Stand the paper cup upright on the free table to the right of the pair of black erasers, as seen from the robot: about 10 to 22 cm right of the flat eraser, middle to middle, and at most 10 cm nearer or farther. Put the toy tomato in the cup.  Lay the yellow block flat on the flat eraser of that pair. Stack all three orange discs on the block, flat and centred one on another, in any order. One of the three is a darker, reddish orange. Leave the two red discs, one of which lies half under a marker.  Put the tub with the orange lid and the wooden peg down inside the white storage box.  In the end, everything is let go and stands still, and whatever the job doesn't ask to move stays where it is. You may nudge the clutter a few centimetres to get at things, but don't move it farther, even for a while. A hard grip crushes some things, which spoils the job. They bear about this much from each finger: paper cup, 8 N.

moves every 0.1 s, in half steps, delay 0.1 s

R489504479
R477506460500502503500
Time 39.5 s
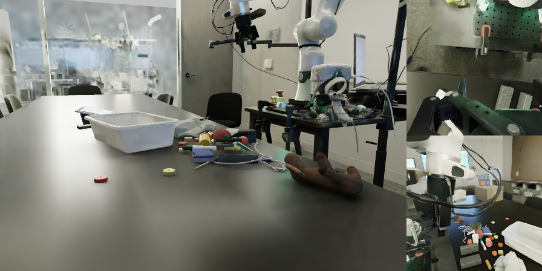C512 R558475635523597499543489410084e655369642

R455512420501504506500
R436516389501508508500
R421522362503512512500
R410524348505514514500
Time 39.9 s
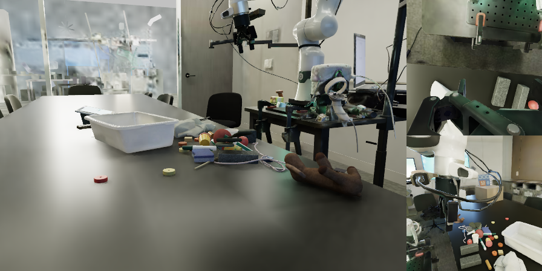C512 R553477625519598498542490410084e651368641

R403526343503516515500
R402526342503516515500
R400528341503516515500
R400528341502516514500
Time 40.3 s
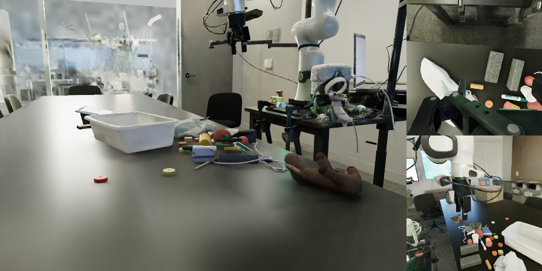C512 R541480602510600500538496408084e639366635

R402528348500516513500
R408526357500514510500
R423522383500512507500
R434518405501510506500
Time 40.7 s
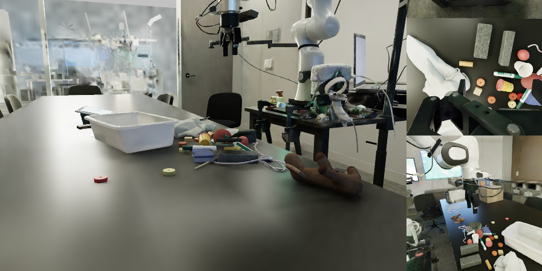C512 R529484580502600500533499406084e625366627

R454512442500508503500
R467504470
R478500489
R486496495
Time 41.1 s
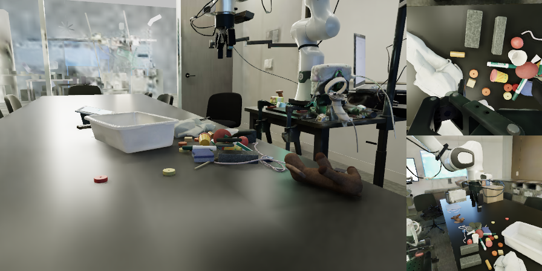C512 R524486571501600500530499405084e617368622

R491496498
R491496498
R493498500
R494500501
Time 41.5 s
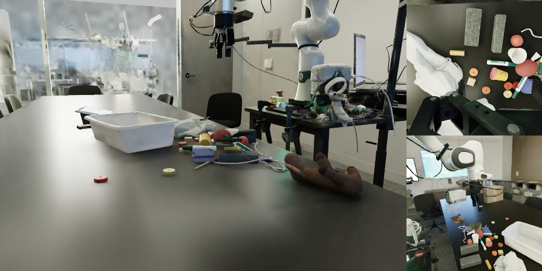C512 R523486570500600499529499404084e616368622

hold
hold
hold
hold
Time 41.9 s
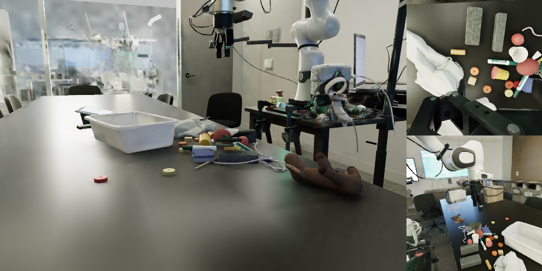C512 R522486570500600500529500404084e616368621

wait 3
R494518491501492498500
R487538480500484497500
R472578461498462496486
R458610443495444494486
R448638430492422491489
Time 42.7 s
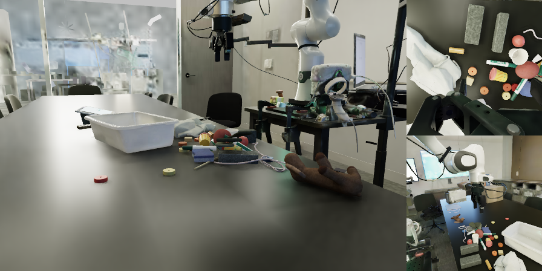C512 R521491568501600500538500407077e611370619

R439654421491408488500
R437656417488400486500
R435652418487396485500
R430650417487396485500
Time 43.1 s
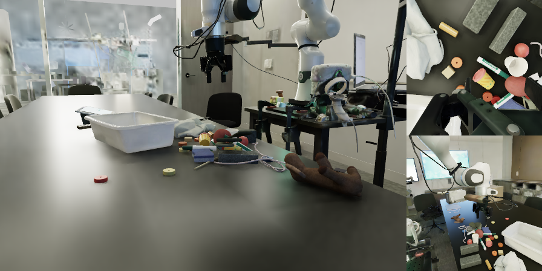C512 R515512559507600501575495434071e594380610

R427650417485396486500
R433650426486406489500
R443650436487416488500
R457628457490438490500
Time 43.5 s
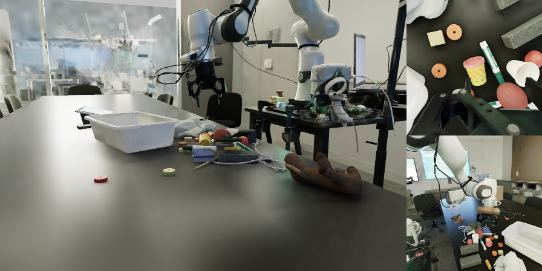C512 R507534548513599501597488478071e577396602

R469604471490456493500
R478570483494474495500
R482546487494486498500
R487520488494492498500
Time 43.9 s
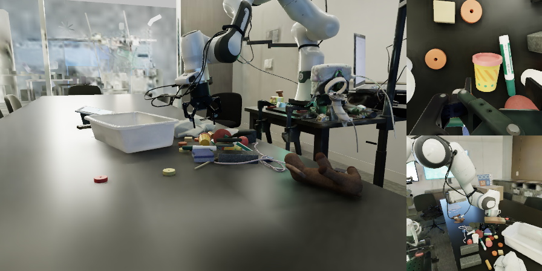C512 R504551545516599503599484499071e568411599

R490506490493494500500
R494498491493496500500
R496494492494496498500
R498496493494496498500
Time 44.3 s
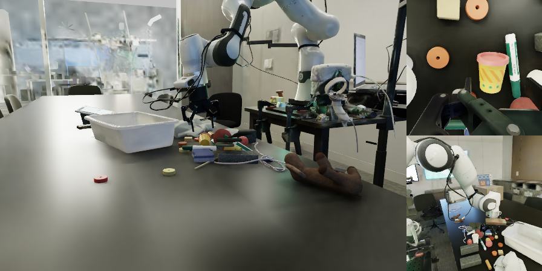C512 R503553545516599503599484500071e567413598

R498496496494496498500
hold
hold
hold
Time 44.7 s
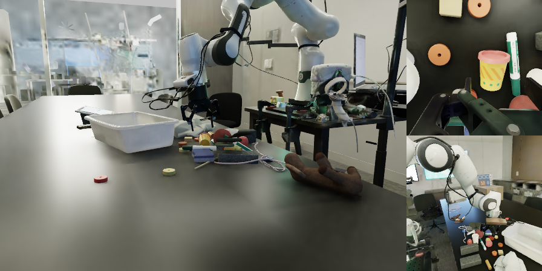C512 R502552544517599501599483502071e566413599

R502502497
R504502495
R502500497
hold
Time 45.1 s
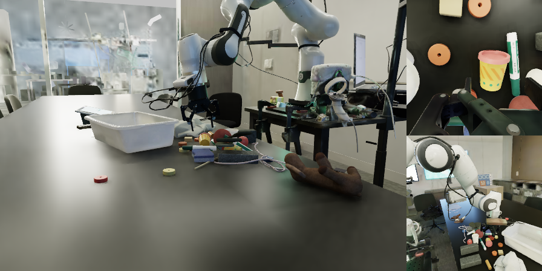C512 R502553544517599501598483503071e566414600

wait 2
R500514500
R499528502
R499542502
R497552500
R499554502
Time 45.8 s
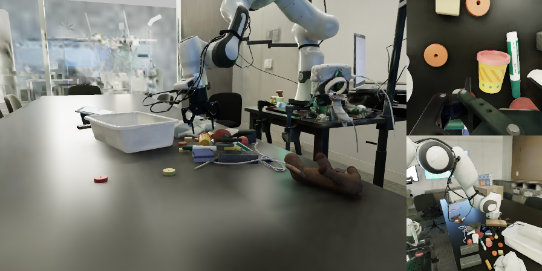C512 R503556544518598500598482503071e565415599

R499554502
R500548503
R499544504
R496528502
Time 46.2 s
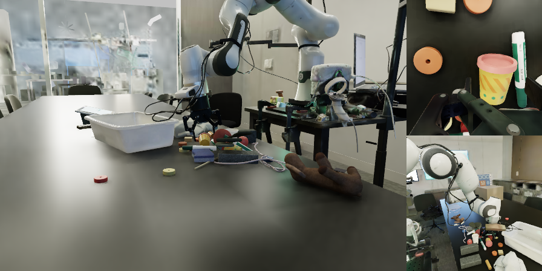C512 R505563544519598499598481502071e564420599

R493516502504498505500
R490506503504496505500
R490502503504496505500
R490502503504498505500
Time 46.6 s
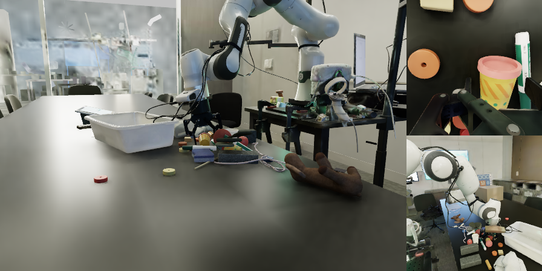C512 R505566544519598499598481502071e563422598

R492502504504498505500
R495502504
hold
hold
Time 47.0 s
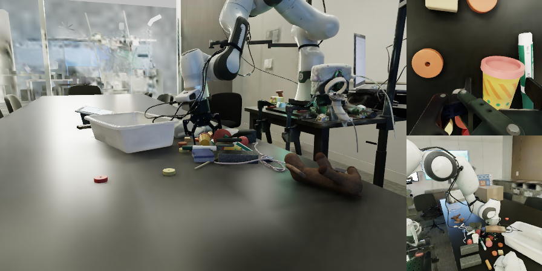C512 R504566544517599500599483503071e563422597

hold
hold
hold
hold
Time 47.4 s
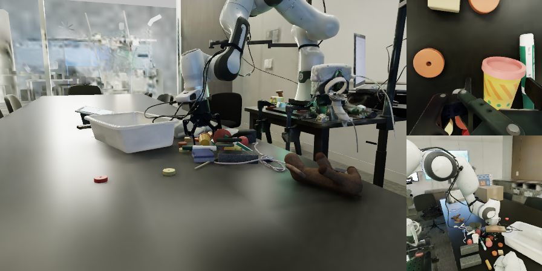C512 R504566544516599501599484504071e564422597

hold
hold
R503498500500500500460
R503498500500500500460
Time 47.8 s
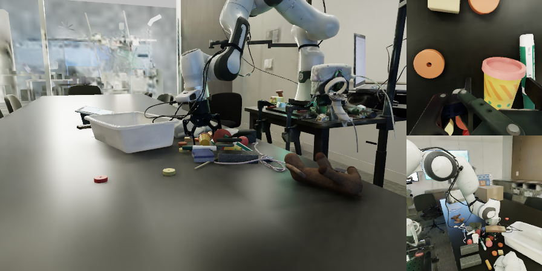C512 R504566545516599501599484503069e564422597

R503498500500500500460
R503498500498500499460
R503474500498500499460
R503452500498500499460
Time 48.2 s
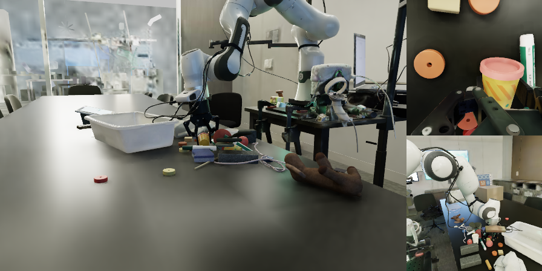C512 R504566545516599501599484503043e564421597

R497408500498506503460
R496370505496512505460
R476342515494522511490
R459328527491530516490
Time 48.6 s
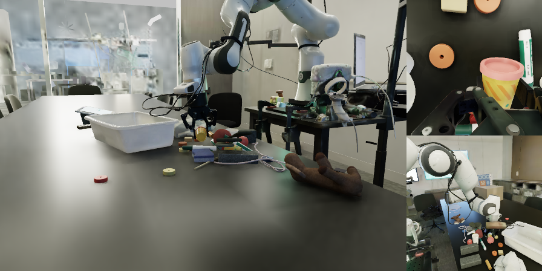C512 R500557543512599499599488500043e566416598

R424352543487536520490
R398384555485542523490
R372432563483546525490
R357470562482548527490
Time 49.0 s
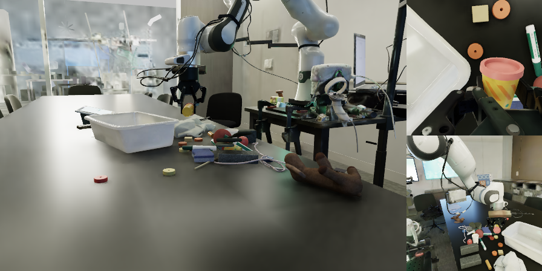C512 R486535547498600493598500482043e570404603

R348494555481548528490
R336506546483550529490
R328514538483548529490
R321518534483548529490
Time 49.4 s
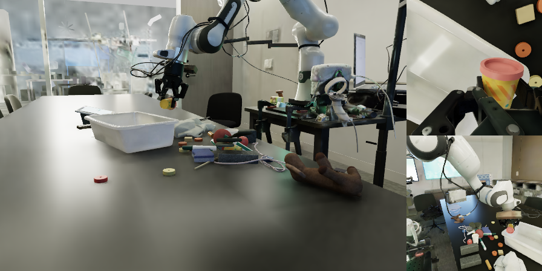C512 R463531558480597488590514458043e567407606

R327550529483544529490
R334580527484540528490
R373616514486532525490
R408640503489526522490
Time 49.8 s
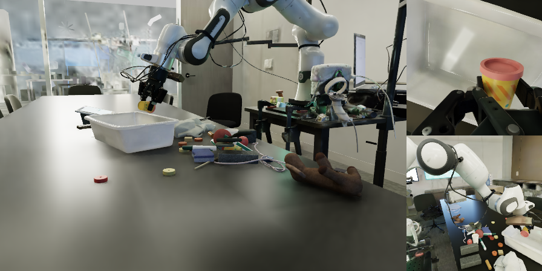C512 R441536565463592487575522438043e561421606

R442630491492518514490
R462608484496510509490
R471574483495504506490
R472546487496502505490
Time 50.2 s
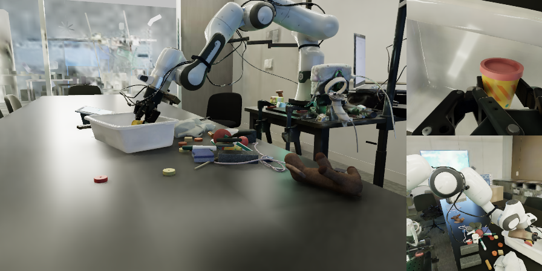C512 R435555566457590488568524431043e557440604

R475522493
R478508499
R484504501
R488502503
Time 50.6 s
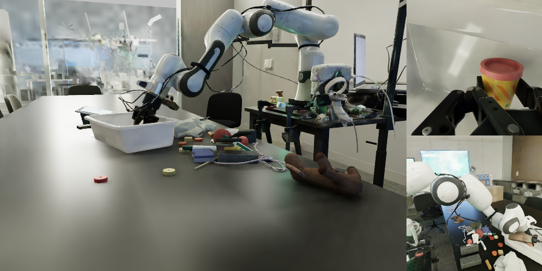C512 R433559564456589487568524431043e557447603

R489504504
R492506504
R495508504
R498508503
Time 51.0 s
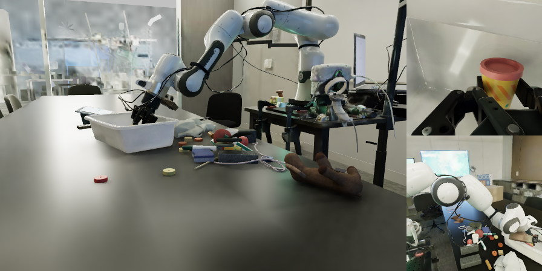C512 R432559565455588487567524430043e557447603

R499504502
hold
hold
hold
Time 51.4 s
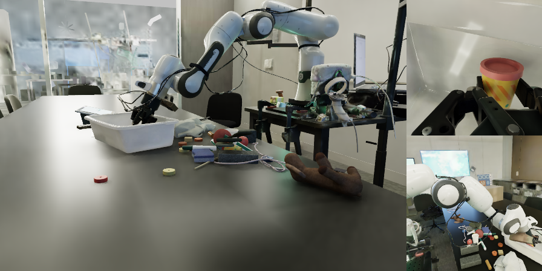C512 R432560565455588487567524430043e557449603

hold
hold
hold
R503504500
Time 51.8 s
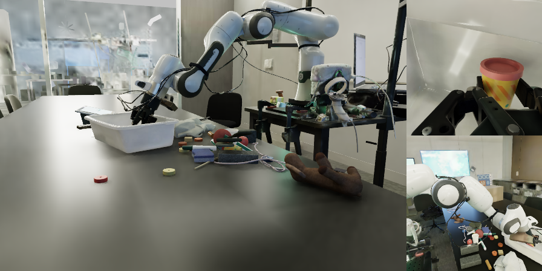C512 R432560565455589487567524430043e557449603

R503508500
R503510500
R501510498
R501508498500500500518
R498504499500500500518
R497502498499500502518
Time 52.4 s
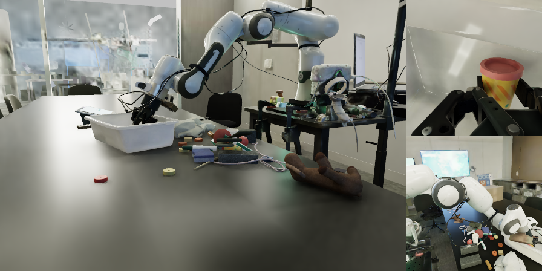C512 R432561565456589487568524430046e557450603

R498500499499500502511
R498482499
R500464500
R501434498502498501500
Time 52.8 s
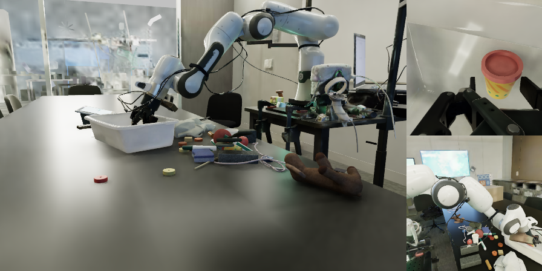C512 R432560565455589487568524430060e557449603

R504406501
R534378511506488495500
R564362521512480491500
R621384539517468488488
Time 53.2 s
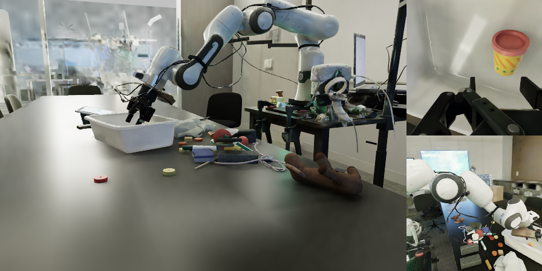C512 R429548564453587486569526432060e557441604

R668412550519460485488
R706448559522452481491
R728474563522448481500
R737488565523444483500
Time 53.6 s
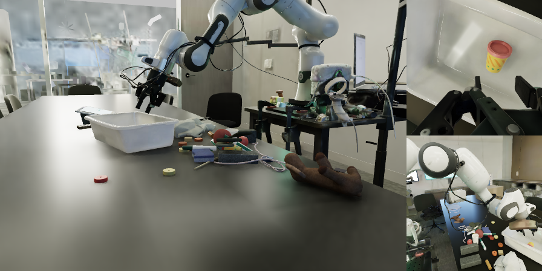C512 R443536570460591487581529449048e561419607

R734488563524442485500
R729480559522440487500
R723474557521440489500
R719470556520440490500
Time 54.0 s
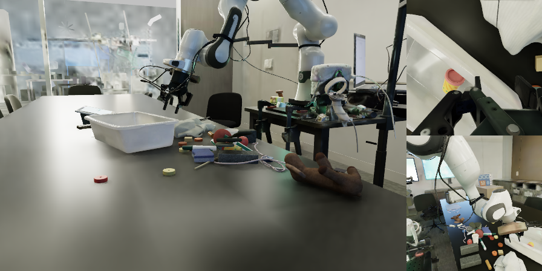C512 R470539579471595490594526477048e568402613

R716470556519442492500
R702500551516446492500
R690528547516450492500
R645564535512458494500
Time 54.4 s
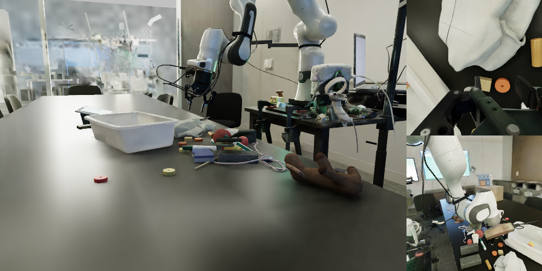C512 R497540587479598494598521506048e576391616

R603590520511466496500
R559588502504476498500
R532582491500484500500
R514564488498490503500
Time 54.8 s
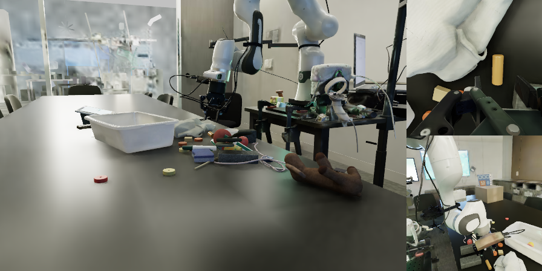C512 R512552592484599497596516522048e575394613

R504548488498494503500
R500528487498494503500
R501512486498496503500
R502500484496496505500
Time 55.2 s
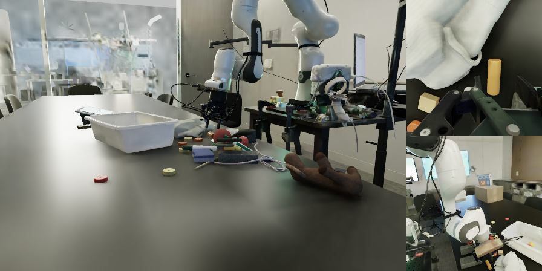C512 R513560593484599498596516524048e570400609

R505494484495496504500
R509494484
R509494484
R511496488
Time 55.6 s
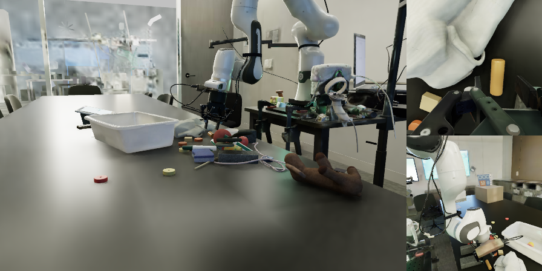C512 R512560592483598497595517525048e570401609

R512496491
R512498494
R510498497
R506498499
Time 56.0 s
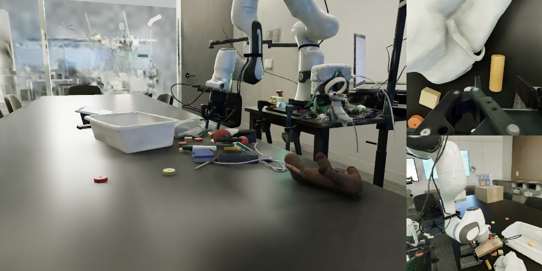C512 R513560591482598495595518526048e570401609

R503496500
R500496500
R499496502
R499496502
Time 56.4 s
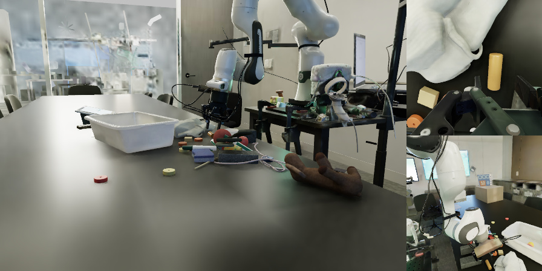C512 R513560591483598495595518525048e570401609

R499496502
R499496502
R499496502
R499496502
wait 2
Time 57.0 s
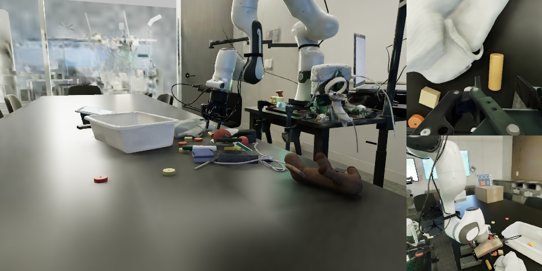C512 R513560591482598495595518525048e570401609

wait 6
R497508500
R496516499
R494524501
R493532500
R493540500
R488546499
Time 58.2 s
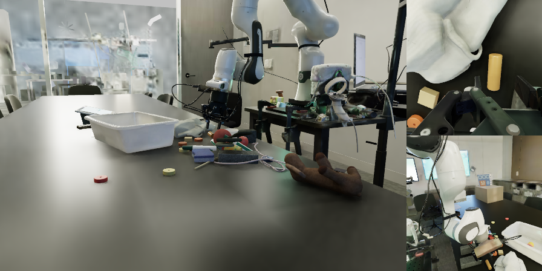C512 R514560591483598495595518525048e570401609

R485548496
R482548497
R481538495
R482530494
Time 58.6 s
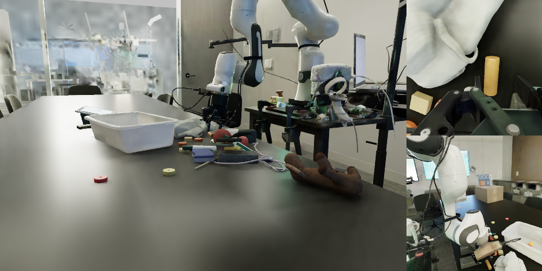C512 R514564591484599496595516525048e568403609

R482524494
R484520495
R484518495
R484518495
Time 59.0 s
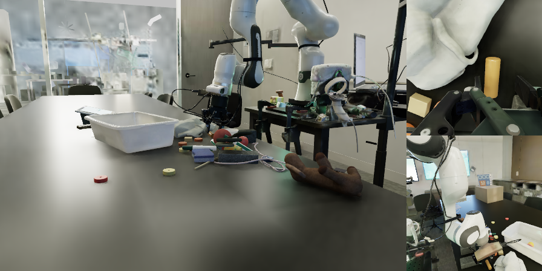C512 R514565591484599496595516525048e567405608

R487518498
R491516498
R493510500
R497504498
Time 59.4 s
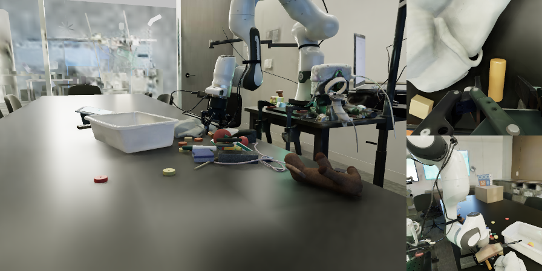C512 R512567591483598495595518525048e566407608

hold
hold
hold
R503498502
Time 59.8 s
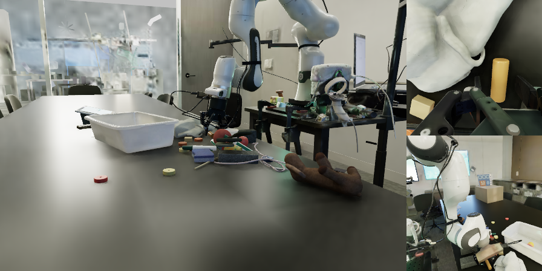C512 R512568590482598495595518525048e566408607

R502498504
R502498504
R503498502
R504498501
R504498501
R504498501501502498460
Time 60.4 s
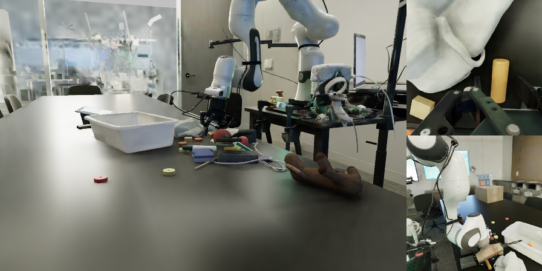C512 R512568591482598495595518525048e566408607

R504498501501502498460
R504498501501502498460
R504498501501502498465
R504476501501500498474
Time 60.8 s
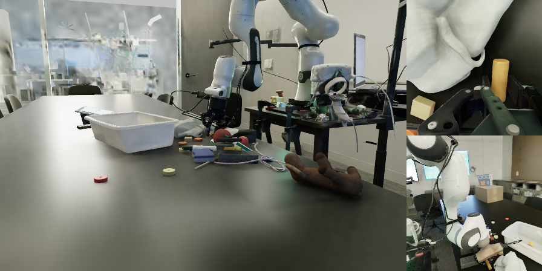C512 R512568591482598495595518525023e566407607

R503452500501500498481
R501408498500506500481
R498368496497510500481
R486334489494520501490
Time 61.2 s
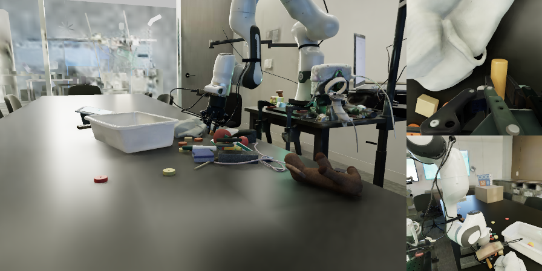C512 R511563590482598496595518523020e569403608

R474312485491528498490
R445320473490538500490
R421336462489542502490
R392380448487546500490
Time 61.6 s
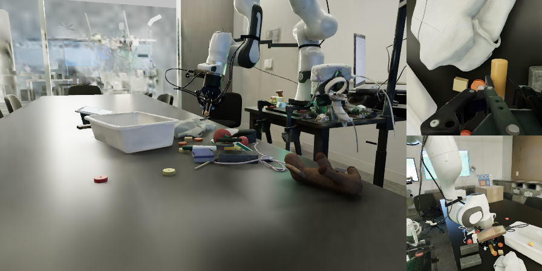C512 R504540586481598495598519508019e578389615

R369418431487550500490
R349460420484552501490
R335490417484554501490
R327514411484554501490
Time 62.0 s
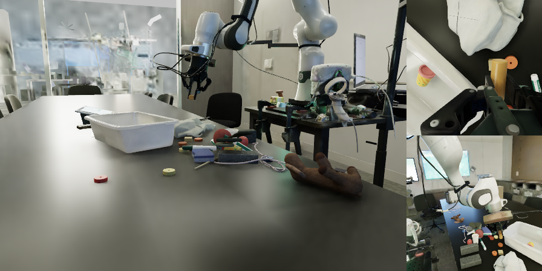C512 R488524577479597493596520481019e581387615

R319528410486554502490
R318554412487552500490
R320572416489550502490
R341612429490546503490
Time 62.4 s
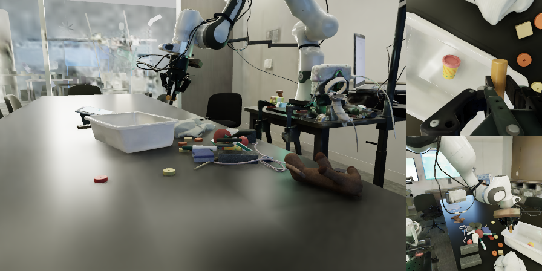C512 R466525564477597492587516454019e571400608

R361644442490544503490
R396662461492536504490
R423666476494528505490
R443638489498516506490
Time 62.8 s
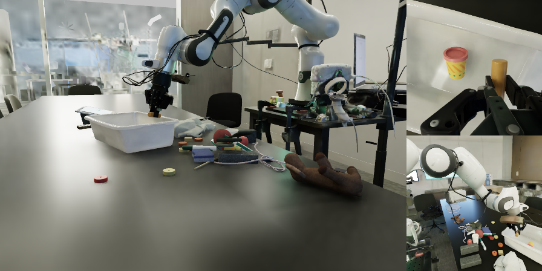C512 R452543556477597492575513435019e562423601

R454606495498508506490
R458568496500504507490
R462546497500502507490
R466524499500502507490
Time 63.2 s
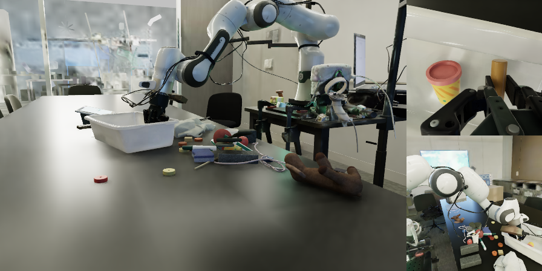C512 R450561555477597493572512432019e559440599

R472512501500502507490
R478506503
R479502504
R481502505
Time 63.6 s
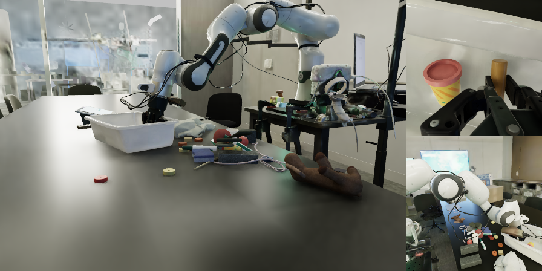C512 R448562554475597493572513431019e558443599

R482504507
R485506506
R490506503
R494504501
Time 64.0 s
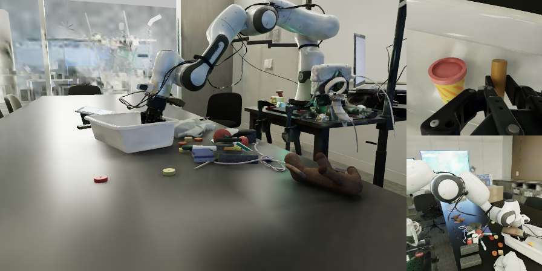C512 R446562555474596493571514431019e558444599

hold
hold
hold
hold
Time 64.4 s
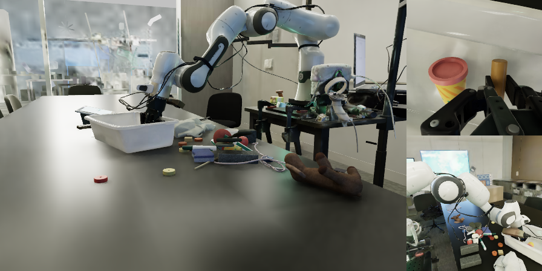C512 R446563555473596493571515431019e558446599

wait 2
R502504501
R502508501
R502510501
R502512501
R500510500498500499517
R500506500500500500517
R498504499500500500517
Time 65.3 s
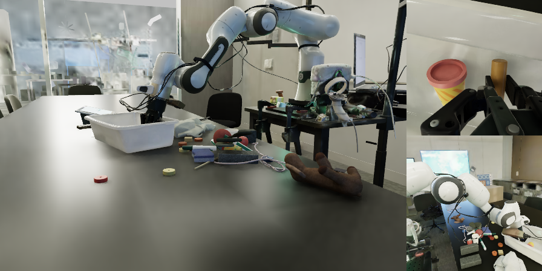C512 R446564555474596493571514431023e558446599

R497502500500500500509
R497480500
R500460500
R502426501
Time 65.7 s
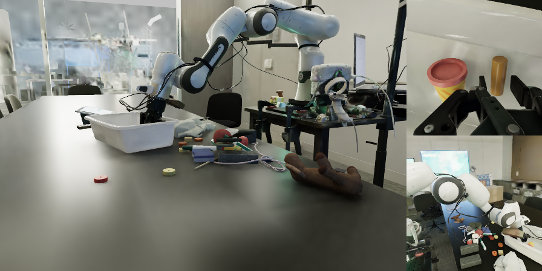C512 R445564555473596493571515431036e558446599

R506396502501502496500
R539364502502506491500
R573344503502512487500
R634364499505518484532
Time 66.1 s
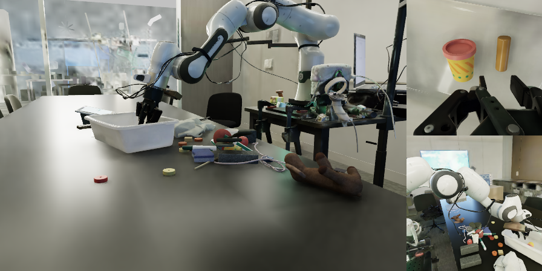C512 R442551553471595492569515430036e559438599

R684394497506520479532
R724438497508524476529
R743468501508526476520
R745484505507528478512
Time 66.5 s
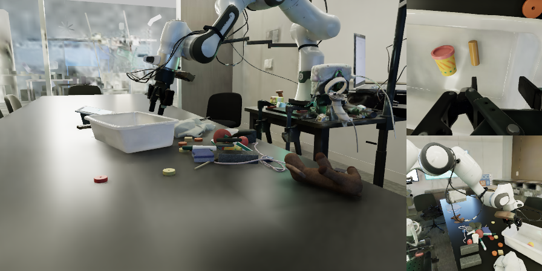C512 R460537548476597495563512423061e567417595

R739486506505530481500
R734484507503530482500
R730480504503530482500
R727478502503528482500
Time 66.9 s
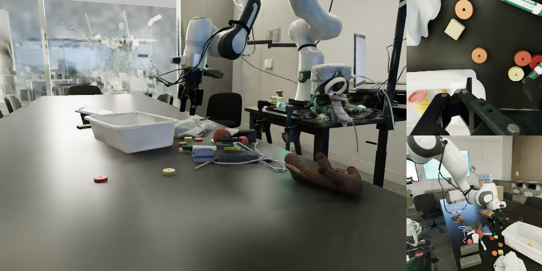C512 R490537544485599501551508414068e579402590

R724476500502526484500
R718484500504524485500
R716494501502524487500
R679534506503520490500
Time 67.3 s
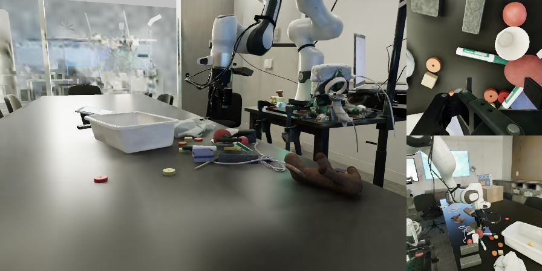C512 R519537540493600504538507408068e590393588

R643570511502516491500
R591584516500510493500
R551588516501506496500
R525572514
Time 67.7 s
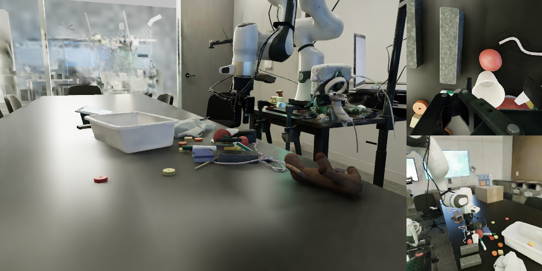C512 R539546540497600506531506405068e595392585

R515558507
R513534500
R511514496
R512502494
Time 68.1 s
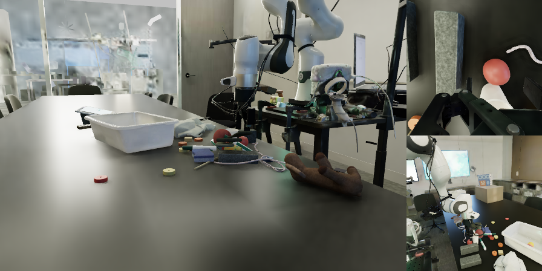C512 R540555542497600506529507405068e593397581

R512498494
R515498497
R517498498
R516498499
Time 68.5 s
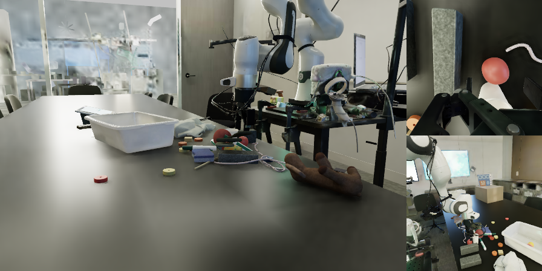C512 R539555541497600506530507405068e592398581

R512498501
R509498504
R505496506
R505496506
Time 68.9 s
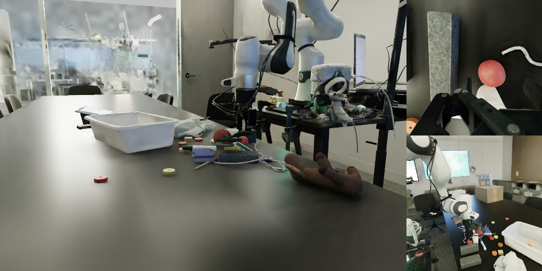C512 R541556541498600505530506405068e592398581

R504496505
R503494502
R502494501
R502494501
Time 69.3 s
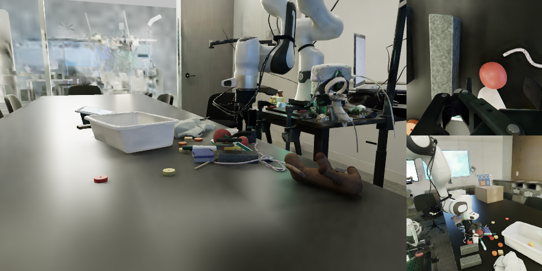C512 R541556541498600506529506405068e592398581

R502494501
R500496503
hold
hold
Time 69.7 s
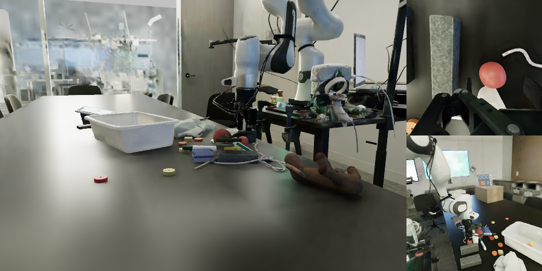C512 R541555541498600505529506405068e592397581

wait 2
R496516502
R494532501
R495548504
R493562502
R493568500
R489568494
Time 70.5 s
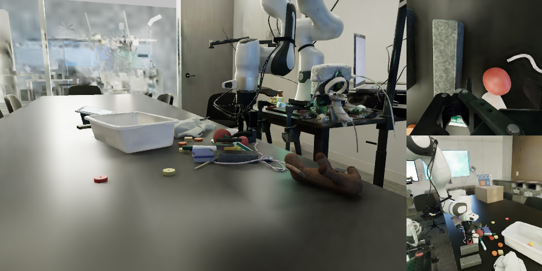C512 R542558543499600507530507405068e591399581

R486554489
R485538486
R484526485
R484520485
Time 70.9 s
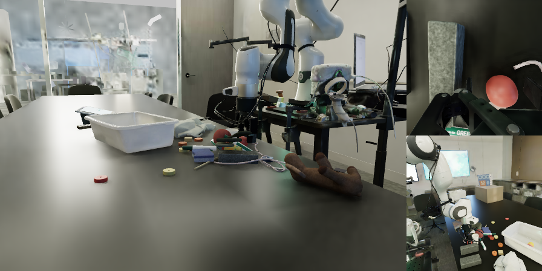C512 R543564544500600507530507405068e589403579

R484518485
R485518486
R488518489
R493516492
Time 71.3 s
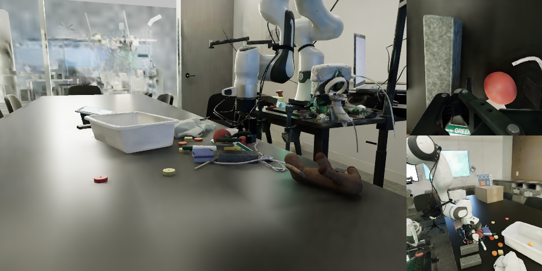C512 R542564543499600506530506405068e589404579

R496510495
R500504497
hold
R500494500
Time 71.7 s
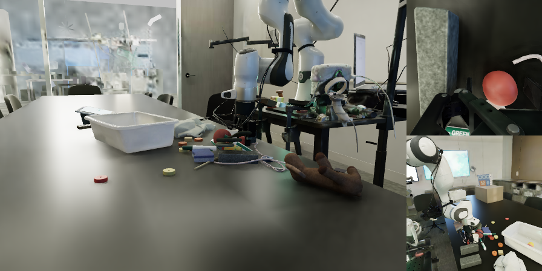C512 R541567542498600506530506405068e588406578

R502494501
R502494501
R503494502
R503494502
R503494502
R503494502
R503494502
R503494502500500500460
R503494502500500500460
R503496502501500498460
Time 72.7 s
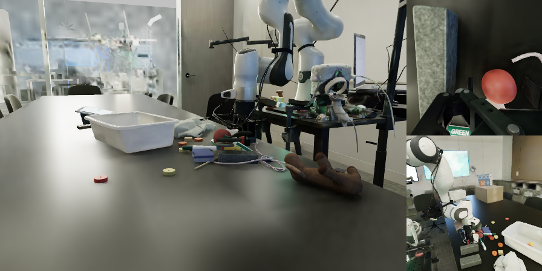C512 R540566542498600505530506405061e588406578

R505496504501500498460
R520492507501500498460
R533488513501500498461
R548488514501500498461
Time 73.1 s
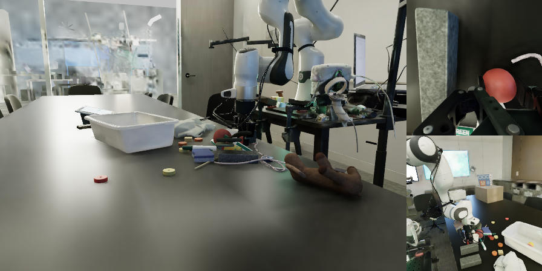C512 R541566542498600506530506405039e588405578

R553486513500500500461
R554490511
R556494510
R541504506
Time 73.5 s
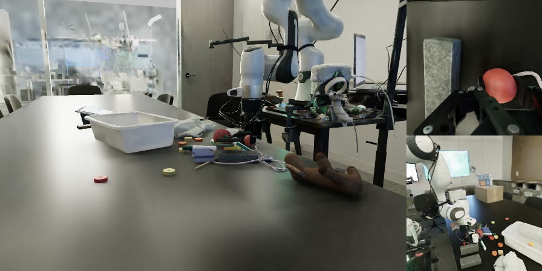C512 R549564545500600506531506405039e590402579

R526512502
R511510498
R501508496499504504490
R498506493499504504490
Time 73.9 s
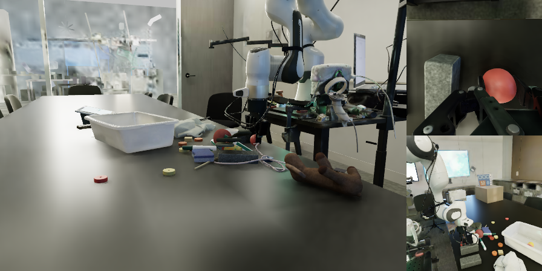C512 R553565546500600506532506405039e592401578

R496506492499504504490
R496506492499504504490
R498506493499504504490
R496506495
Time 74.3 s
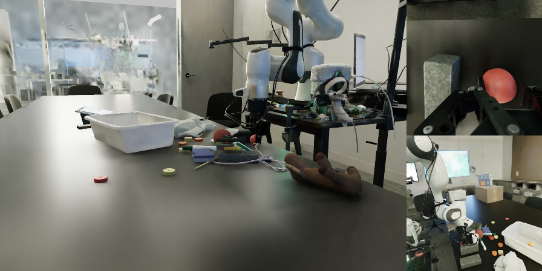C512 R553565546500600505531505405039e592401578

R497506498
R494506501
R496506502
R496506502
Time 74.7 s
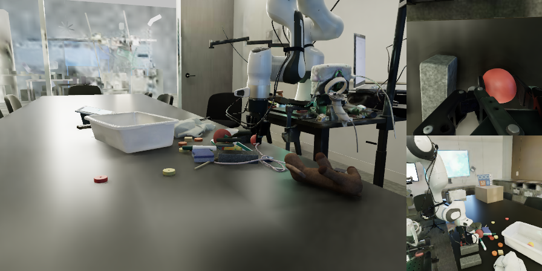C512 R553565545499600505530505405039e593401578

R497504500
R497502498
R497500498
R497500498
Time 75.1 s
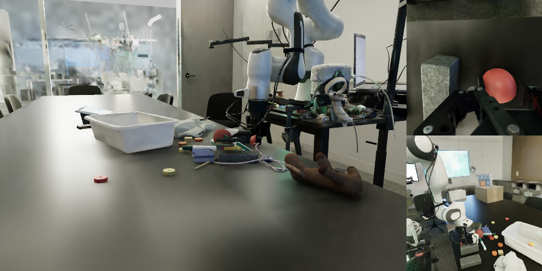C512 R553566546498600505530506405039e593402577

R497500498
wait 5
R500504500
R500506500
R500506500
R500508500
R500506500501502498519
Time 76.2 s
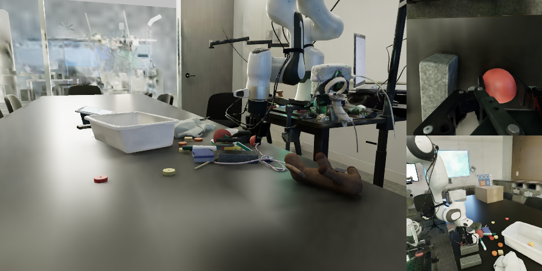C512 R553566545498600505530506405039e593402577

R500506500501502498519
R500506500501500498519
R502504501501500498512
R502482501
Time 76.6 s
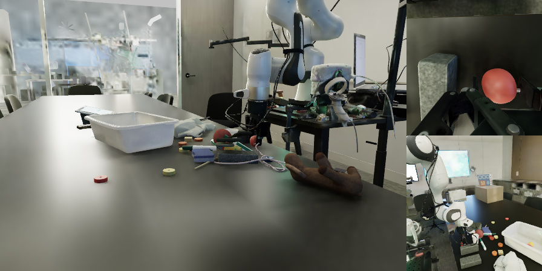C512 R553566545498600506530506405057e593402577

R502460501
R502430501496512495500
R503404502493522492500
R500390503488548483500
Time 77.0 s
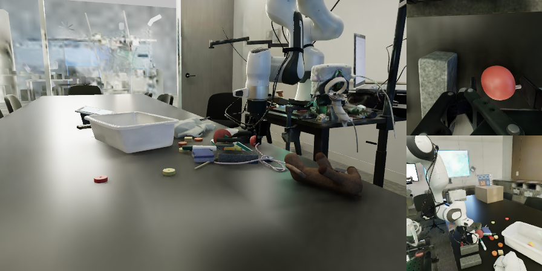C512 R552564545499600506528506404058e592401578

R502388507482570474500
R497400508476584469500
R489412512474588468500
R482432511474590468524
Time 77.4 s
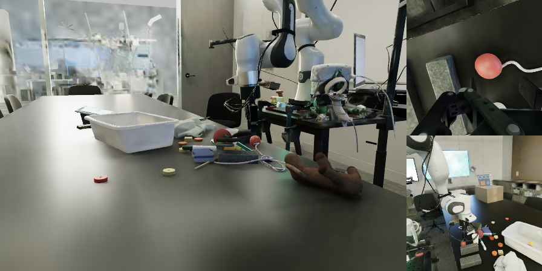C512 R549552544509599496494496400058e591393588

R478446506475592466524
R473460499475592466521
R466468492474592465513
R460474487473592467500
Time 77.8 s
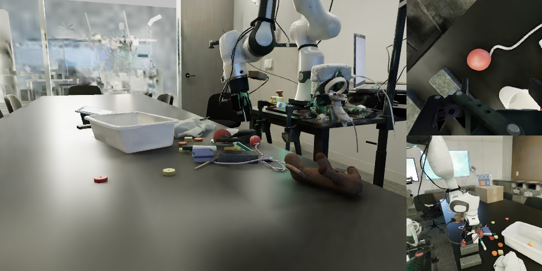C512 R543546545518596477448490415080e585390599

R454482485473592467500
R447488484474594468500
R441494485474594468500
R447506484477580470500
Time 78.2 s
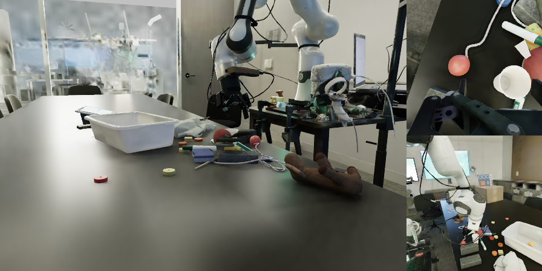C512 R536543545517589457414492450083e580391606

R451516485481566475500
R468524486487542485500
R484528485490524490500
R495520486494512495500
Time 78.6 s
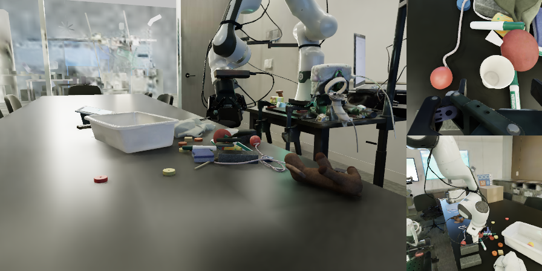C512 R529546545511583446402499479083e574395609

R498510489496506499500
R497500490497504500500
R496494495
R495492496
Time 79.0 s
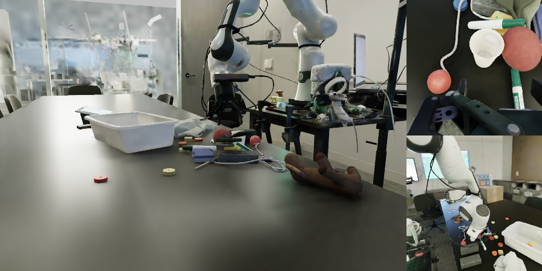C512 R529549543512582445402501482083e572398609

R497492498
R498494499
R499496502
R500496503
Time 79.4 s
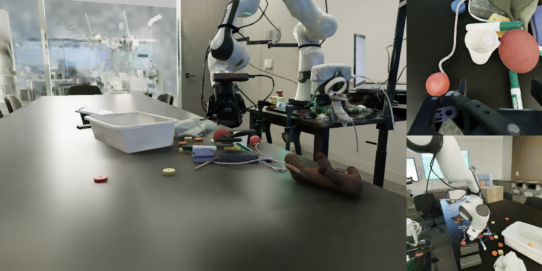C512 R528548543511582444401501483083e572398609

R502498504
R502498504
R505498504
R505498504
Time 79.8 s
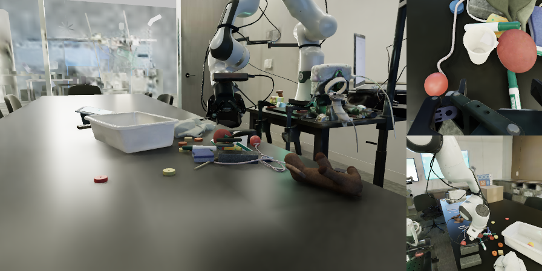C512 R528548543510582443401501483083e572398610

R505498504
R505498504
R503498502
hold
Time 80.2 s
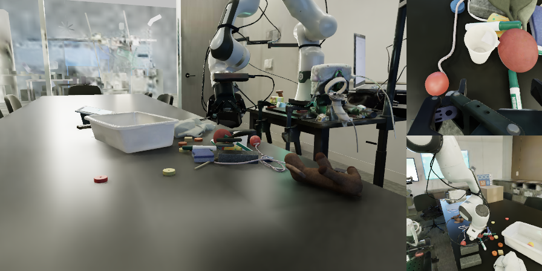C512 R528548543510582444401501483083e572398610

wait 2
R510488487500516500500
R518482476500530500500
R525480467500544500500
R529480465500550500500
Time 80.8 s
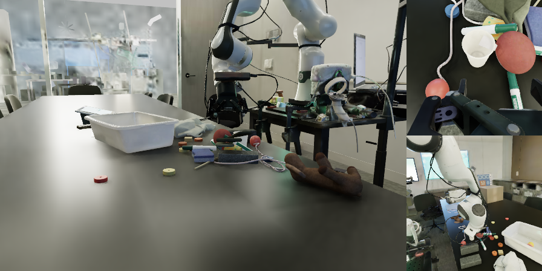C512 R529547541504582443400500493083e573397610

R527484468500552500500
R522488471500552500500
R516494472500554500500
R511498466502554501500
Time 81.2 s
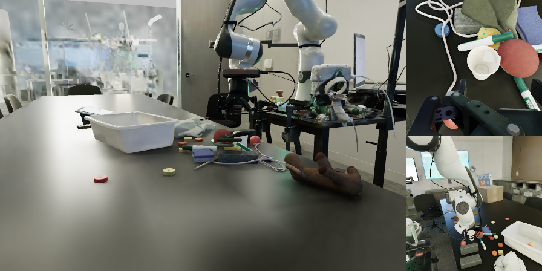C512 R535544536488582443402501522083e576395607

R507504458503552502500
R509506449502552504500
R504514452500536503500
R496522462499522504500
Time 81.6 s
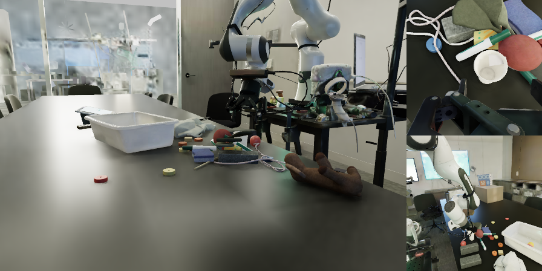C512 R540545532474583450413502549083e582394597

R484518478499510504500e530516445
R474516491499506504500e519514459
R475514493
R480512490
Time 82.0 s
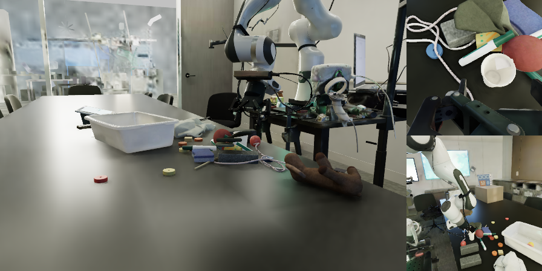C512 R541546530470583452416500554083e587394590

R484512488
R484510488
R488512489
R493512490
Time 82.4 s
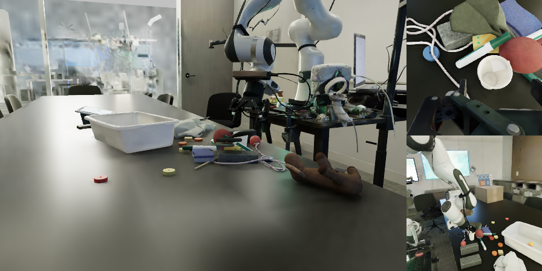C512 R539546529469582452416500555083e588394589

R498510493
R498506496
hold
hold
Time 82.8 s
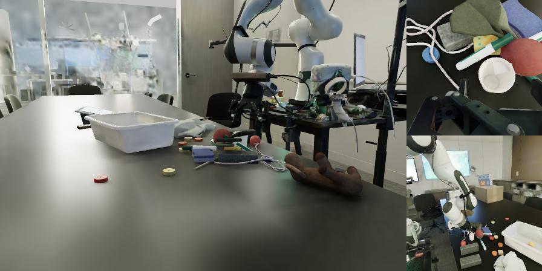C512 R539548528469582452416501555083e588396587

R500496503
R500496503
R500496503
R500496503
R500496503
R500496503
R500496503
R500496503
R500506500
R497516498
R495524496
R492534494e509524464
R492542491e512532454
R494546488
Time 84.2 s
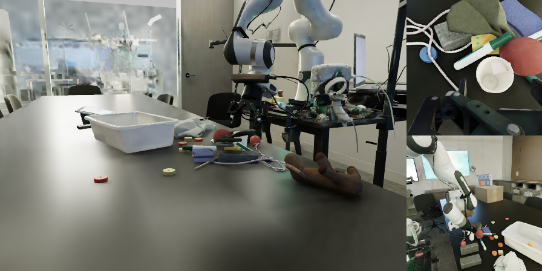C512 R538549529469582452416500555083e587397586

R501548483
R498548483
R494548488e508540456
R490548490e512540454
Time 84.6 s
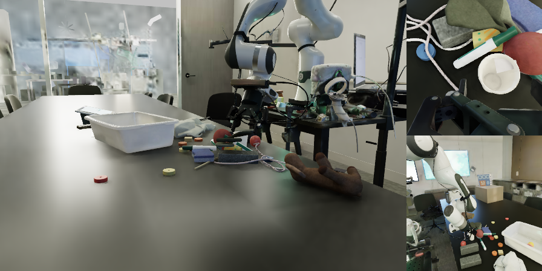C512 R538554528469582452416501555083e589400582

R494548488
R499546484
R500536487
R496526492e507524478
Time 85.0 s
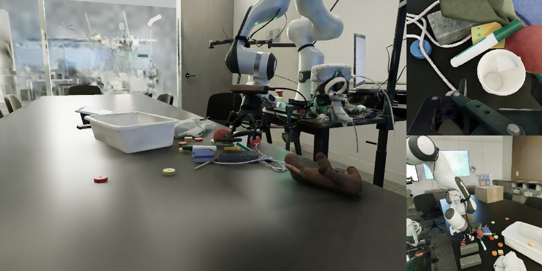C512 R538559527469582452416501555083e590404577

R494518495e506518482
R495512494
R498512493
R500512493
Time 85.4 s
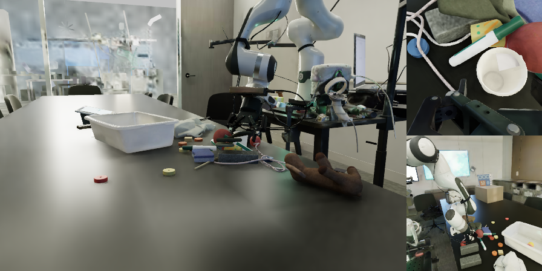C512 R537560527469582452416501555083e590405576

R501512496
R500510497
R498506499
hold
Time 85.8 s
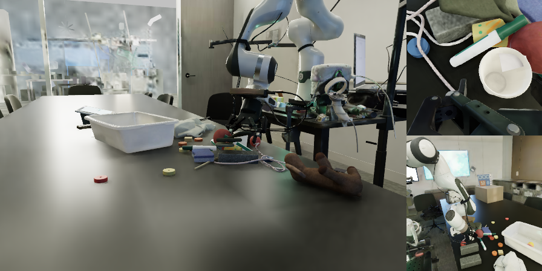C512 R537562526469582452416500555083e591406575

hold
hold
hold
hold
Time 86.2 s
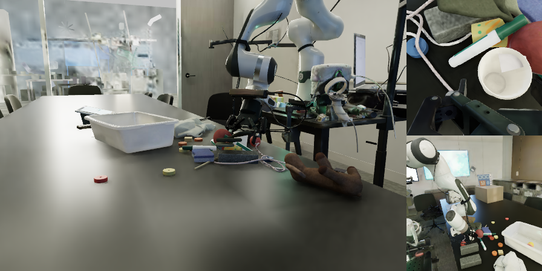C512 R537562526469582452416500555083e591407574

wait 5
R502498501500500500470
R502496501500500500470
R502496501500500500473
R502496501500500500482e517498491
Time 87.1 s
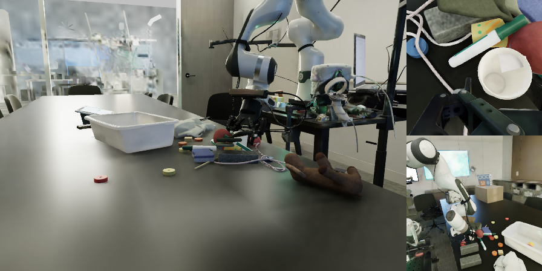C512 R537562526469582452416500555066e591407574

R500492497500500500492e520498487
R498490493
R500484490
R497476490
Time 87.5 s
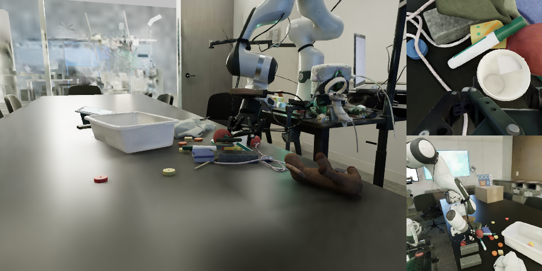C512 R536562526469582452416500555052e592407573

R495448496499496502500
R495424504502494501500e525444527
R499402532502490501500e524420551
R503386555502486501500
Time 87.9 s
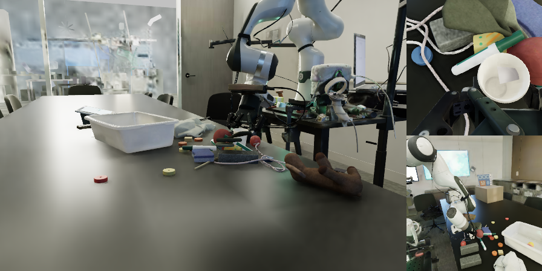C512 R535556524470582451415500552052e594403575

R509404590500480500500
R512424617498478499500
R510452636498474499500
R512472640496472499500
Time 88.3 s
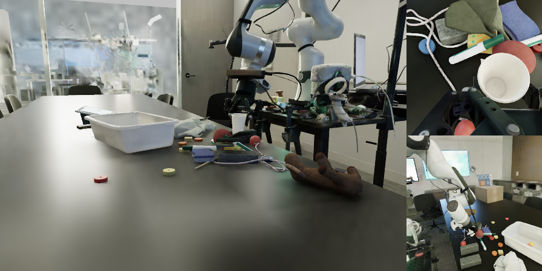C512 R535544535475583450409499542052e595393584

R513484638494468498500
R515486632496466499500
R513486628494464501500
R511484624495462504500
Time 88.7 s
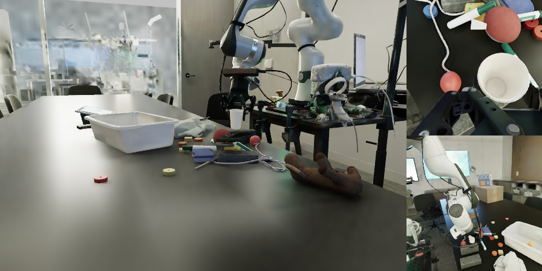C512 R535544556486584447404501528052e592387594

R510482623495462504500
R508482622495462504500
R505482622494462505500
R504484621492462504500
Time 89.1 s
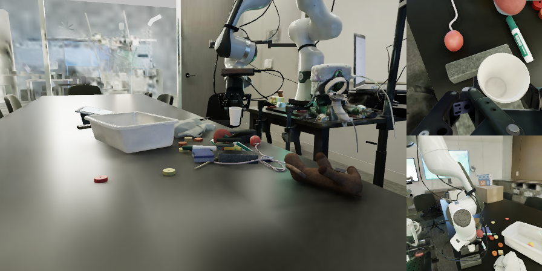C512 R536543576497584445400502509052e588386603

R502486622492464504500
R500488623494464505500
R500492623494466505500
R495496622494468505500
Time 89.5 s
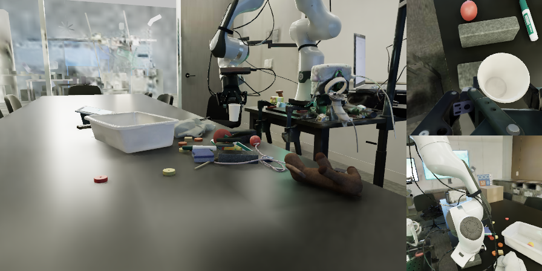C512 R538542596507583445400503491052e585385610

R492518617495470504500
R488540612496472505500
R488570579498476503500e423568519
R490594550498480503500e416582509
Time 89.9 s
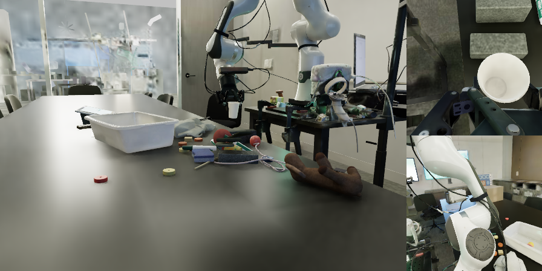C512 R538542613514582445402501478052e580387615

R489592522497486500500
R488582506496490502500
R484568498495494504500
R480556497494496505500
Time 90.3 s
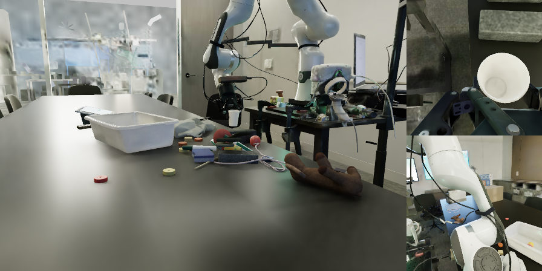C512 R540553618518583447404503472052e572395616

R478538499495498506500
R477524500495500506500
R478514499495500506500
R478510499492500507500
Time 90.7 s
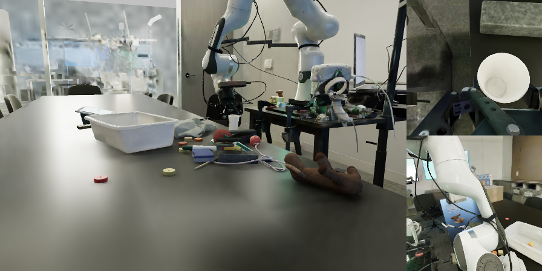C512 R540558618520583448405504470052e569400614

R481508498492502507500
R484508498492502507500
R487508500494500505500
R493508500
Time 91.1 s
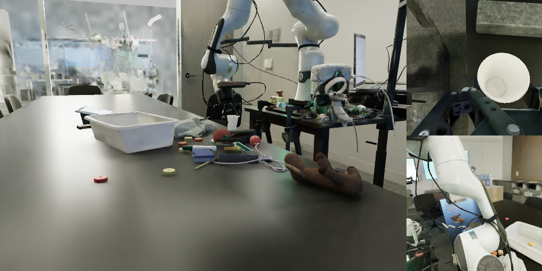C512 R538558618518582446404502471052e568400615

R496504499
R497502498
hold
hold
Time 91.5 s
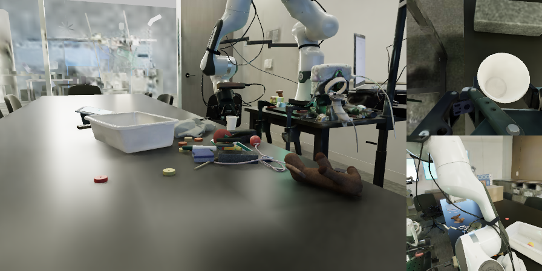C512 R537559618517581445404500470052e567402616

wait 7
R503504500
R503508500
R503512500
R503514500
R503514500503500500528
R500512500503500500528
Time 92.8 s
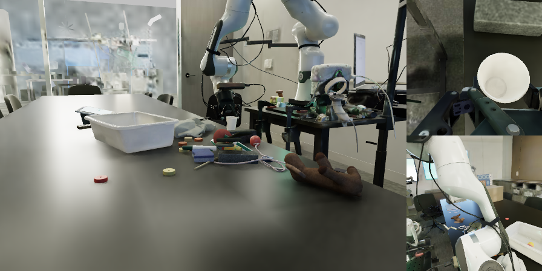C512 R537560618517581444404500471054e567402616

R500508500502500501525
R497508500502500501516
R497486500502500501507
R500464500
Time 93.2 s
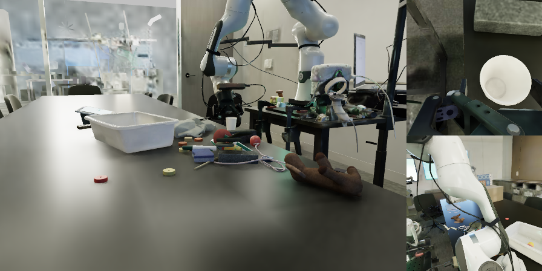C512 R537560617517581444404500471081e567402616

R501430496505490504500
R503394490505484506500
R519388439510462513500
R535396391514444521500
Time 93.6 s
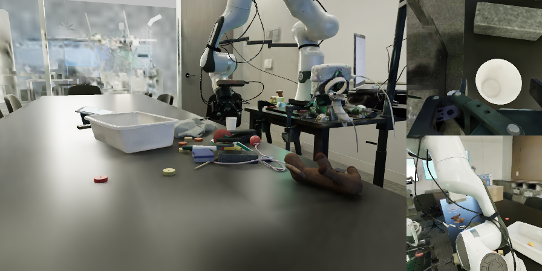C512 R536554617518583447406498465081e571398614

R550426352522424527488
R560454335526410532488
R562476339526404535491
R557486352525402537500
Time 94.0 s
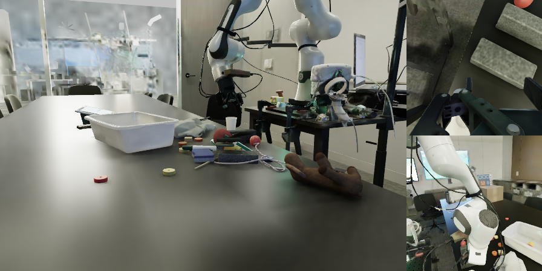C512 R540545595524590463427491432068e585387605

R548490368525400537500
R540490375524400538500
R535488368524402538500
R533488357522404537500
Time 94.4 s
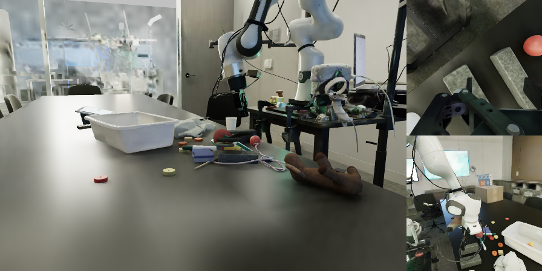C512 R547545571520597487473493404068e597385593

R532498356520416533500e565514434
R524512360517426531500
R507540408513448522500
R492566451511466516500
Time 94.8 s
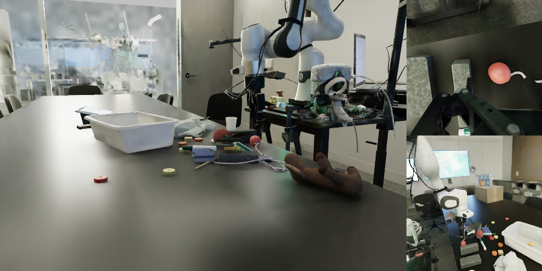C512 R555544548506600502518501402068e607387584

R480570490508482509500
R474564505505492506500
R476542505503494502500
R481522498
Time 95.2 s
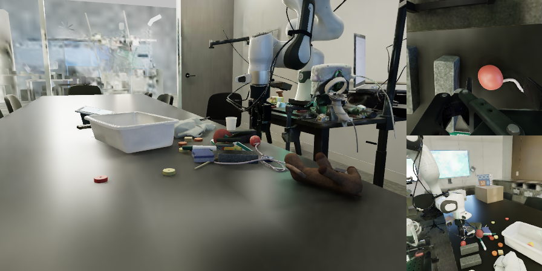C512 R555553545501600506527506404068e608393576

R484506495
R488498493
R491498496
R492498497
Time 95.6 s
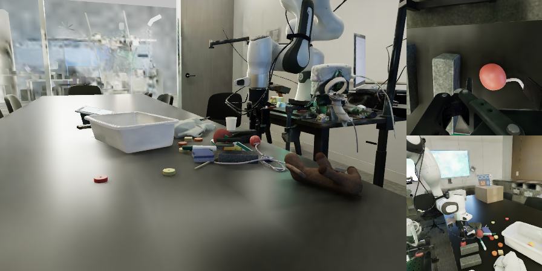C512 R554555545500600507528506404068e606395575

R493498500
R494498501
hold
hold
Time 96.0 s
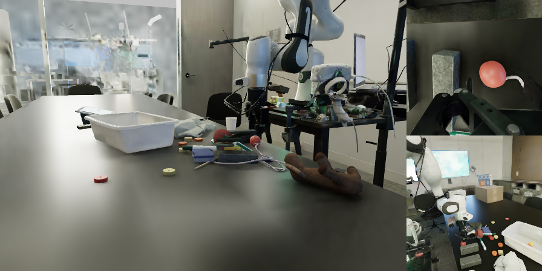C512 R553555544501600506529506404068e605395575

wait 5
R500514500
R498530499
R499544502
R498558503
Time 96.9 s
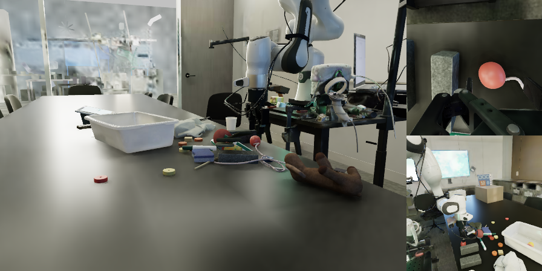C512 R554556544501600506530505405068e605396575

R496562505
R496560505
R496544502
R494530498
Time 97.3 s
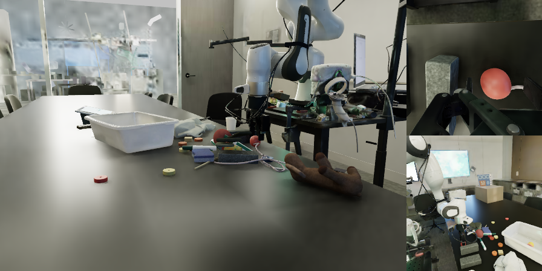C512 R554562545501600507530506405068e602400573

R495518496
R494510495
R495508496
R497508498
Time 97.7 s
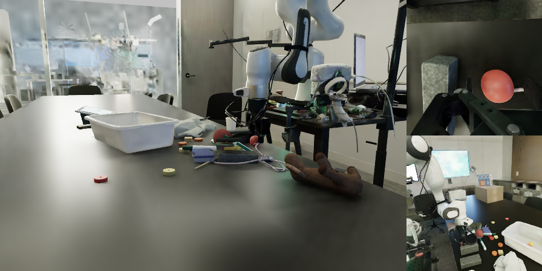C512 R554564545501600507530506405068e601402572

R497508500
R499508502
R500506500
hold
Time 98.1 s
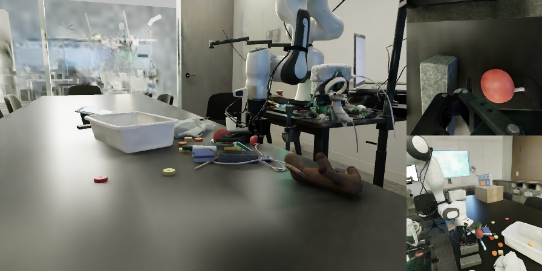C512 R553565545501600506529506405068e601402571

hold
hold
hold
hold
R500498500500500500460
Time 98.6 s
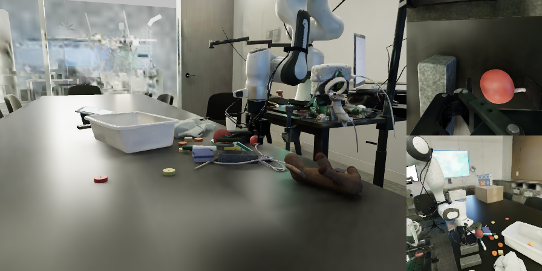C512 R553566545501600506529506405068e601403571

R500498500500500500460
R500498500500500500460
R500496500500500500460
R500474500500500500460
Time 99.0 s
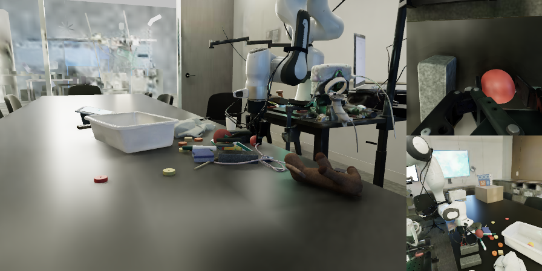C512 R553565545501600506529506405043e601403571

R500452503500500500461
R498410516500502500461
R500372533500504500461
R499366580501506498490
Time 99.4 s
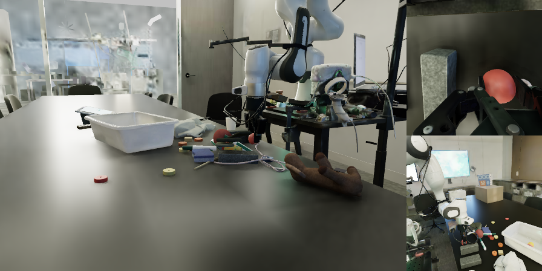C512 R551561544499600505528505404040e602400573

R500372623500508497490
R499410663498510496490
R497444686499510494490
R492468692496512495490
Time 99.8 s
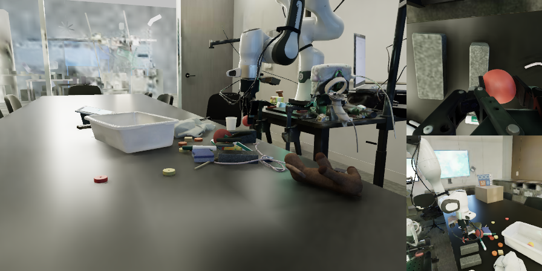C512 R546546559499600504524504403039e604388584

R485480687497512498490
R481484679494512498490
R482486669493510500490
R482484659492510501490
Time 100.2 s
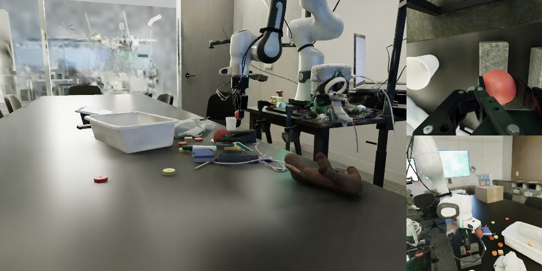C512 R542545589501600504517504402039e597383596

R482484652492508501490
R485486625494506501490
R489490597494504501490
R497496550
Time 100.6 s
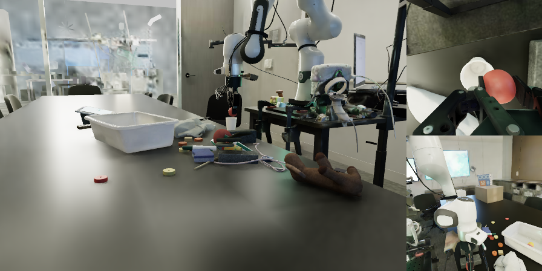C512 R537545614501600502512502401039e590382607

R503504515
R506514495
R506522489
R505520496
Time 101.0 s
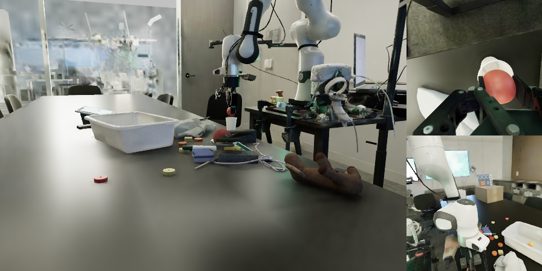C512 R537546618501600500512500401039e588382611

R503516502
R499510504
R495506504
R494502501
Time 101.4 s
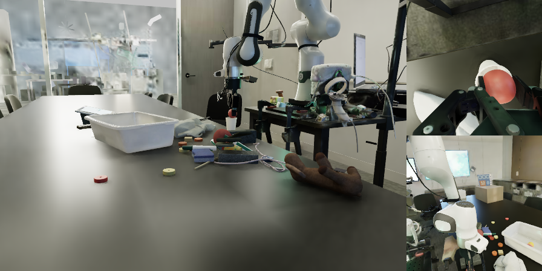C512 R538548618501600500512500401039e586384611

R496502502
hold
hold
hold
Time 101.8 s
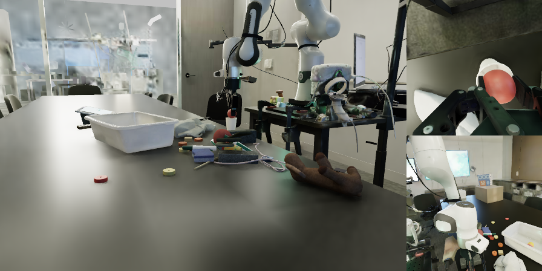C512 R537548618500600500512500401039e586384611

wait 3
R500504500
R500510500
R500512500
R499512502
R499508502500500500516
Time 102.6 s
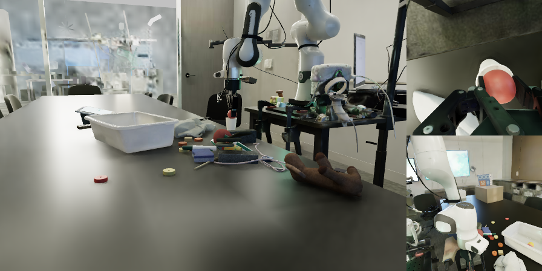C512 R537549618500600500512500401039e585385611

R499504502500500500516
R497502500500500500516
R498500499500500500510
R500480500
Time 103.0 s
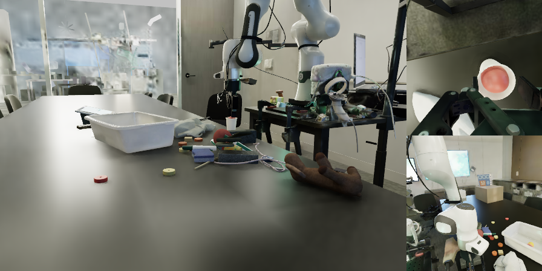C512 R537550618500600500512500401055e584385611

R500460500
R490438487
R482420471
R454430432498506499490
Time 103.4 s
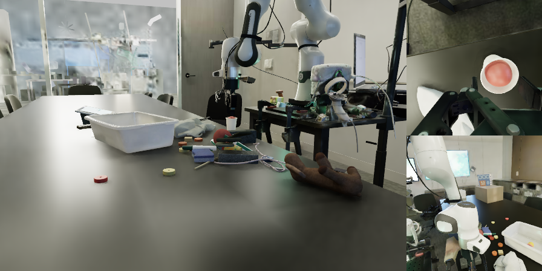C512 R535547619499600501513501401055e586384610

R428448400497510498490
R404470382498512496493
R391488379501514496500
R382502385504514495500
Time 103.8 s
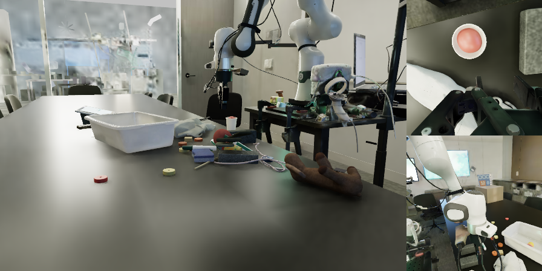C512 R523539604498600498510498400045e591382606

R377512391506516495500
R374516394509516494500
R372516395511516496500
R373534396510514497500
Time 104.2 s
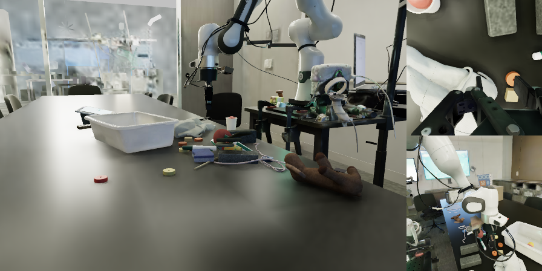C512 R506538586499600496503496400045e586390598

R376552398510514497500
R406588426510512497500
R432618448511510496500
R462618474508508496500
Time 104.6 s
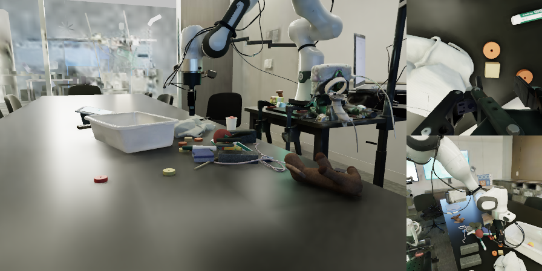C512 R490544572499600497498497400045e579403590

R480606487505506496500e454592485
R485576493502506497500
R485548496
R485520496
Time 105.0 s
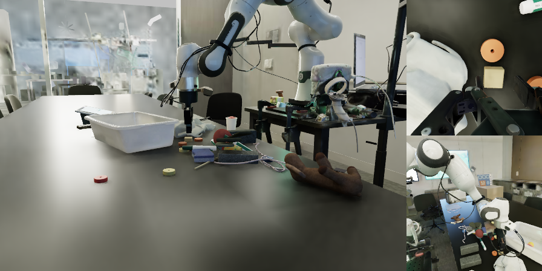C512 R487560570501600499496499400045e573416587

R489504494
R495498494
R498496493
R501498496
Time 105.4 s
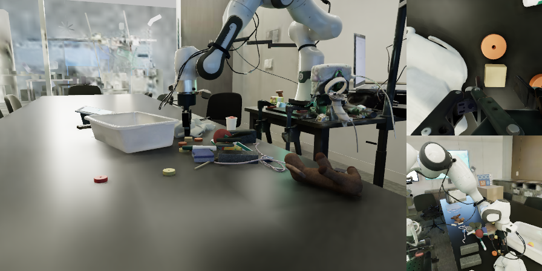C512 R486562570500600499496499400045e571419587

hold
hold
hold
hold
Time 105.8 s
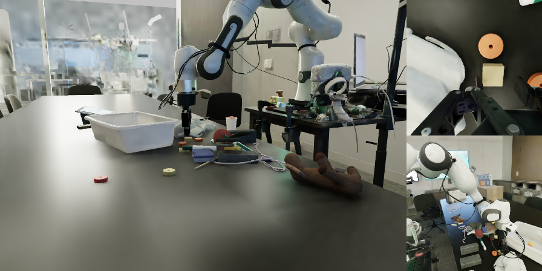C512 R486562569500600499494499400045e571419587

hold
hold
R500508500
R498518499
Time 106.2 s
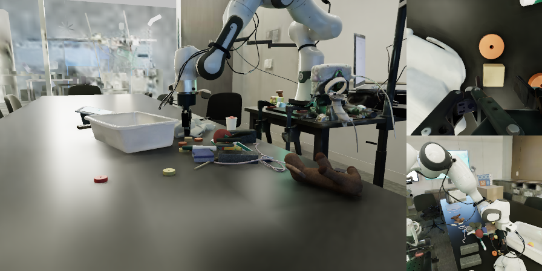C512 R486562569500600500494500400045e571419587

R497526500
R497530500
R498532499
R498530499
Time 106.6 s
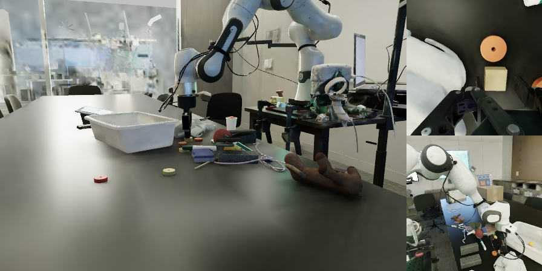C512 R486565569501600501495501400045e570421586

R497522498
R492512497
R490504497
R490500497
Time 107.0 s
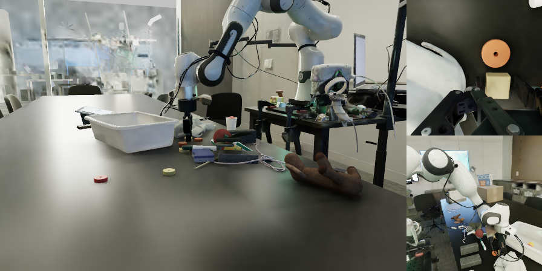C512 R487568570502600501495502400045e570423586

R491500498
R493502500
R494502498
R496502499
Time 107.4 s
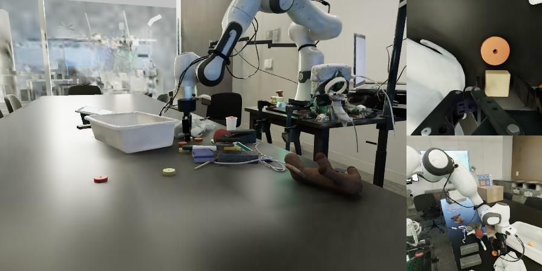C512 R486568569501600501495501400045e570423586

hold
hold
hold
hold
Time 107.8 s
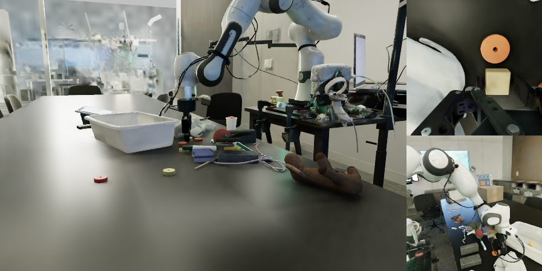C512 R486568569501600500494500400045e569423587

hold
hold
R500498500500496500460
R500498500500496500460
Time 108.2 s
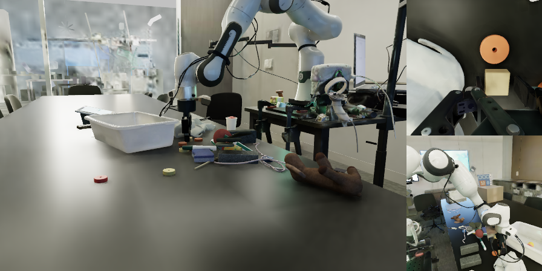C512 R486568569501600500494500400044e569424587

R500498500500498500460
R500498500500500500468
R502474501500498500471
R504452501500498500471
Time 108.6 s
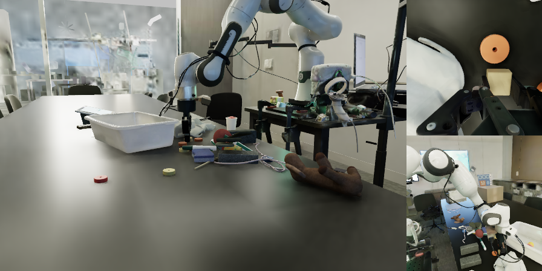C512 R486568569500600500495500400030e569423587

R531420509500494500471
R563392520501490498490
R619404538504484498490
R665424550504478498490
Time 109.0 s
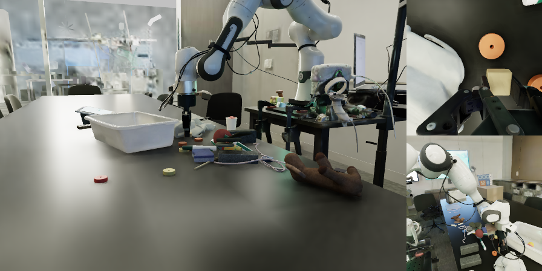C512 R487561569500600499498499400030e572417587

R701450560504474498490
R717468565504472498490
R716474564502474497490
R707472562501476498490
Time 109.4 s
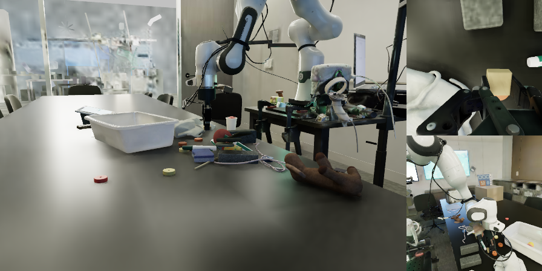C512 R510557576500600500511500401030e580403589

R674472552498482499490
R644472545498486499490
R595478530498492499490
R553484520
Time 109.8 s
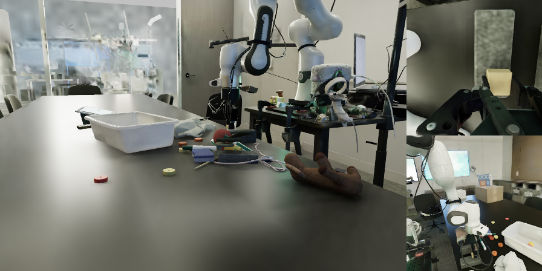C512 R533557582500600501520501402030e585394592

R523496513
R511508508
R508506506
R507506508
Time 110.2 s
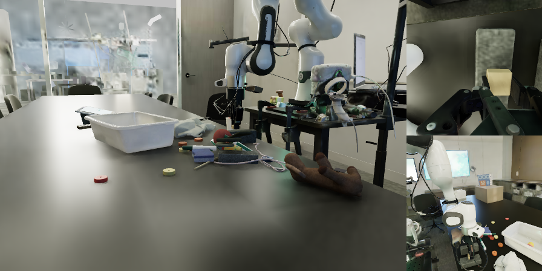C512 R537557583500600501521501402030e585393593

R505502506
R506500505
R505498504
R505498504
R505498504
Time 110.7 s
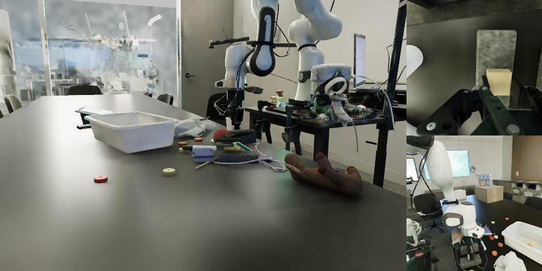C512 R538558584501600501521500402030e585394594

R505498504
R505498504
R503498502
hold
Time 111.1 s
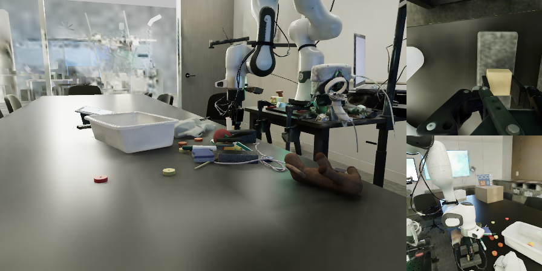C512 R538558584501600501521500402030e584394594

hold
R500496497
R500496497
R500496497
R500496497
R498496499
R500496500
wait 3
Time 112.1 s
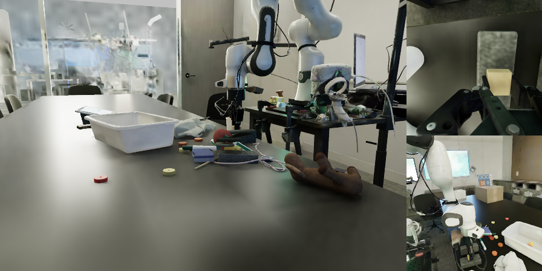C512 R538558584500600500521500402030e585393594

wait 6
R500506500
R500510503
R500514503
R502516501
R500516500500500500531
R500514500500500500531
R497514500502500501531
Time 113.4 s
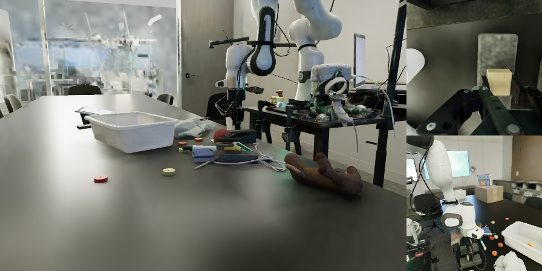C512 R539558585501600500521500402034e584393595

R497514500502500501523
R497492500502500501514
R497472500500500503505
R476450492500508503500
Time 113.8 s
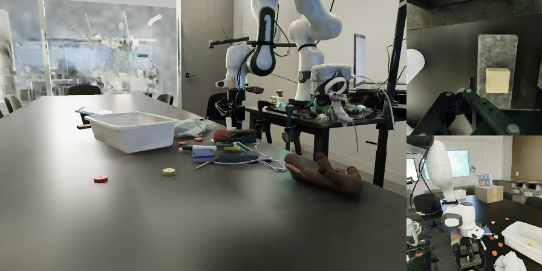C512 R539558585501600500521500402061e585393595

R457430484502516501500
R414438465500536500500
R376454445498552499500
R344476434501566498500
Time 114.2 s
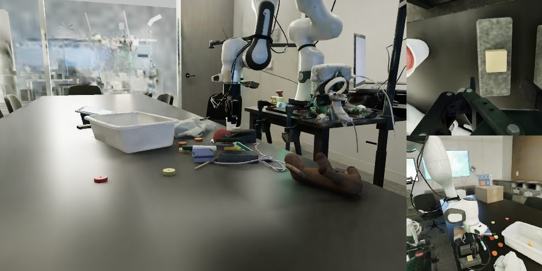C512 R531551583500600499511499401060e588391594

R326496435504574498500
R332530443507568498500
R346560448508560499500
R392586463508544499500
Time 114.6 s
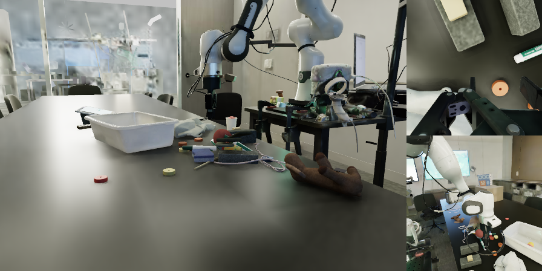C512 R509546574500600497477497403060e585396590

R433600476508530499500
R464592488507518498500
R478574493504510498500
R483546492503506500500
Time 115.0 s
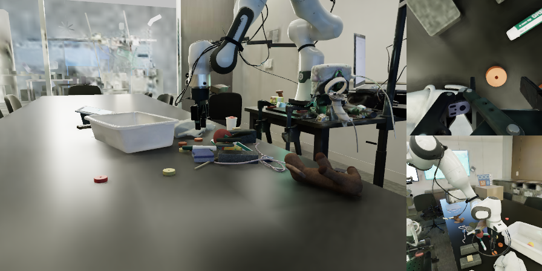C512 R500558571500600500463500407060e579408584

R483524489
R484510488
R487504488
R490504490
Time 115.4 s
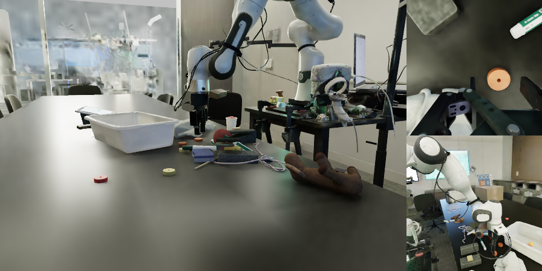C512 R499561571500600500463500407060e577412583

R492506491
R495508494
R495508496
R498506499
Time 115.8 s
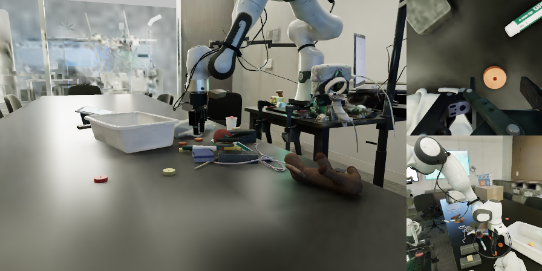C512 R498561570500600500461500408060e577413583

hold
hold
hold
hold
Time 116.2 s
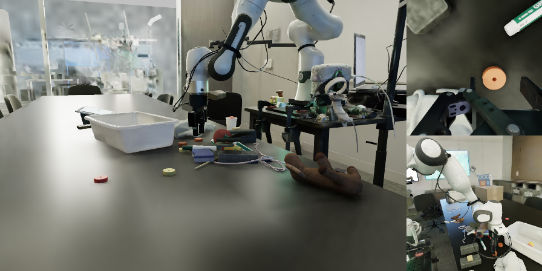C512 R497562570500600500461500408060e577414583

R502498501
R503498502
R503498502
hold
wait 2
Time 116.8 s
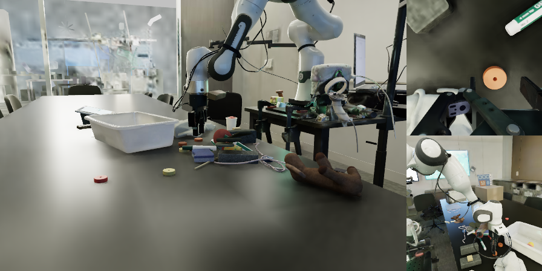C512 R498562570500600500461500408060e577414583

R498504499
R497512498
R497520498
R497528498
R497532500
R497534500
R494526501
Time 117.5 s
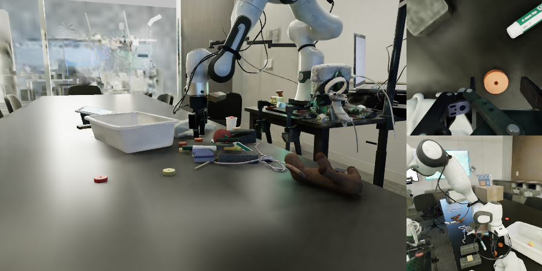C512 R498565570501600500461501408060e576415583

R491518498
R490512497
R490508497
R491508498
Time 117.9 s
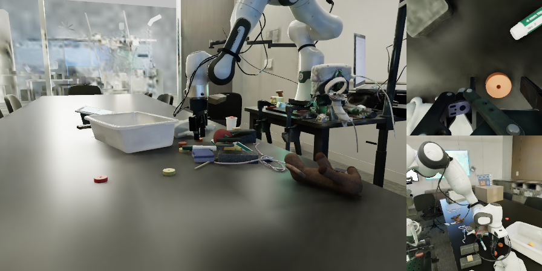C512 R499567570502600501461501408060e575417583

R491508498
R493508500
R493506500
R496504499
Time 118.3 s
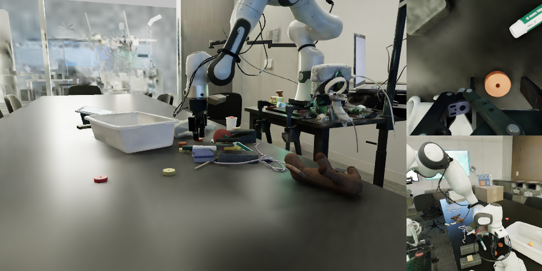C512 R498567570501600501461501408060e575417582

hold
hold
hold
hold
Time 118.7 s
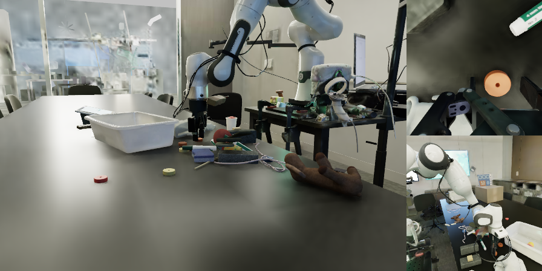C512 R497568570500600501461501408060e575418582

hold
R503498500498500499460
R503498500498500499460
R503498500498498499460
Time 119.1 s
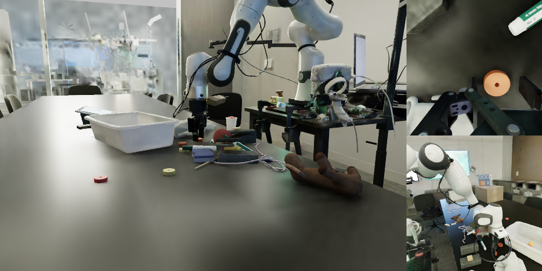C512 R497568570500600500460500408052e575418582

R502498501500498500460
R502476501500498500462
R502456501500500500467
R515418507501500498467
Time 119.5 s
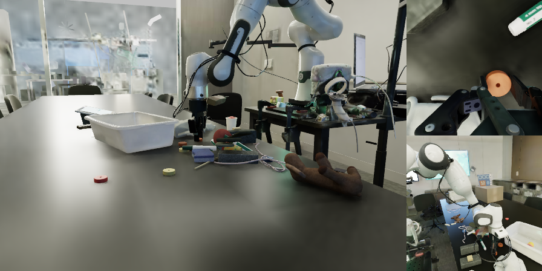C512 R497567570500600500461500408034e575417582

R533384513501500498467
R584382531
R634392545
R675424558504498495490
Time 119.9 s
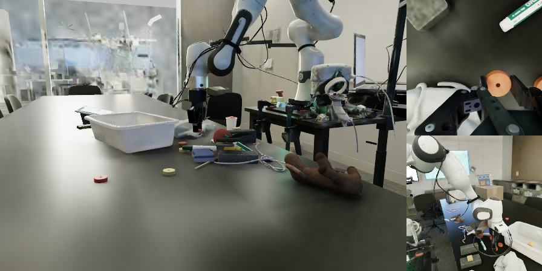C512 R498556570498600499460498408034e579409584

R693452567504498495490
R691470570
R682476565
R648478553
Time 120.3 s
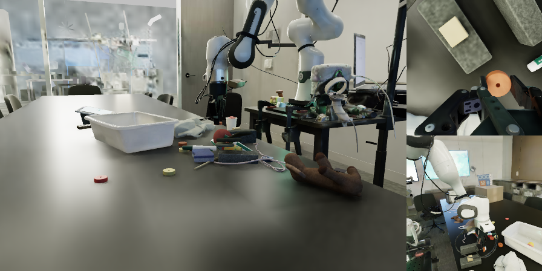C512 R521551578501600500460501408034e588395587

R617478541
R575486524
R543494513
R522506507
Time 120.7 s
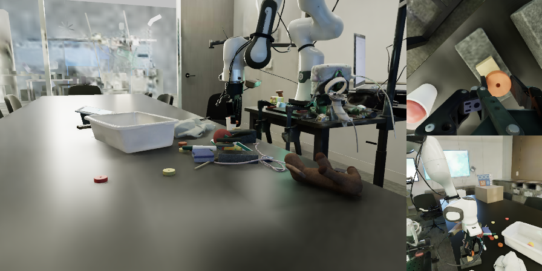C512 R537551584501600501460501408034e592390590

R511514506
R506512509
R502510511
R500506510
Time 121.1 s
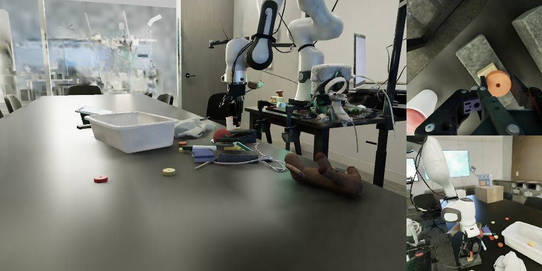C512 R539553583501600500461500408034e592390591

R500504507
R499502504
R499502504
R501502506
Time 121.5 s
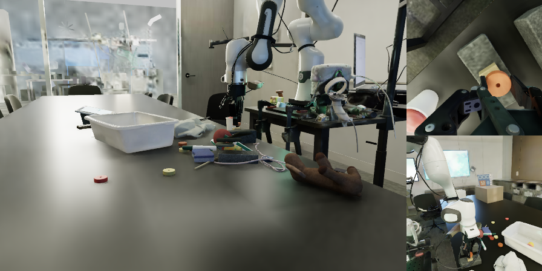C512 R539553584501600500461500408034e591390591

R502502504
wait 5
R504502501
R506508502
R504512501
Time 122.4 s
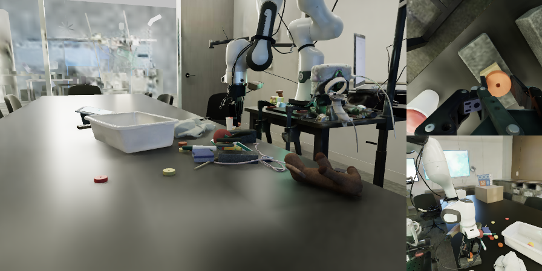C512 R539554584501600500460500408034e591391591

R503514502
R500510503
R499506502
R497504498
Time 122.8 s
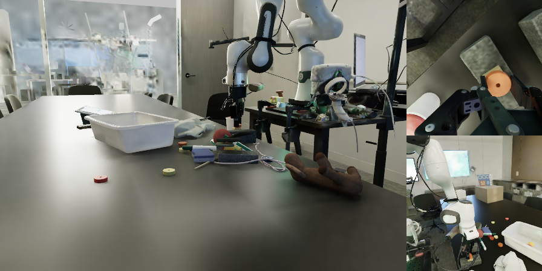C512 R540555585501600500460501408034e590391590

R495502496
R495502496
R495502496
R495502496
R497502498
hold
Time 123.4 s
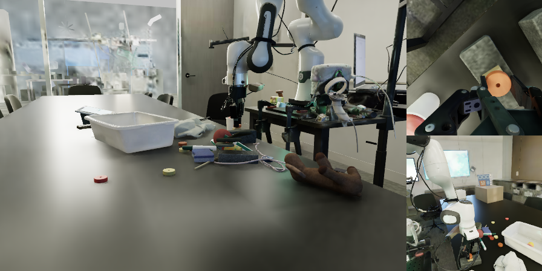C512 R540555585501600500461501408034e590392590

hold
hold
hold
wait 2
R500498500500500500527
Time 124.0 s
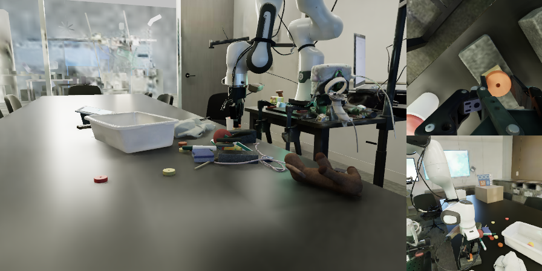C512 R540556585501600500461501408034e589392590

R500498500500500500527
R500498500500500500527
R500498500500500500519
R500476500500500500510
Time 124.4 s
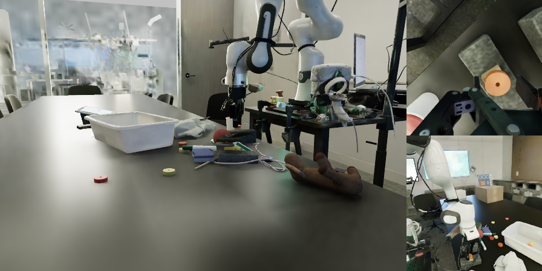C512 R540556585501600500461501408055e590392590

R500456500
R483436489500496503500
R473418477500492503500
R438432450501486508500
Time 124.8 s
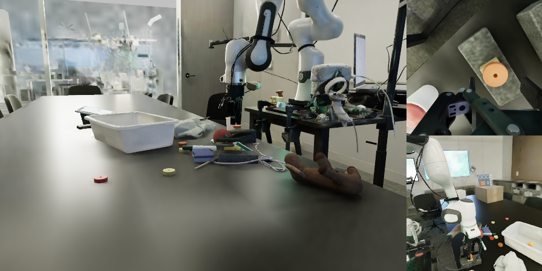C512 R536552585499600501462500407061e591391590

R406452426502482511500
R378474412505476516500
R359492411507472520500
R348508412510470523500
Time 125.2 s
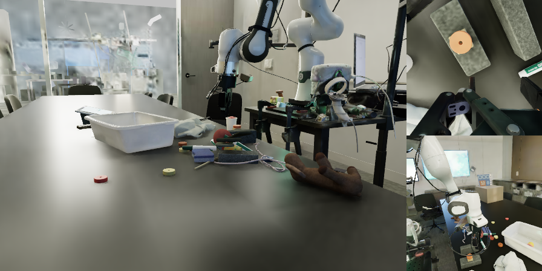C512 R522543574491600498473496404061e594389589

R344518414512468524500
R340522413512466524500
R335524412512464524500
R357552424511468521500
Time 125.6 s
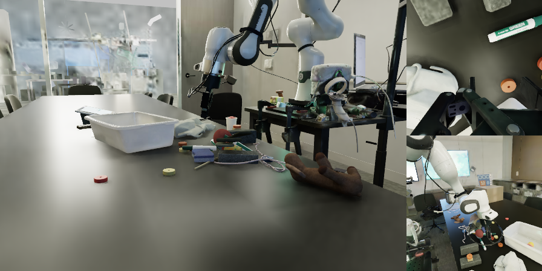C512 R500543560479598498489496401061e589399583

R379582438511474518500
R419598464509482512500
R450602480506486509500
R471584488505490506500
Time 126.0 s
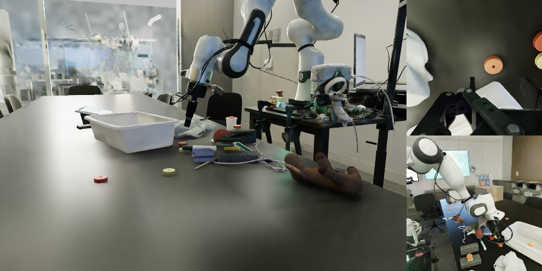C512 R485552552472596499500499400061e583413577

R481562488504494505500
R487532488502496504500
R489512484e490516503
R492502487
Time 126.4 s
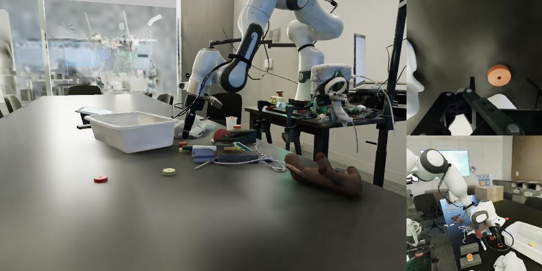C512 R483562552470595500502501400061e580422575

R494498488
R496498492
R499498492
R500500493
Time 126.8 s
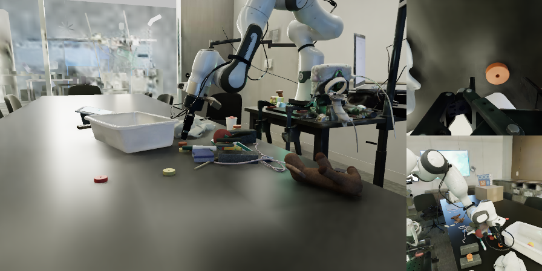C512 R482562552470595499503501400061e579422576

R501500496
hold
hold
hold
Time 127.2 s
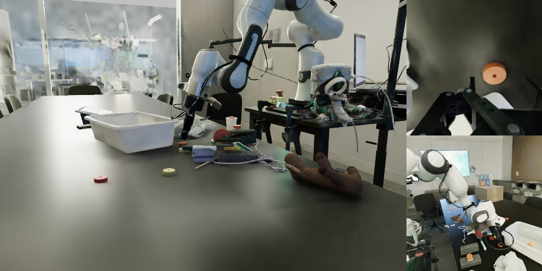C512 R482562551469595499503500400061e579422576

hold
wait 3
R498508499
R497514498
R497522498
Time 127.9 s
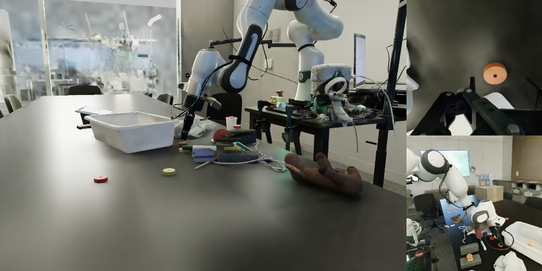C512 R482562551469595499503500400061e579423576

R496530499
R496534502
R496534502
R496524502
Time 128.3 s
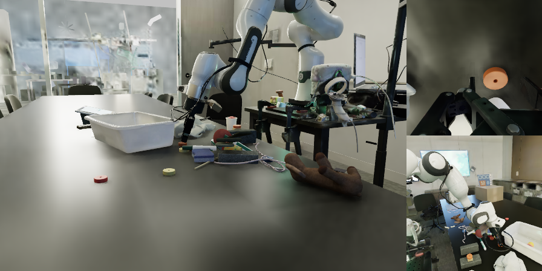C512 R482565551470595499503500400061e578424576

R496516499
R496508499
R495504496
R496504499
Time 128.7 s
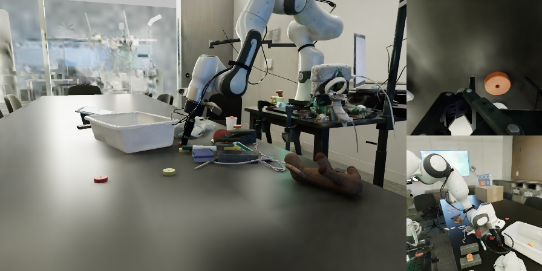C512 R482567551469595499503500400061e577426576

R497504500
R497506500
R499504502
hold
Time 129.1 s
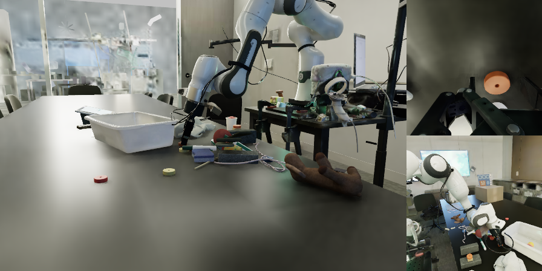C512 R482567551469595499503500400061e577427576

hold
hold
hold
hold
R500498500500500500460
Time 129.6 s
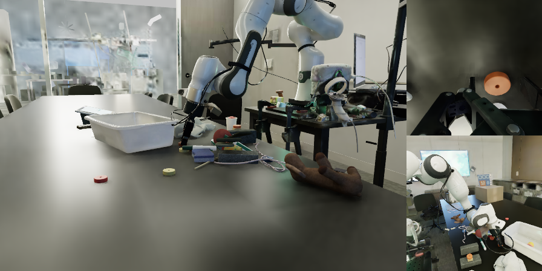C512 R482568551469595499503500400061e577427576

R500498500500500500460
R500498500500500500460
R500498500500500500460
R510488507500500500461
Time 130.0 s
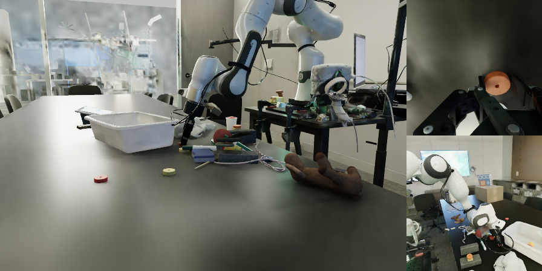C512 R482567551469595499503500400037e577427576

R519478515500500500467
R524458518501500498467
R528438519500500497467
R540400523
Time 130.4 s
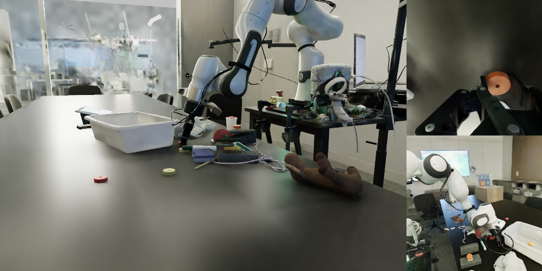C512 R482566552468595499503500400034e578425576

R554370528
R600376551
R642394571504496495490
R681430590504496495490
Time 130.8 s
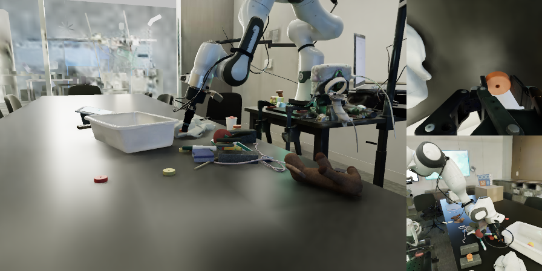C512 R485553555467594499501499400034e582413578

R699458601504496495490
R706474606502496494490
R704478605502494494490
R693476599501494496490
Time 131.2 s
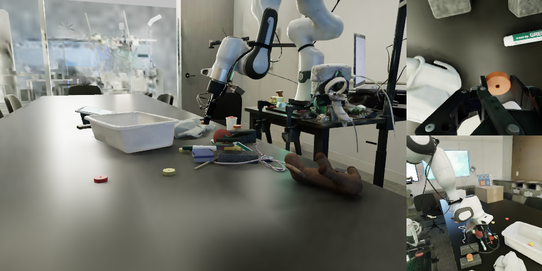C512 R508549567468595500501500400034e589399583

R683472597500494497490
R653472584498494496490
R627476571
R580482546
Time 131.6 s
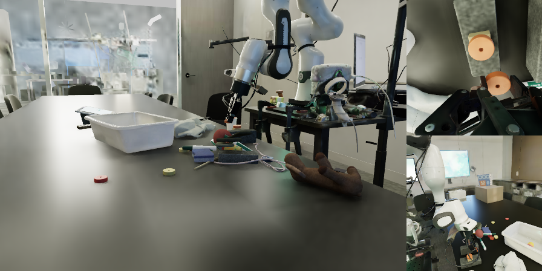C512 R532549580468595501502501400034e591392588

R546488525
R524500511
R515510504
R512510501
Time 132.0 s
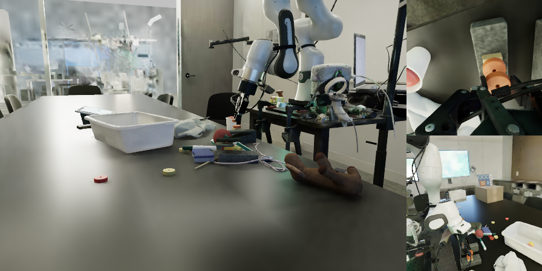C512 R539549584469595500502501400034e590391591

R512510504
R510506503
R509502502
R507500500
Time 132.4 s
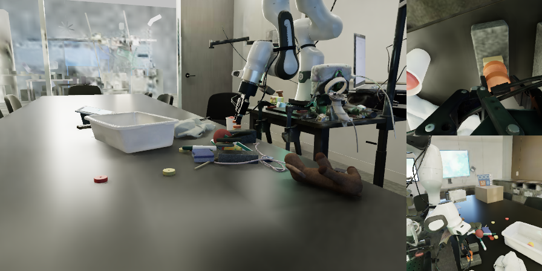C512 R539550585469595500503501400034e589392591

R507500500
R506500502
R508500503
R506500502
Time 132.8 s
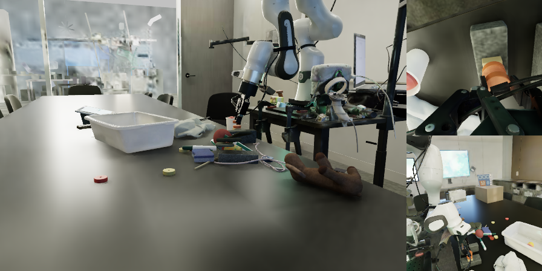C512 R539550584469595499504500400034e588392592

R504498501
hold
hold
hold
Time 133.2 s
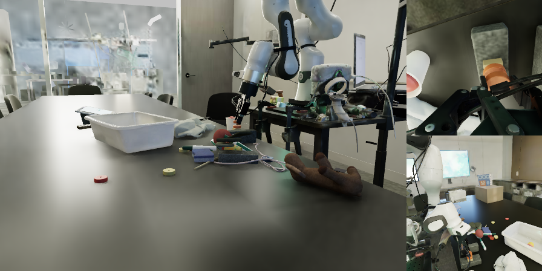C512 R540551584470595499504500400034e588392592

R500502500
R500506500
R502510501
R500514503
R500514503
R498512503
R497508500
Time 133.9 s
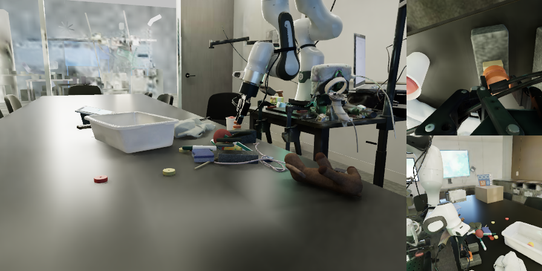C512 R541551585470595499504500400034e588392592

R496506499
R496504499
R496504499
R496504499
R496504499
R496504499
R497504498
R497502498
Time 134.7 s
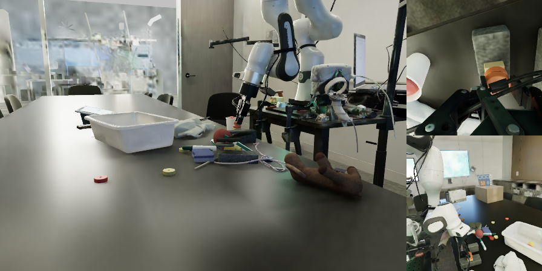C512 R540552585470595499504500400034e587393591

hold
hold
hold
hold
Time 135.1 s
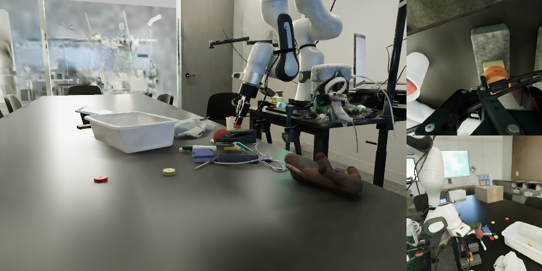C512 R540552585470595499504500400034e587393591

hold
R502500501500500500527
R502498501500500500527
R502498501500500500527
R502498501500500500519
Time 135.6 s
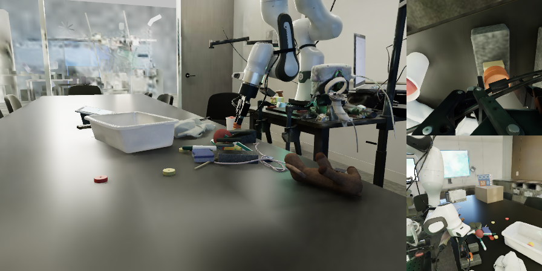C512 R540552585470595499504500400046e587393591

R502478501500500500510
R502460501
R491438488502494497500
R483418479505488494500
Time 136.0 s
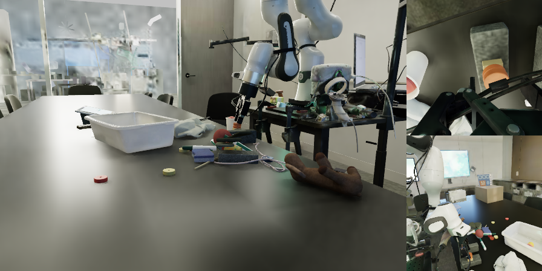C512 R539551584469595499504500400061e588392591

R458428443511472486500
R436444406514458478500
R415464377519444469500
R398482367523434467500
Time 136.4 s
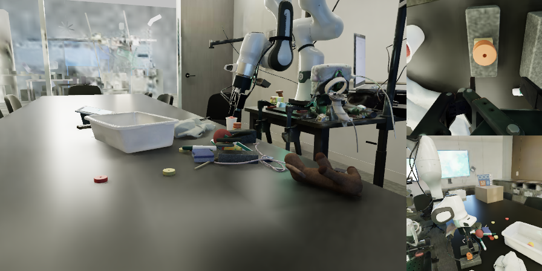C512 R533543577476597500518504402061e596387591

R387494368528424463500
R378504377531418463500
R375516377532418461500
R375522377532418461500
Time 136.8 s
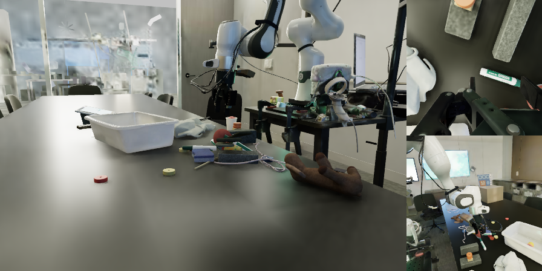C512 R519539557494600505554508416061e595391587

R406528409523442473500
R412542408519446475500
R441542432515462481500
R435542423516460479500
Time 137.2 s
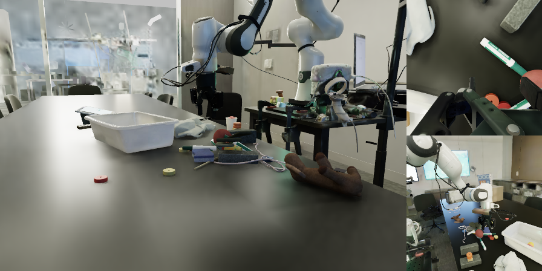C512 R505540544505598517578507437061e586406580

R447534434513466482500
R452560438512464481500
R460588444512464481500
R473598459509472484500
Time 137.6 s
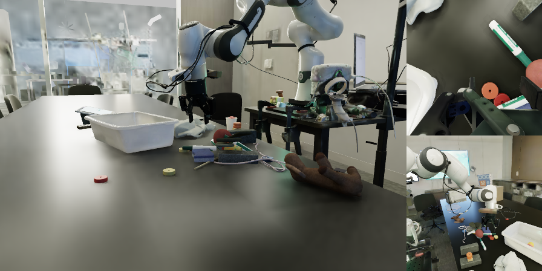C512 R498546536510596524587503451061e579422577

R481598468507480490500
R490578477504488495500
R496554479502490497500
R499524479501492496500
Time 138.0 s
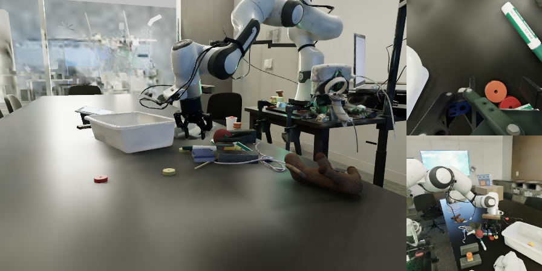C512 R495560535512595528591501458061e574439575

R501504478500494497500
R505496481500496497500
R508494483
R511496486501496496500
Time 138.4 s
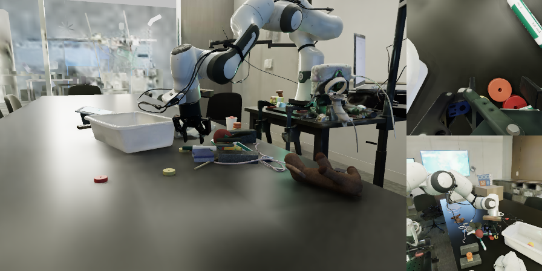C512 R494562534511595528591502459061e574443576

R512496487501496496500
R510498487
R506500492
R502502497
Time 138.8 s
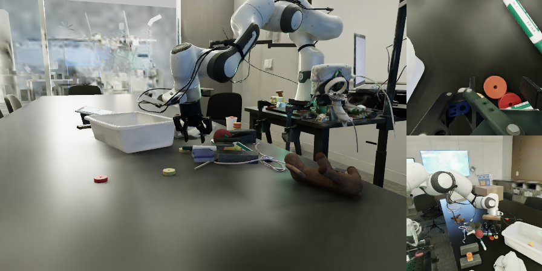C512 R495561532512595528592500460061e574443575

hold
hold
hold
hold
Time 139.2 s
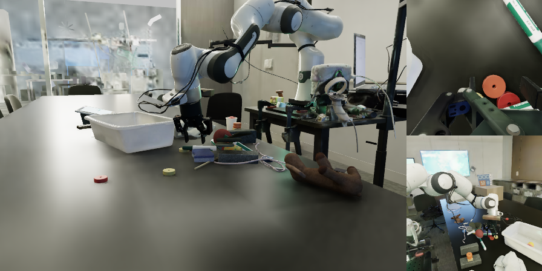C512 R495562532512595528592500461061e574444575

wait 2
R497506500
R496514499
R496524499
R497530500
R498532503
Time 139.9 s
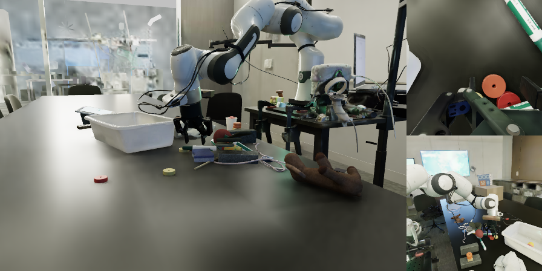C512 R495563532512595529592500461061e574446575

R498530503
R494520501
R493512500
R491506498
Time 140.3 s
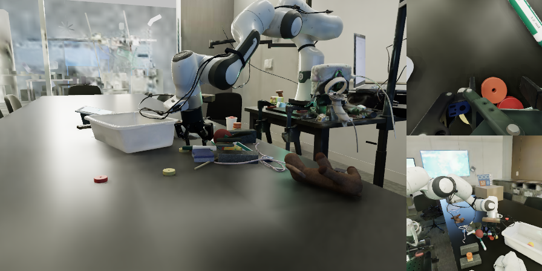C512 R496567532513595530592500462061e574449575

R490502500
R492502501
R492502501
R493504502
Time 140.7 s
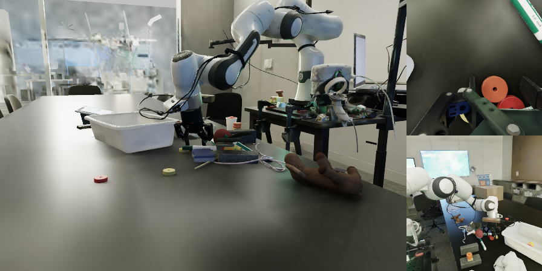C512 R496567532512595529592500462061e574449575

R496504499
R498504499
R500502497
R501502496
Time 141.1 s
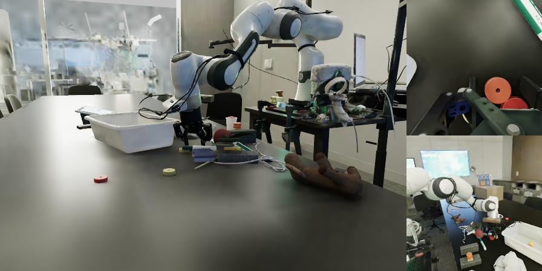C512 R495568532512595529592500461061e573450576

R501500496
hold
hold
hold
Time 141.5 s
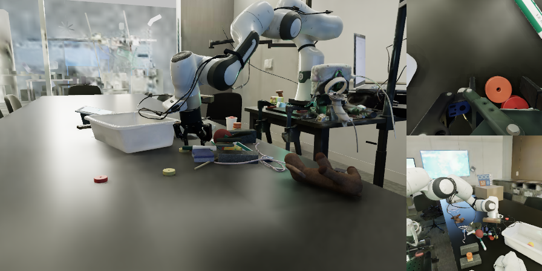C512 R495568532512595529592500461061e573450576

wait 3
R503500500500500500460
R503500500500500500460
R503500500500500500460
R502500501501500498460
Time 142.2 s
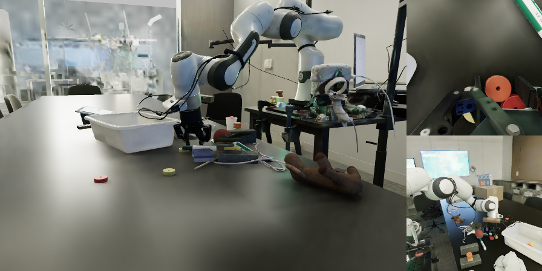C512 R495568532512595529592500461043e574450576

R505484506501500498462
R508470513501500498467
R509444514501500498467
R511418516501500498467
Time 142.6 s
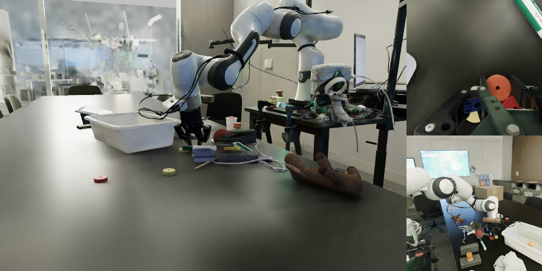C512 R495567532512595529592500461034e574448576

R525380529
R539352545
R577366587
R611390625
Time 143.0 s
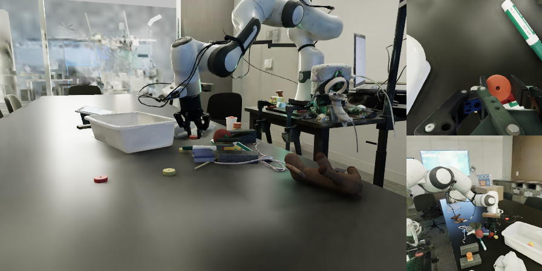C512 R495554533511595528591502459034e576435575

R644430660502496494490
R683472699507496488490
R719516737512496481490
R742546760516496479490
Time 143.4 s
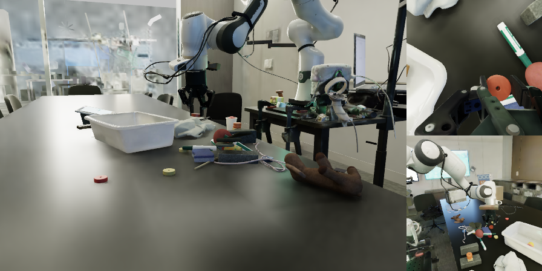C512 R498536540504598522591506459034e583410579

R750554763517496478490
R748546752516496479490
R714526708511494483490
R662498651502492491490e547414571
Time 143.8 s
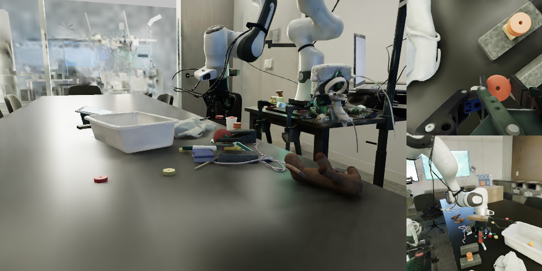C512 R524545572511595528591502458034e590395586

R597482581498492496490e533438555
R552480534496492499490
R522492511494494501490
R508508503497496500490
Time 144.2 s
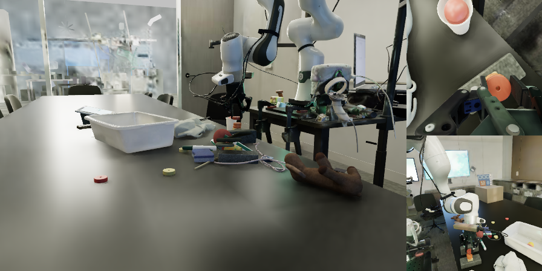C512 R540547586513595530591500459034e594389591

R506508502
R504506501
hold
hold
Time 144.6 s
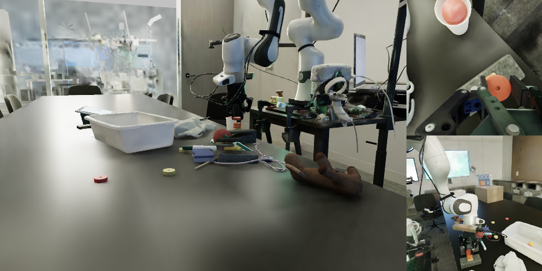C512 R541547586513595529591500459034e594389591

hold
hold
hold
R499496502
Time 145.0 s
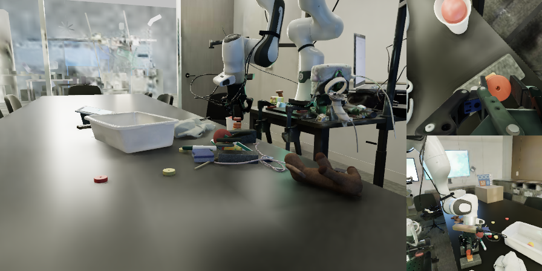C512 R541548586513595529592500460034e593389591

R500496500
R501496498
R501496498
R501496498
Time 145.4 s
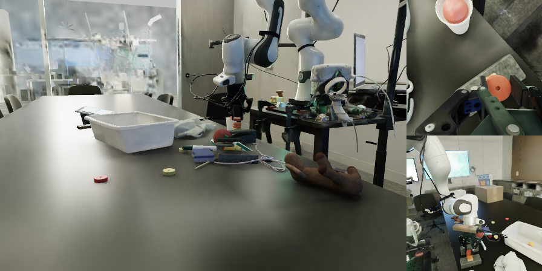C512 R540548586512595529592500461034e593389591

R500496500
R500496500
R500500500
R502504501
R502508501
R502510501
R502510501
R502510501
R500510503
R500510503
R499510502
R499508502
R500508500
R498506499
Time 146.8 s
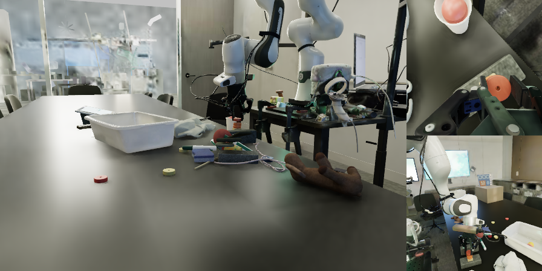C512 R541549587512595529592500461034e593389591

R498504499
R497500498
R497500498
R495498496
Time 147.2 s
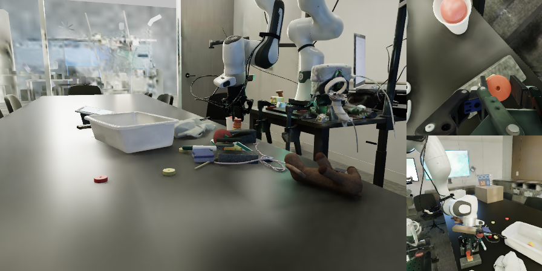C512 R541549587512595529592500461034e592389591

R497498498
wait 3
R502502501
R502504501
R502504501
hold
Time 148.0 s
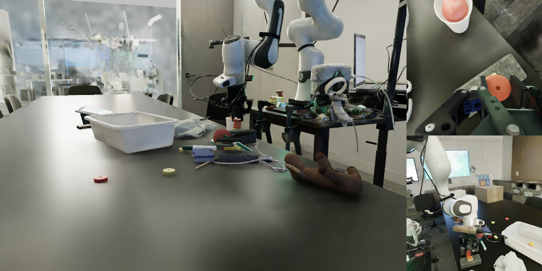C512 R541549587512595529592500461034e592389591

hold
hold
R500502500500500500527
R500500500500498500527
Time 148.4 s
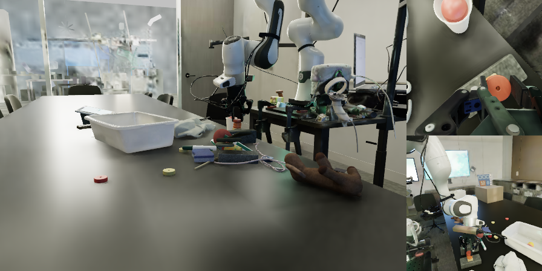C512 R541550587512595529592500461034e592390591

R500500500500498500527
R500500500500498500519
R500478500500498500510
R500456500
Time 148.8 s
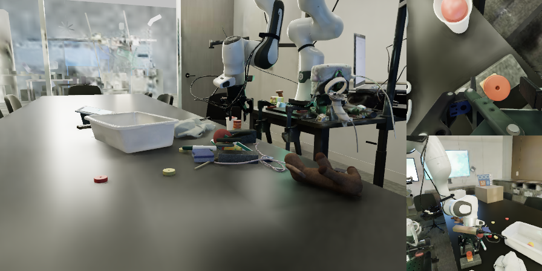C512 R541550587512595529592500461060e592389591

R500418500
R503384502
R505370504
R511372506
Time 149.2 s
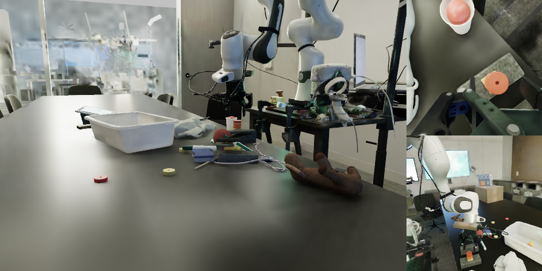C512 R539542586513595529592500460061e595386594

R518408509
R523444513
R523472513
R522488514
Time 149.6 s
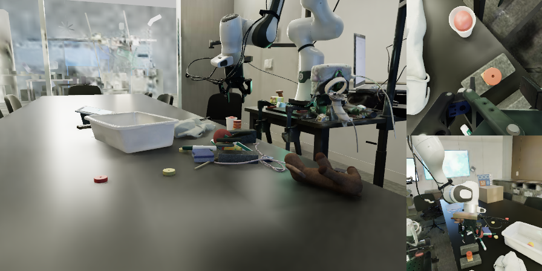C512 R538530585512595528592499461061e601379601

R516492509
R506492505
R500492500
R497494500
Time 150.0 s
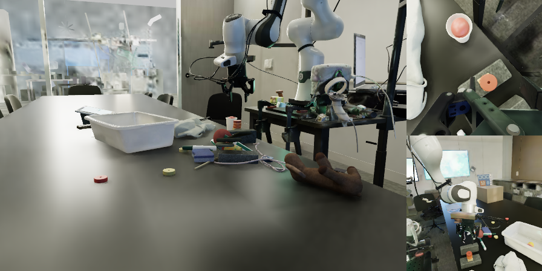C512 R541529587512595530592500461061e602378602

R497496500
hold
hold
hold
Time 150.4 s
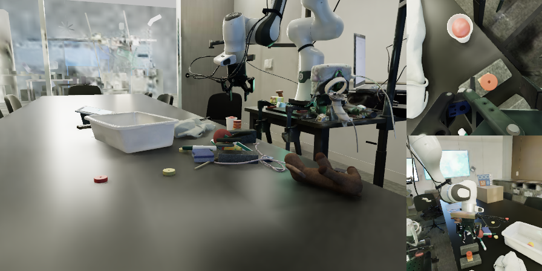C512 R541528587512595529592500461061e603377602

hold
hold
hold
hold
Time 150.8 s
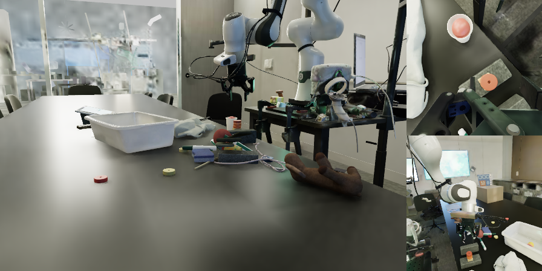C512 R541528587512595529592500461061e603377602

hold
hold
hold
hold
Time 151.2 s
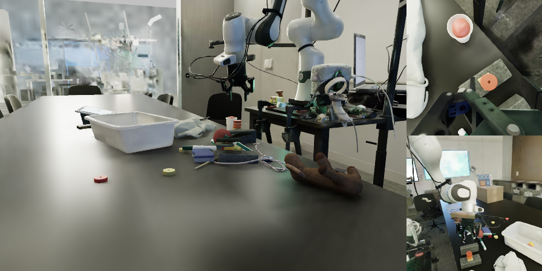C512 R541528587512595529592500461061e603377602

hold
hold
hold
hold
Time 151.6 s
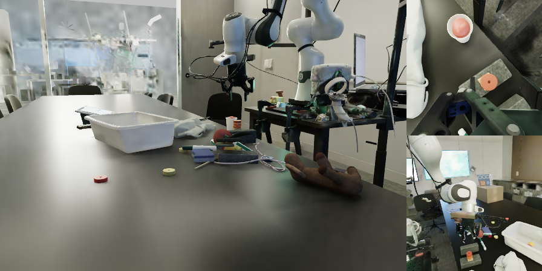C512 R541528587512595529592500461061e603377602

done
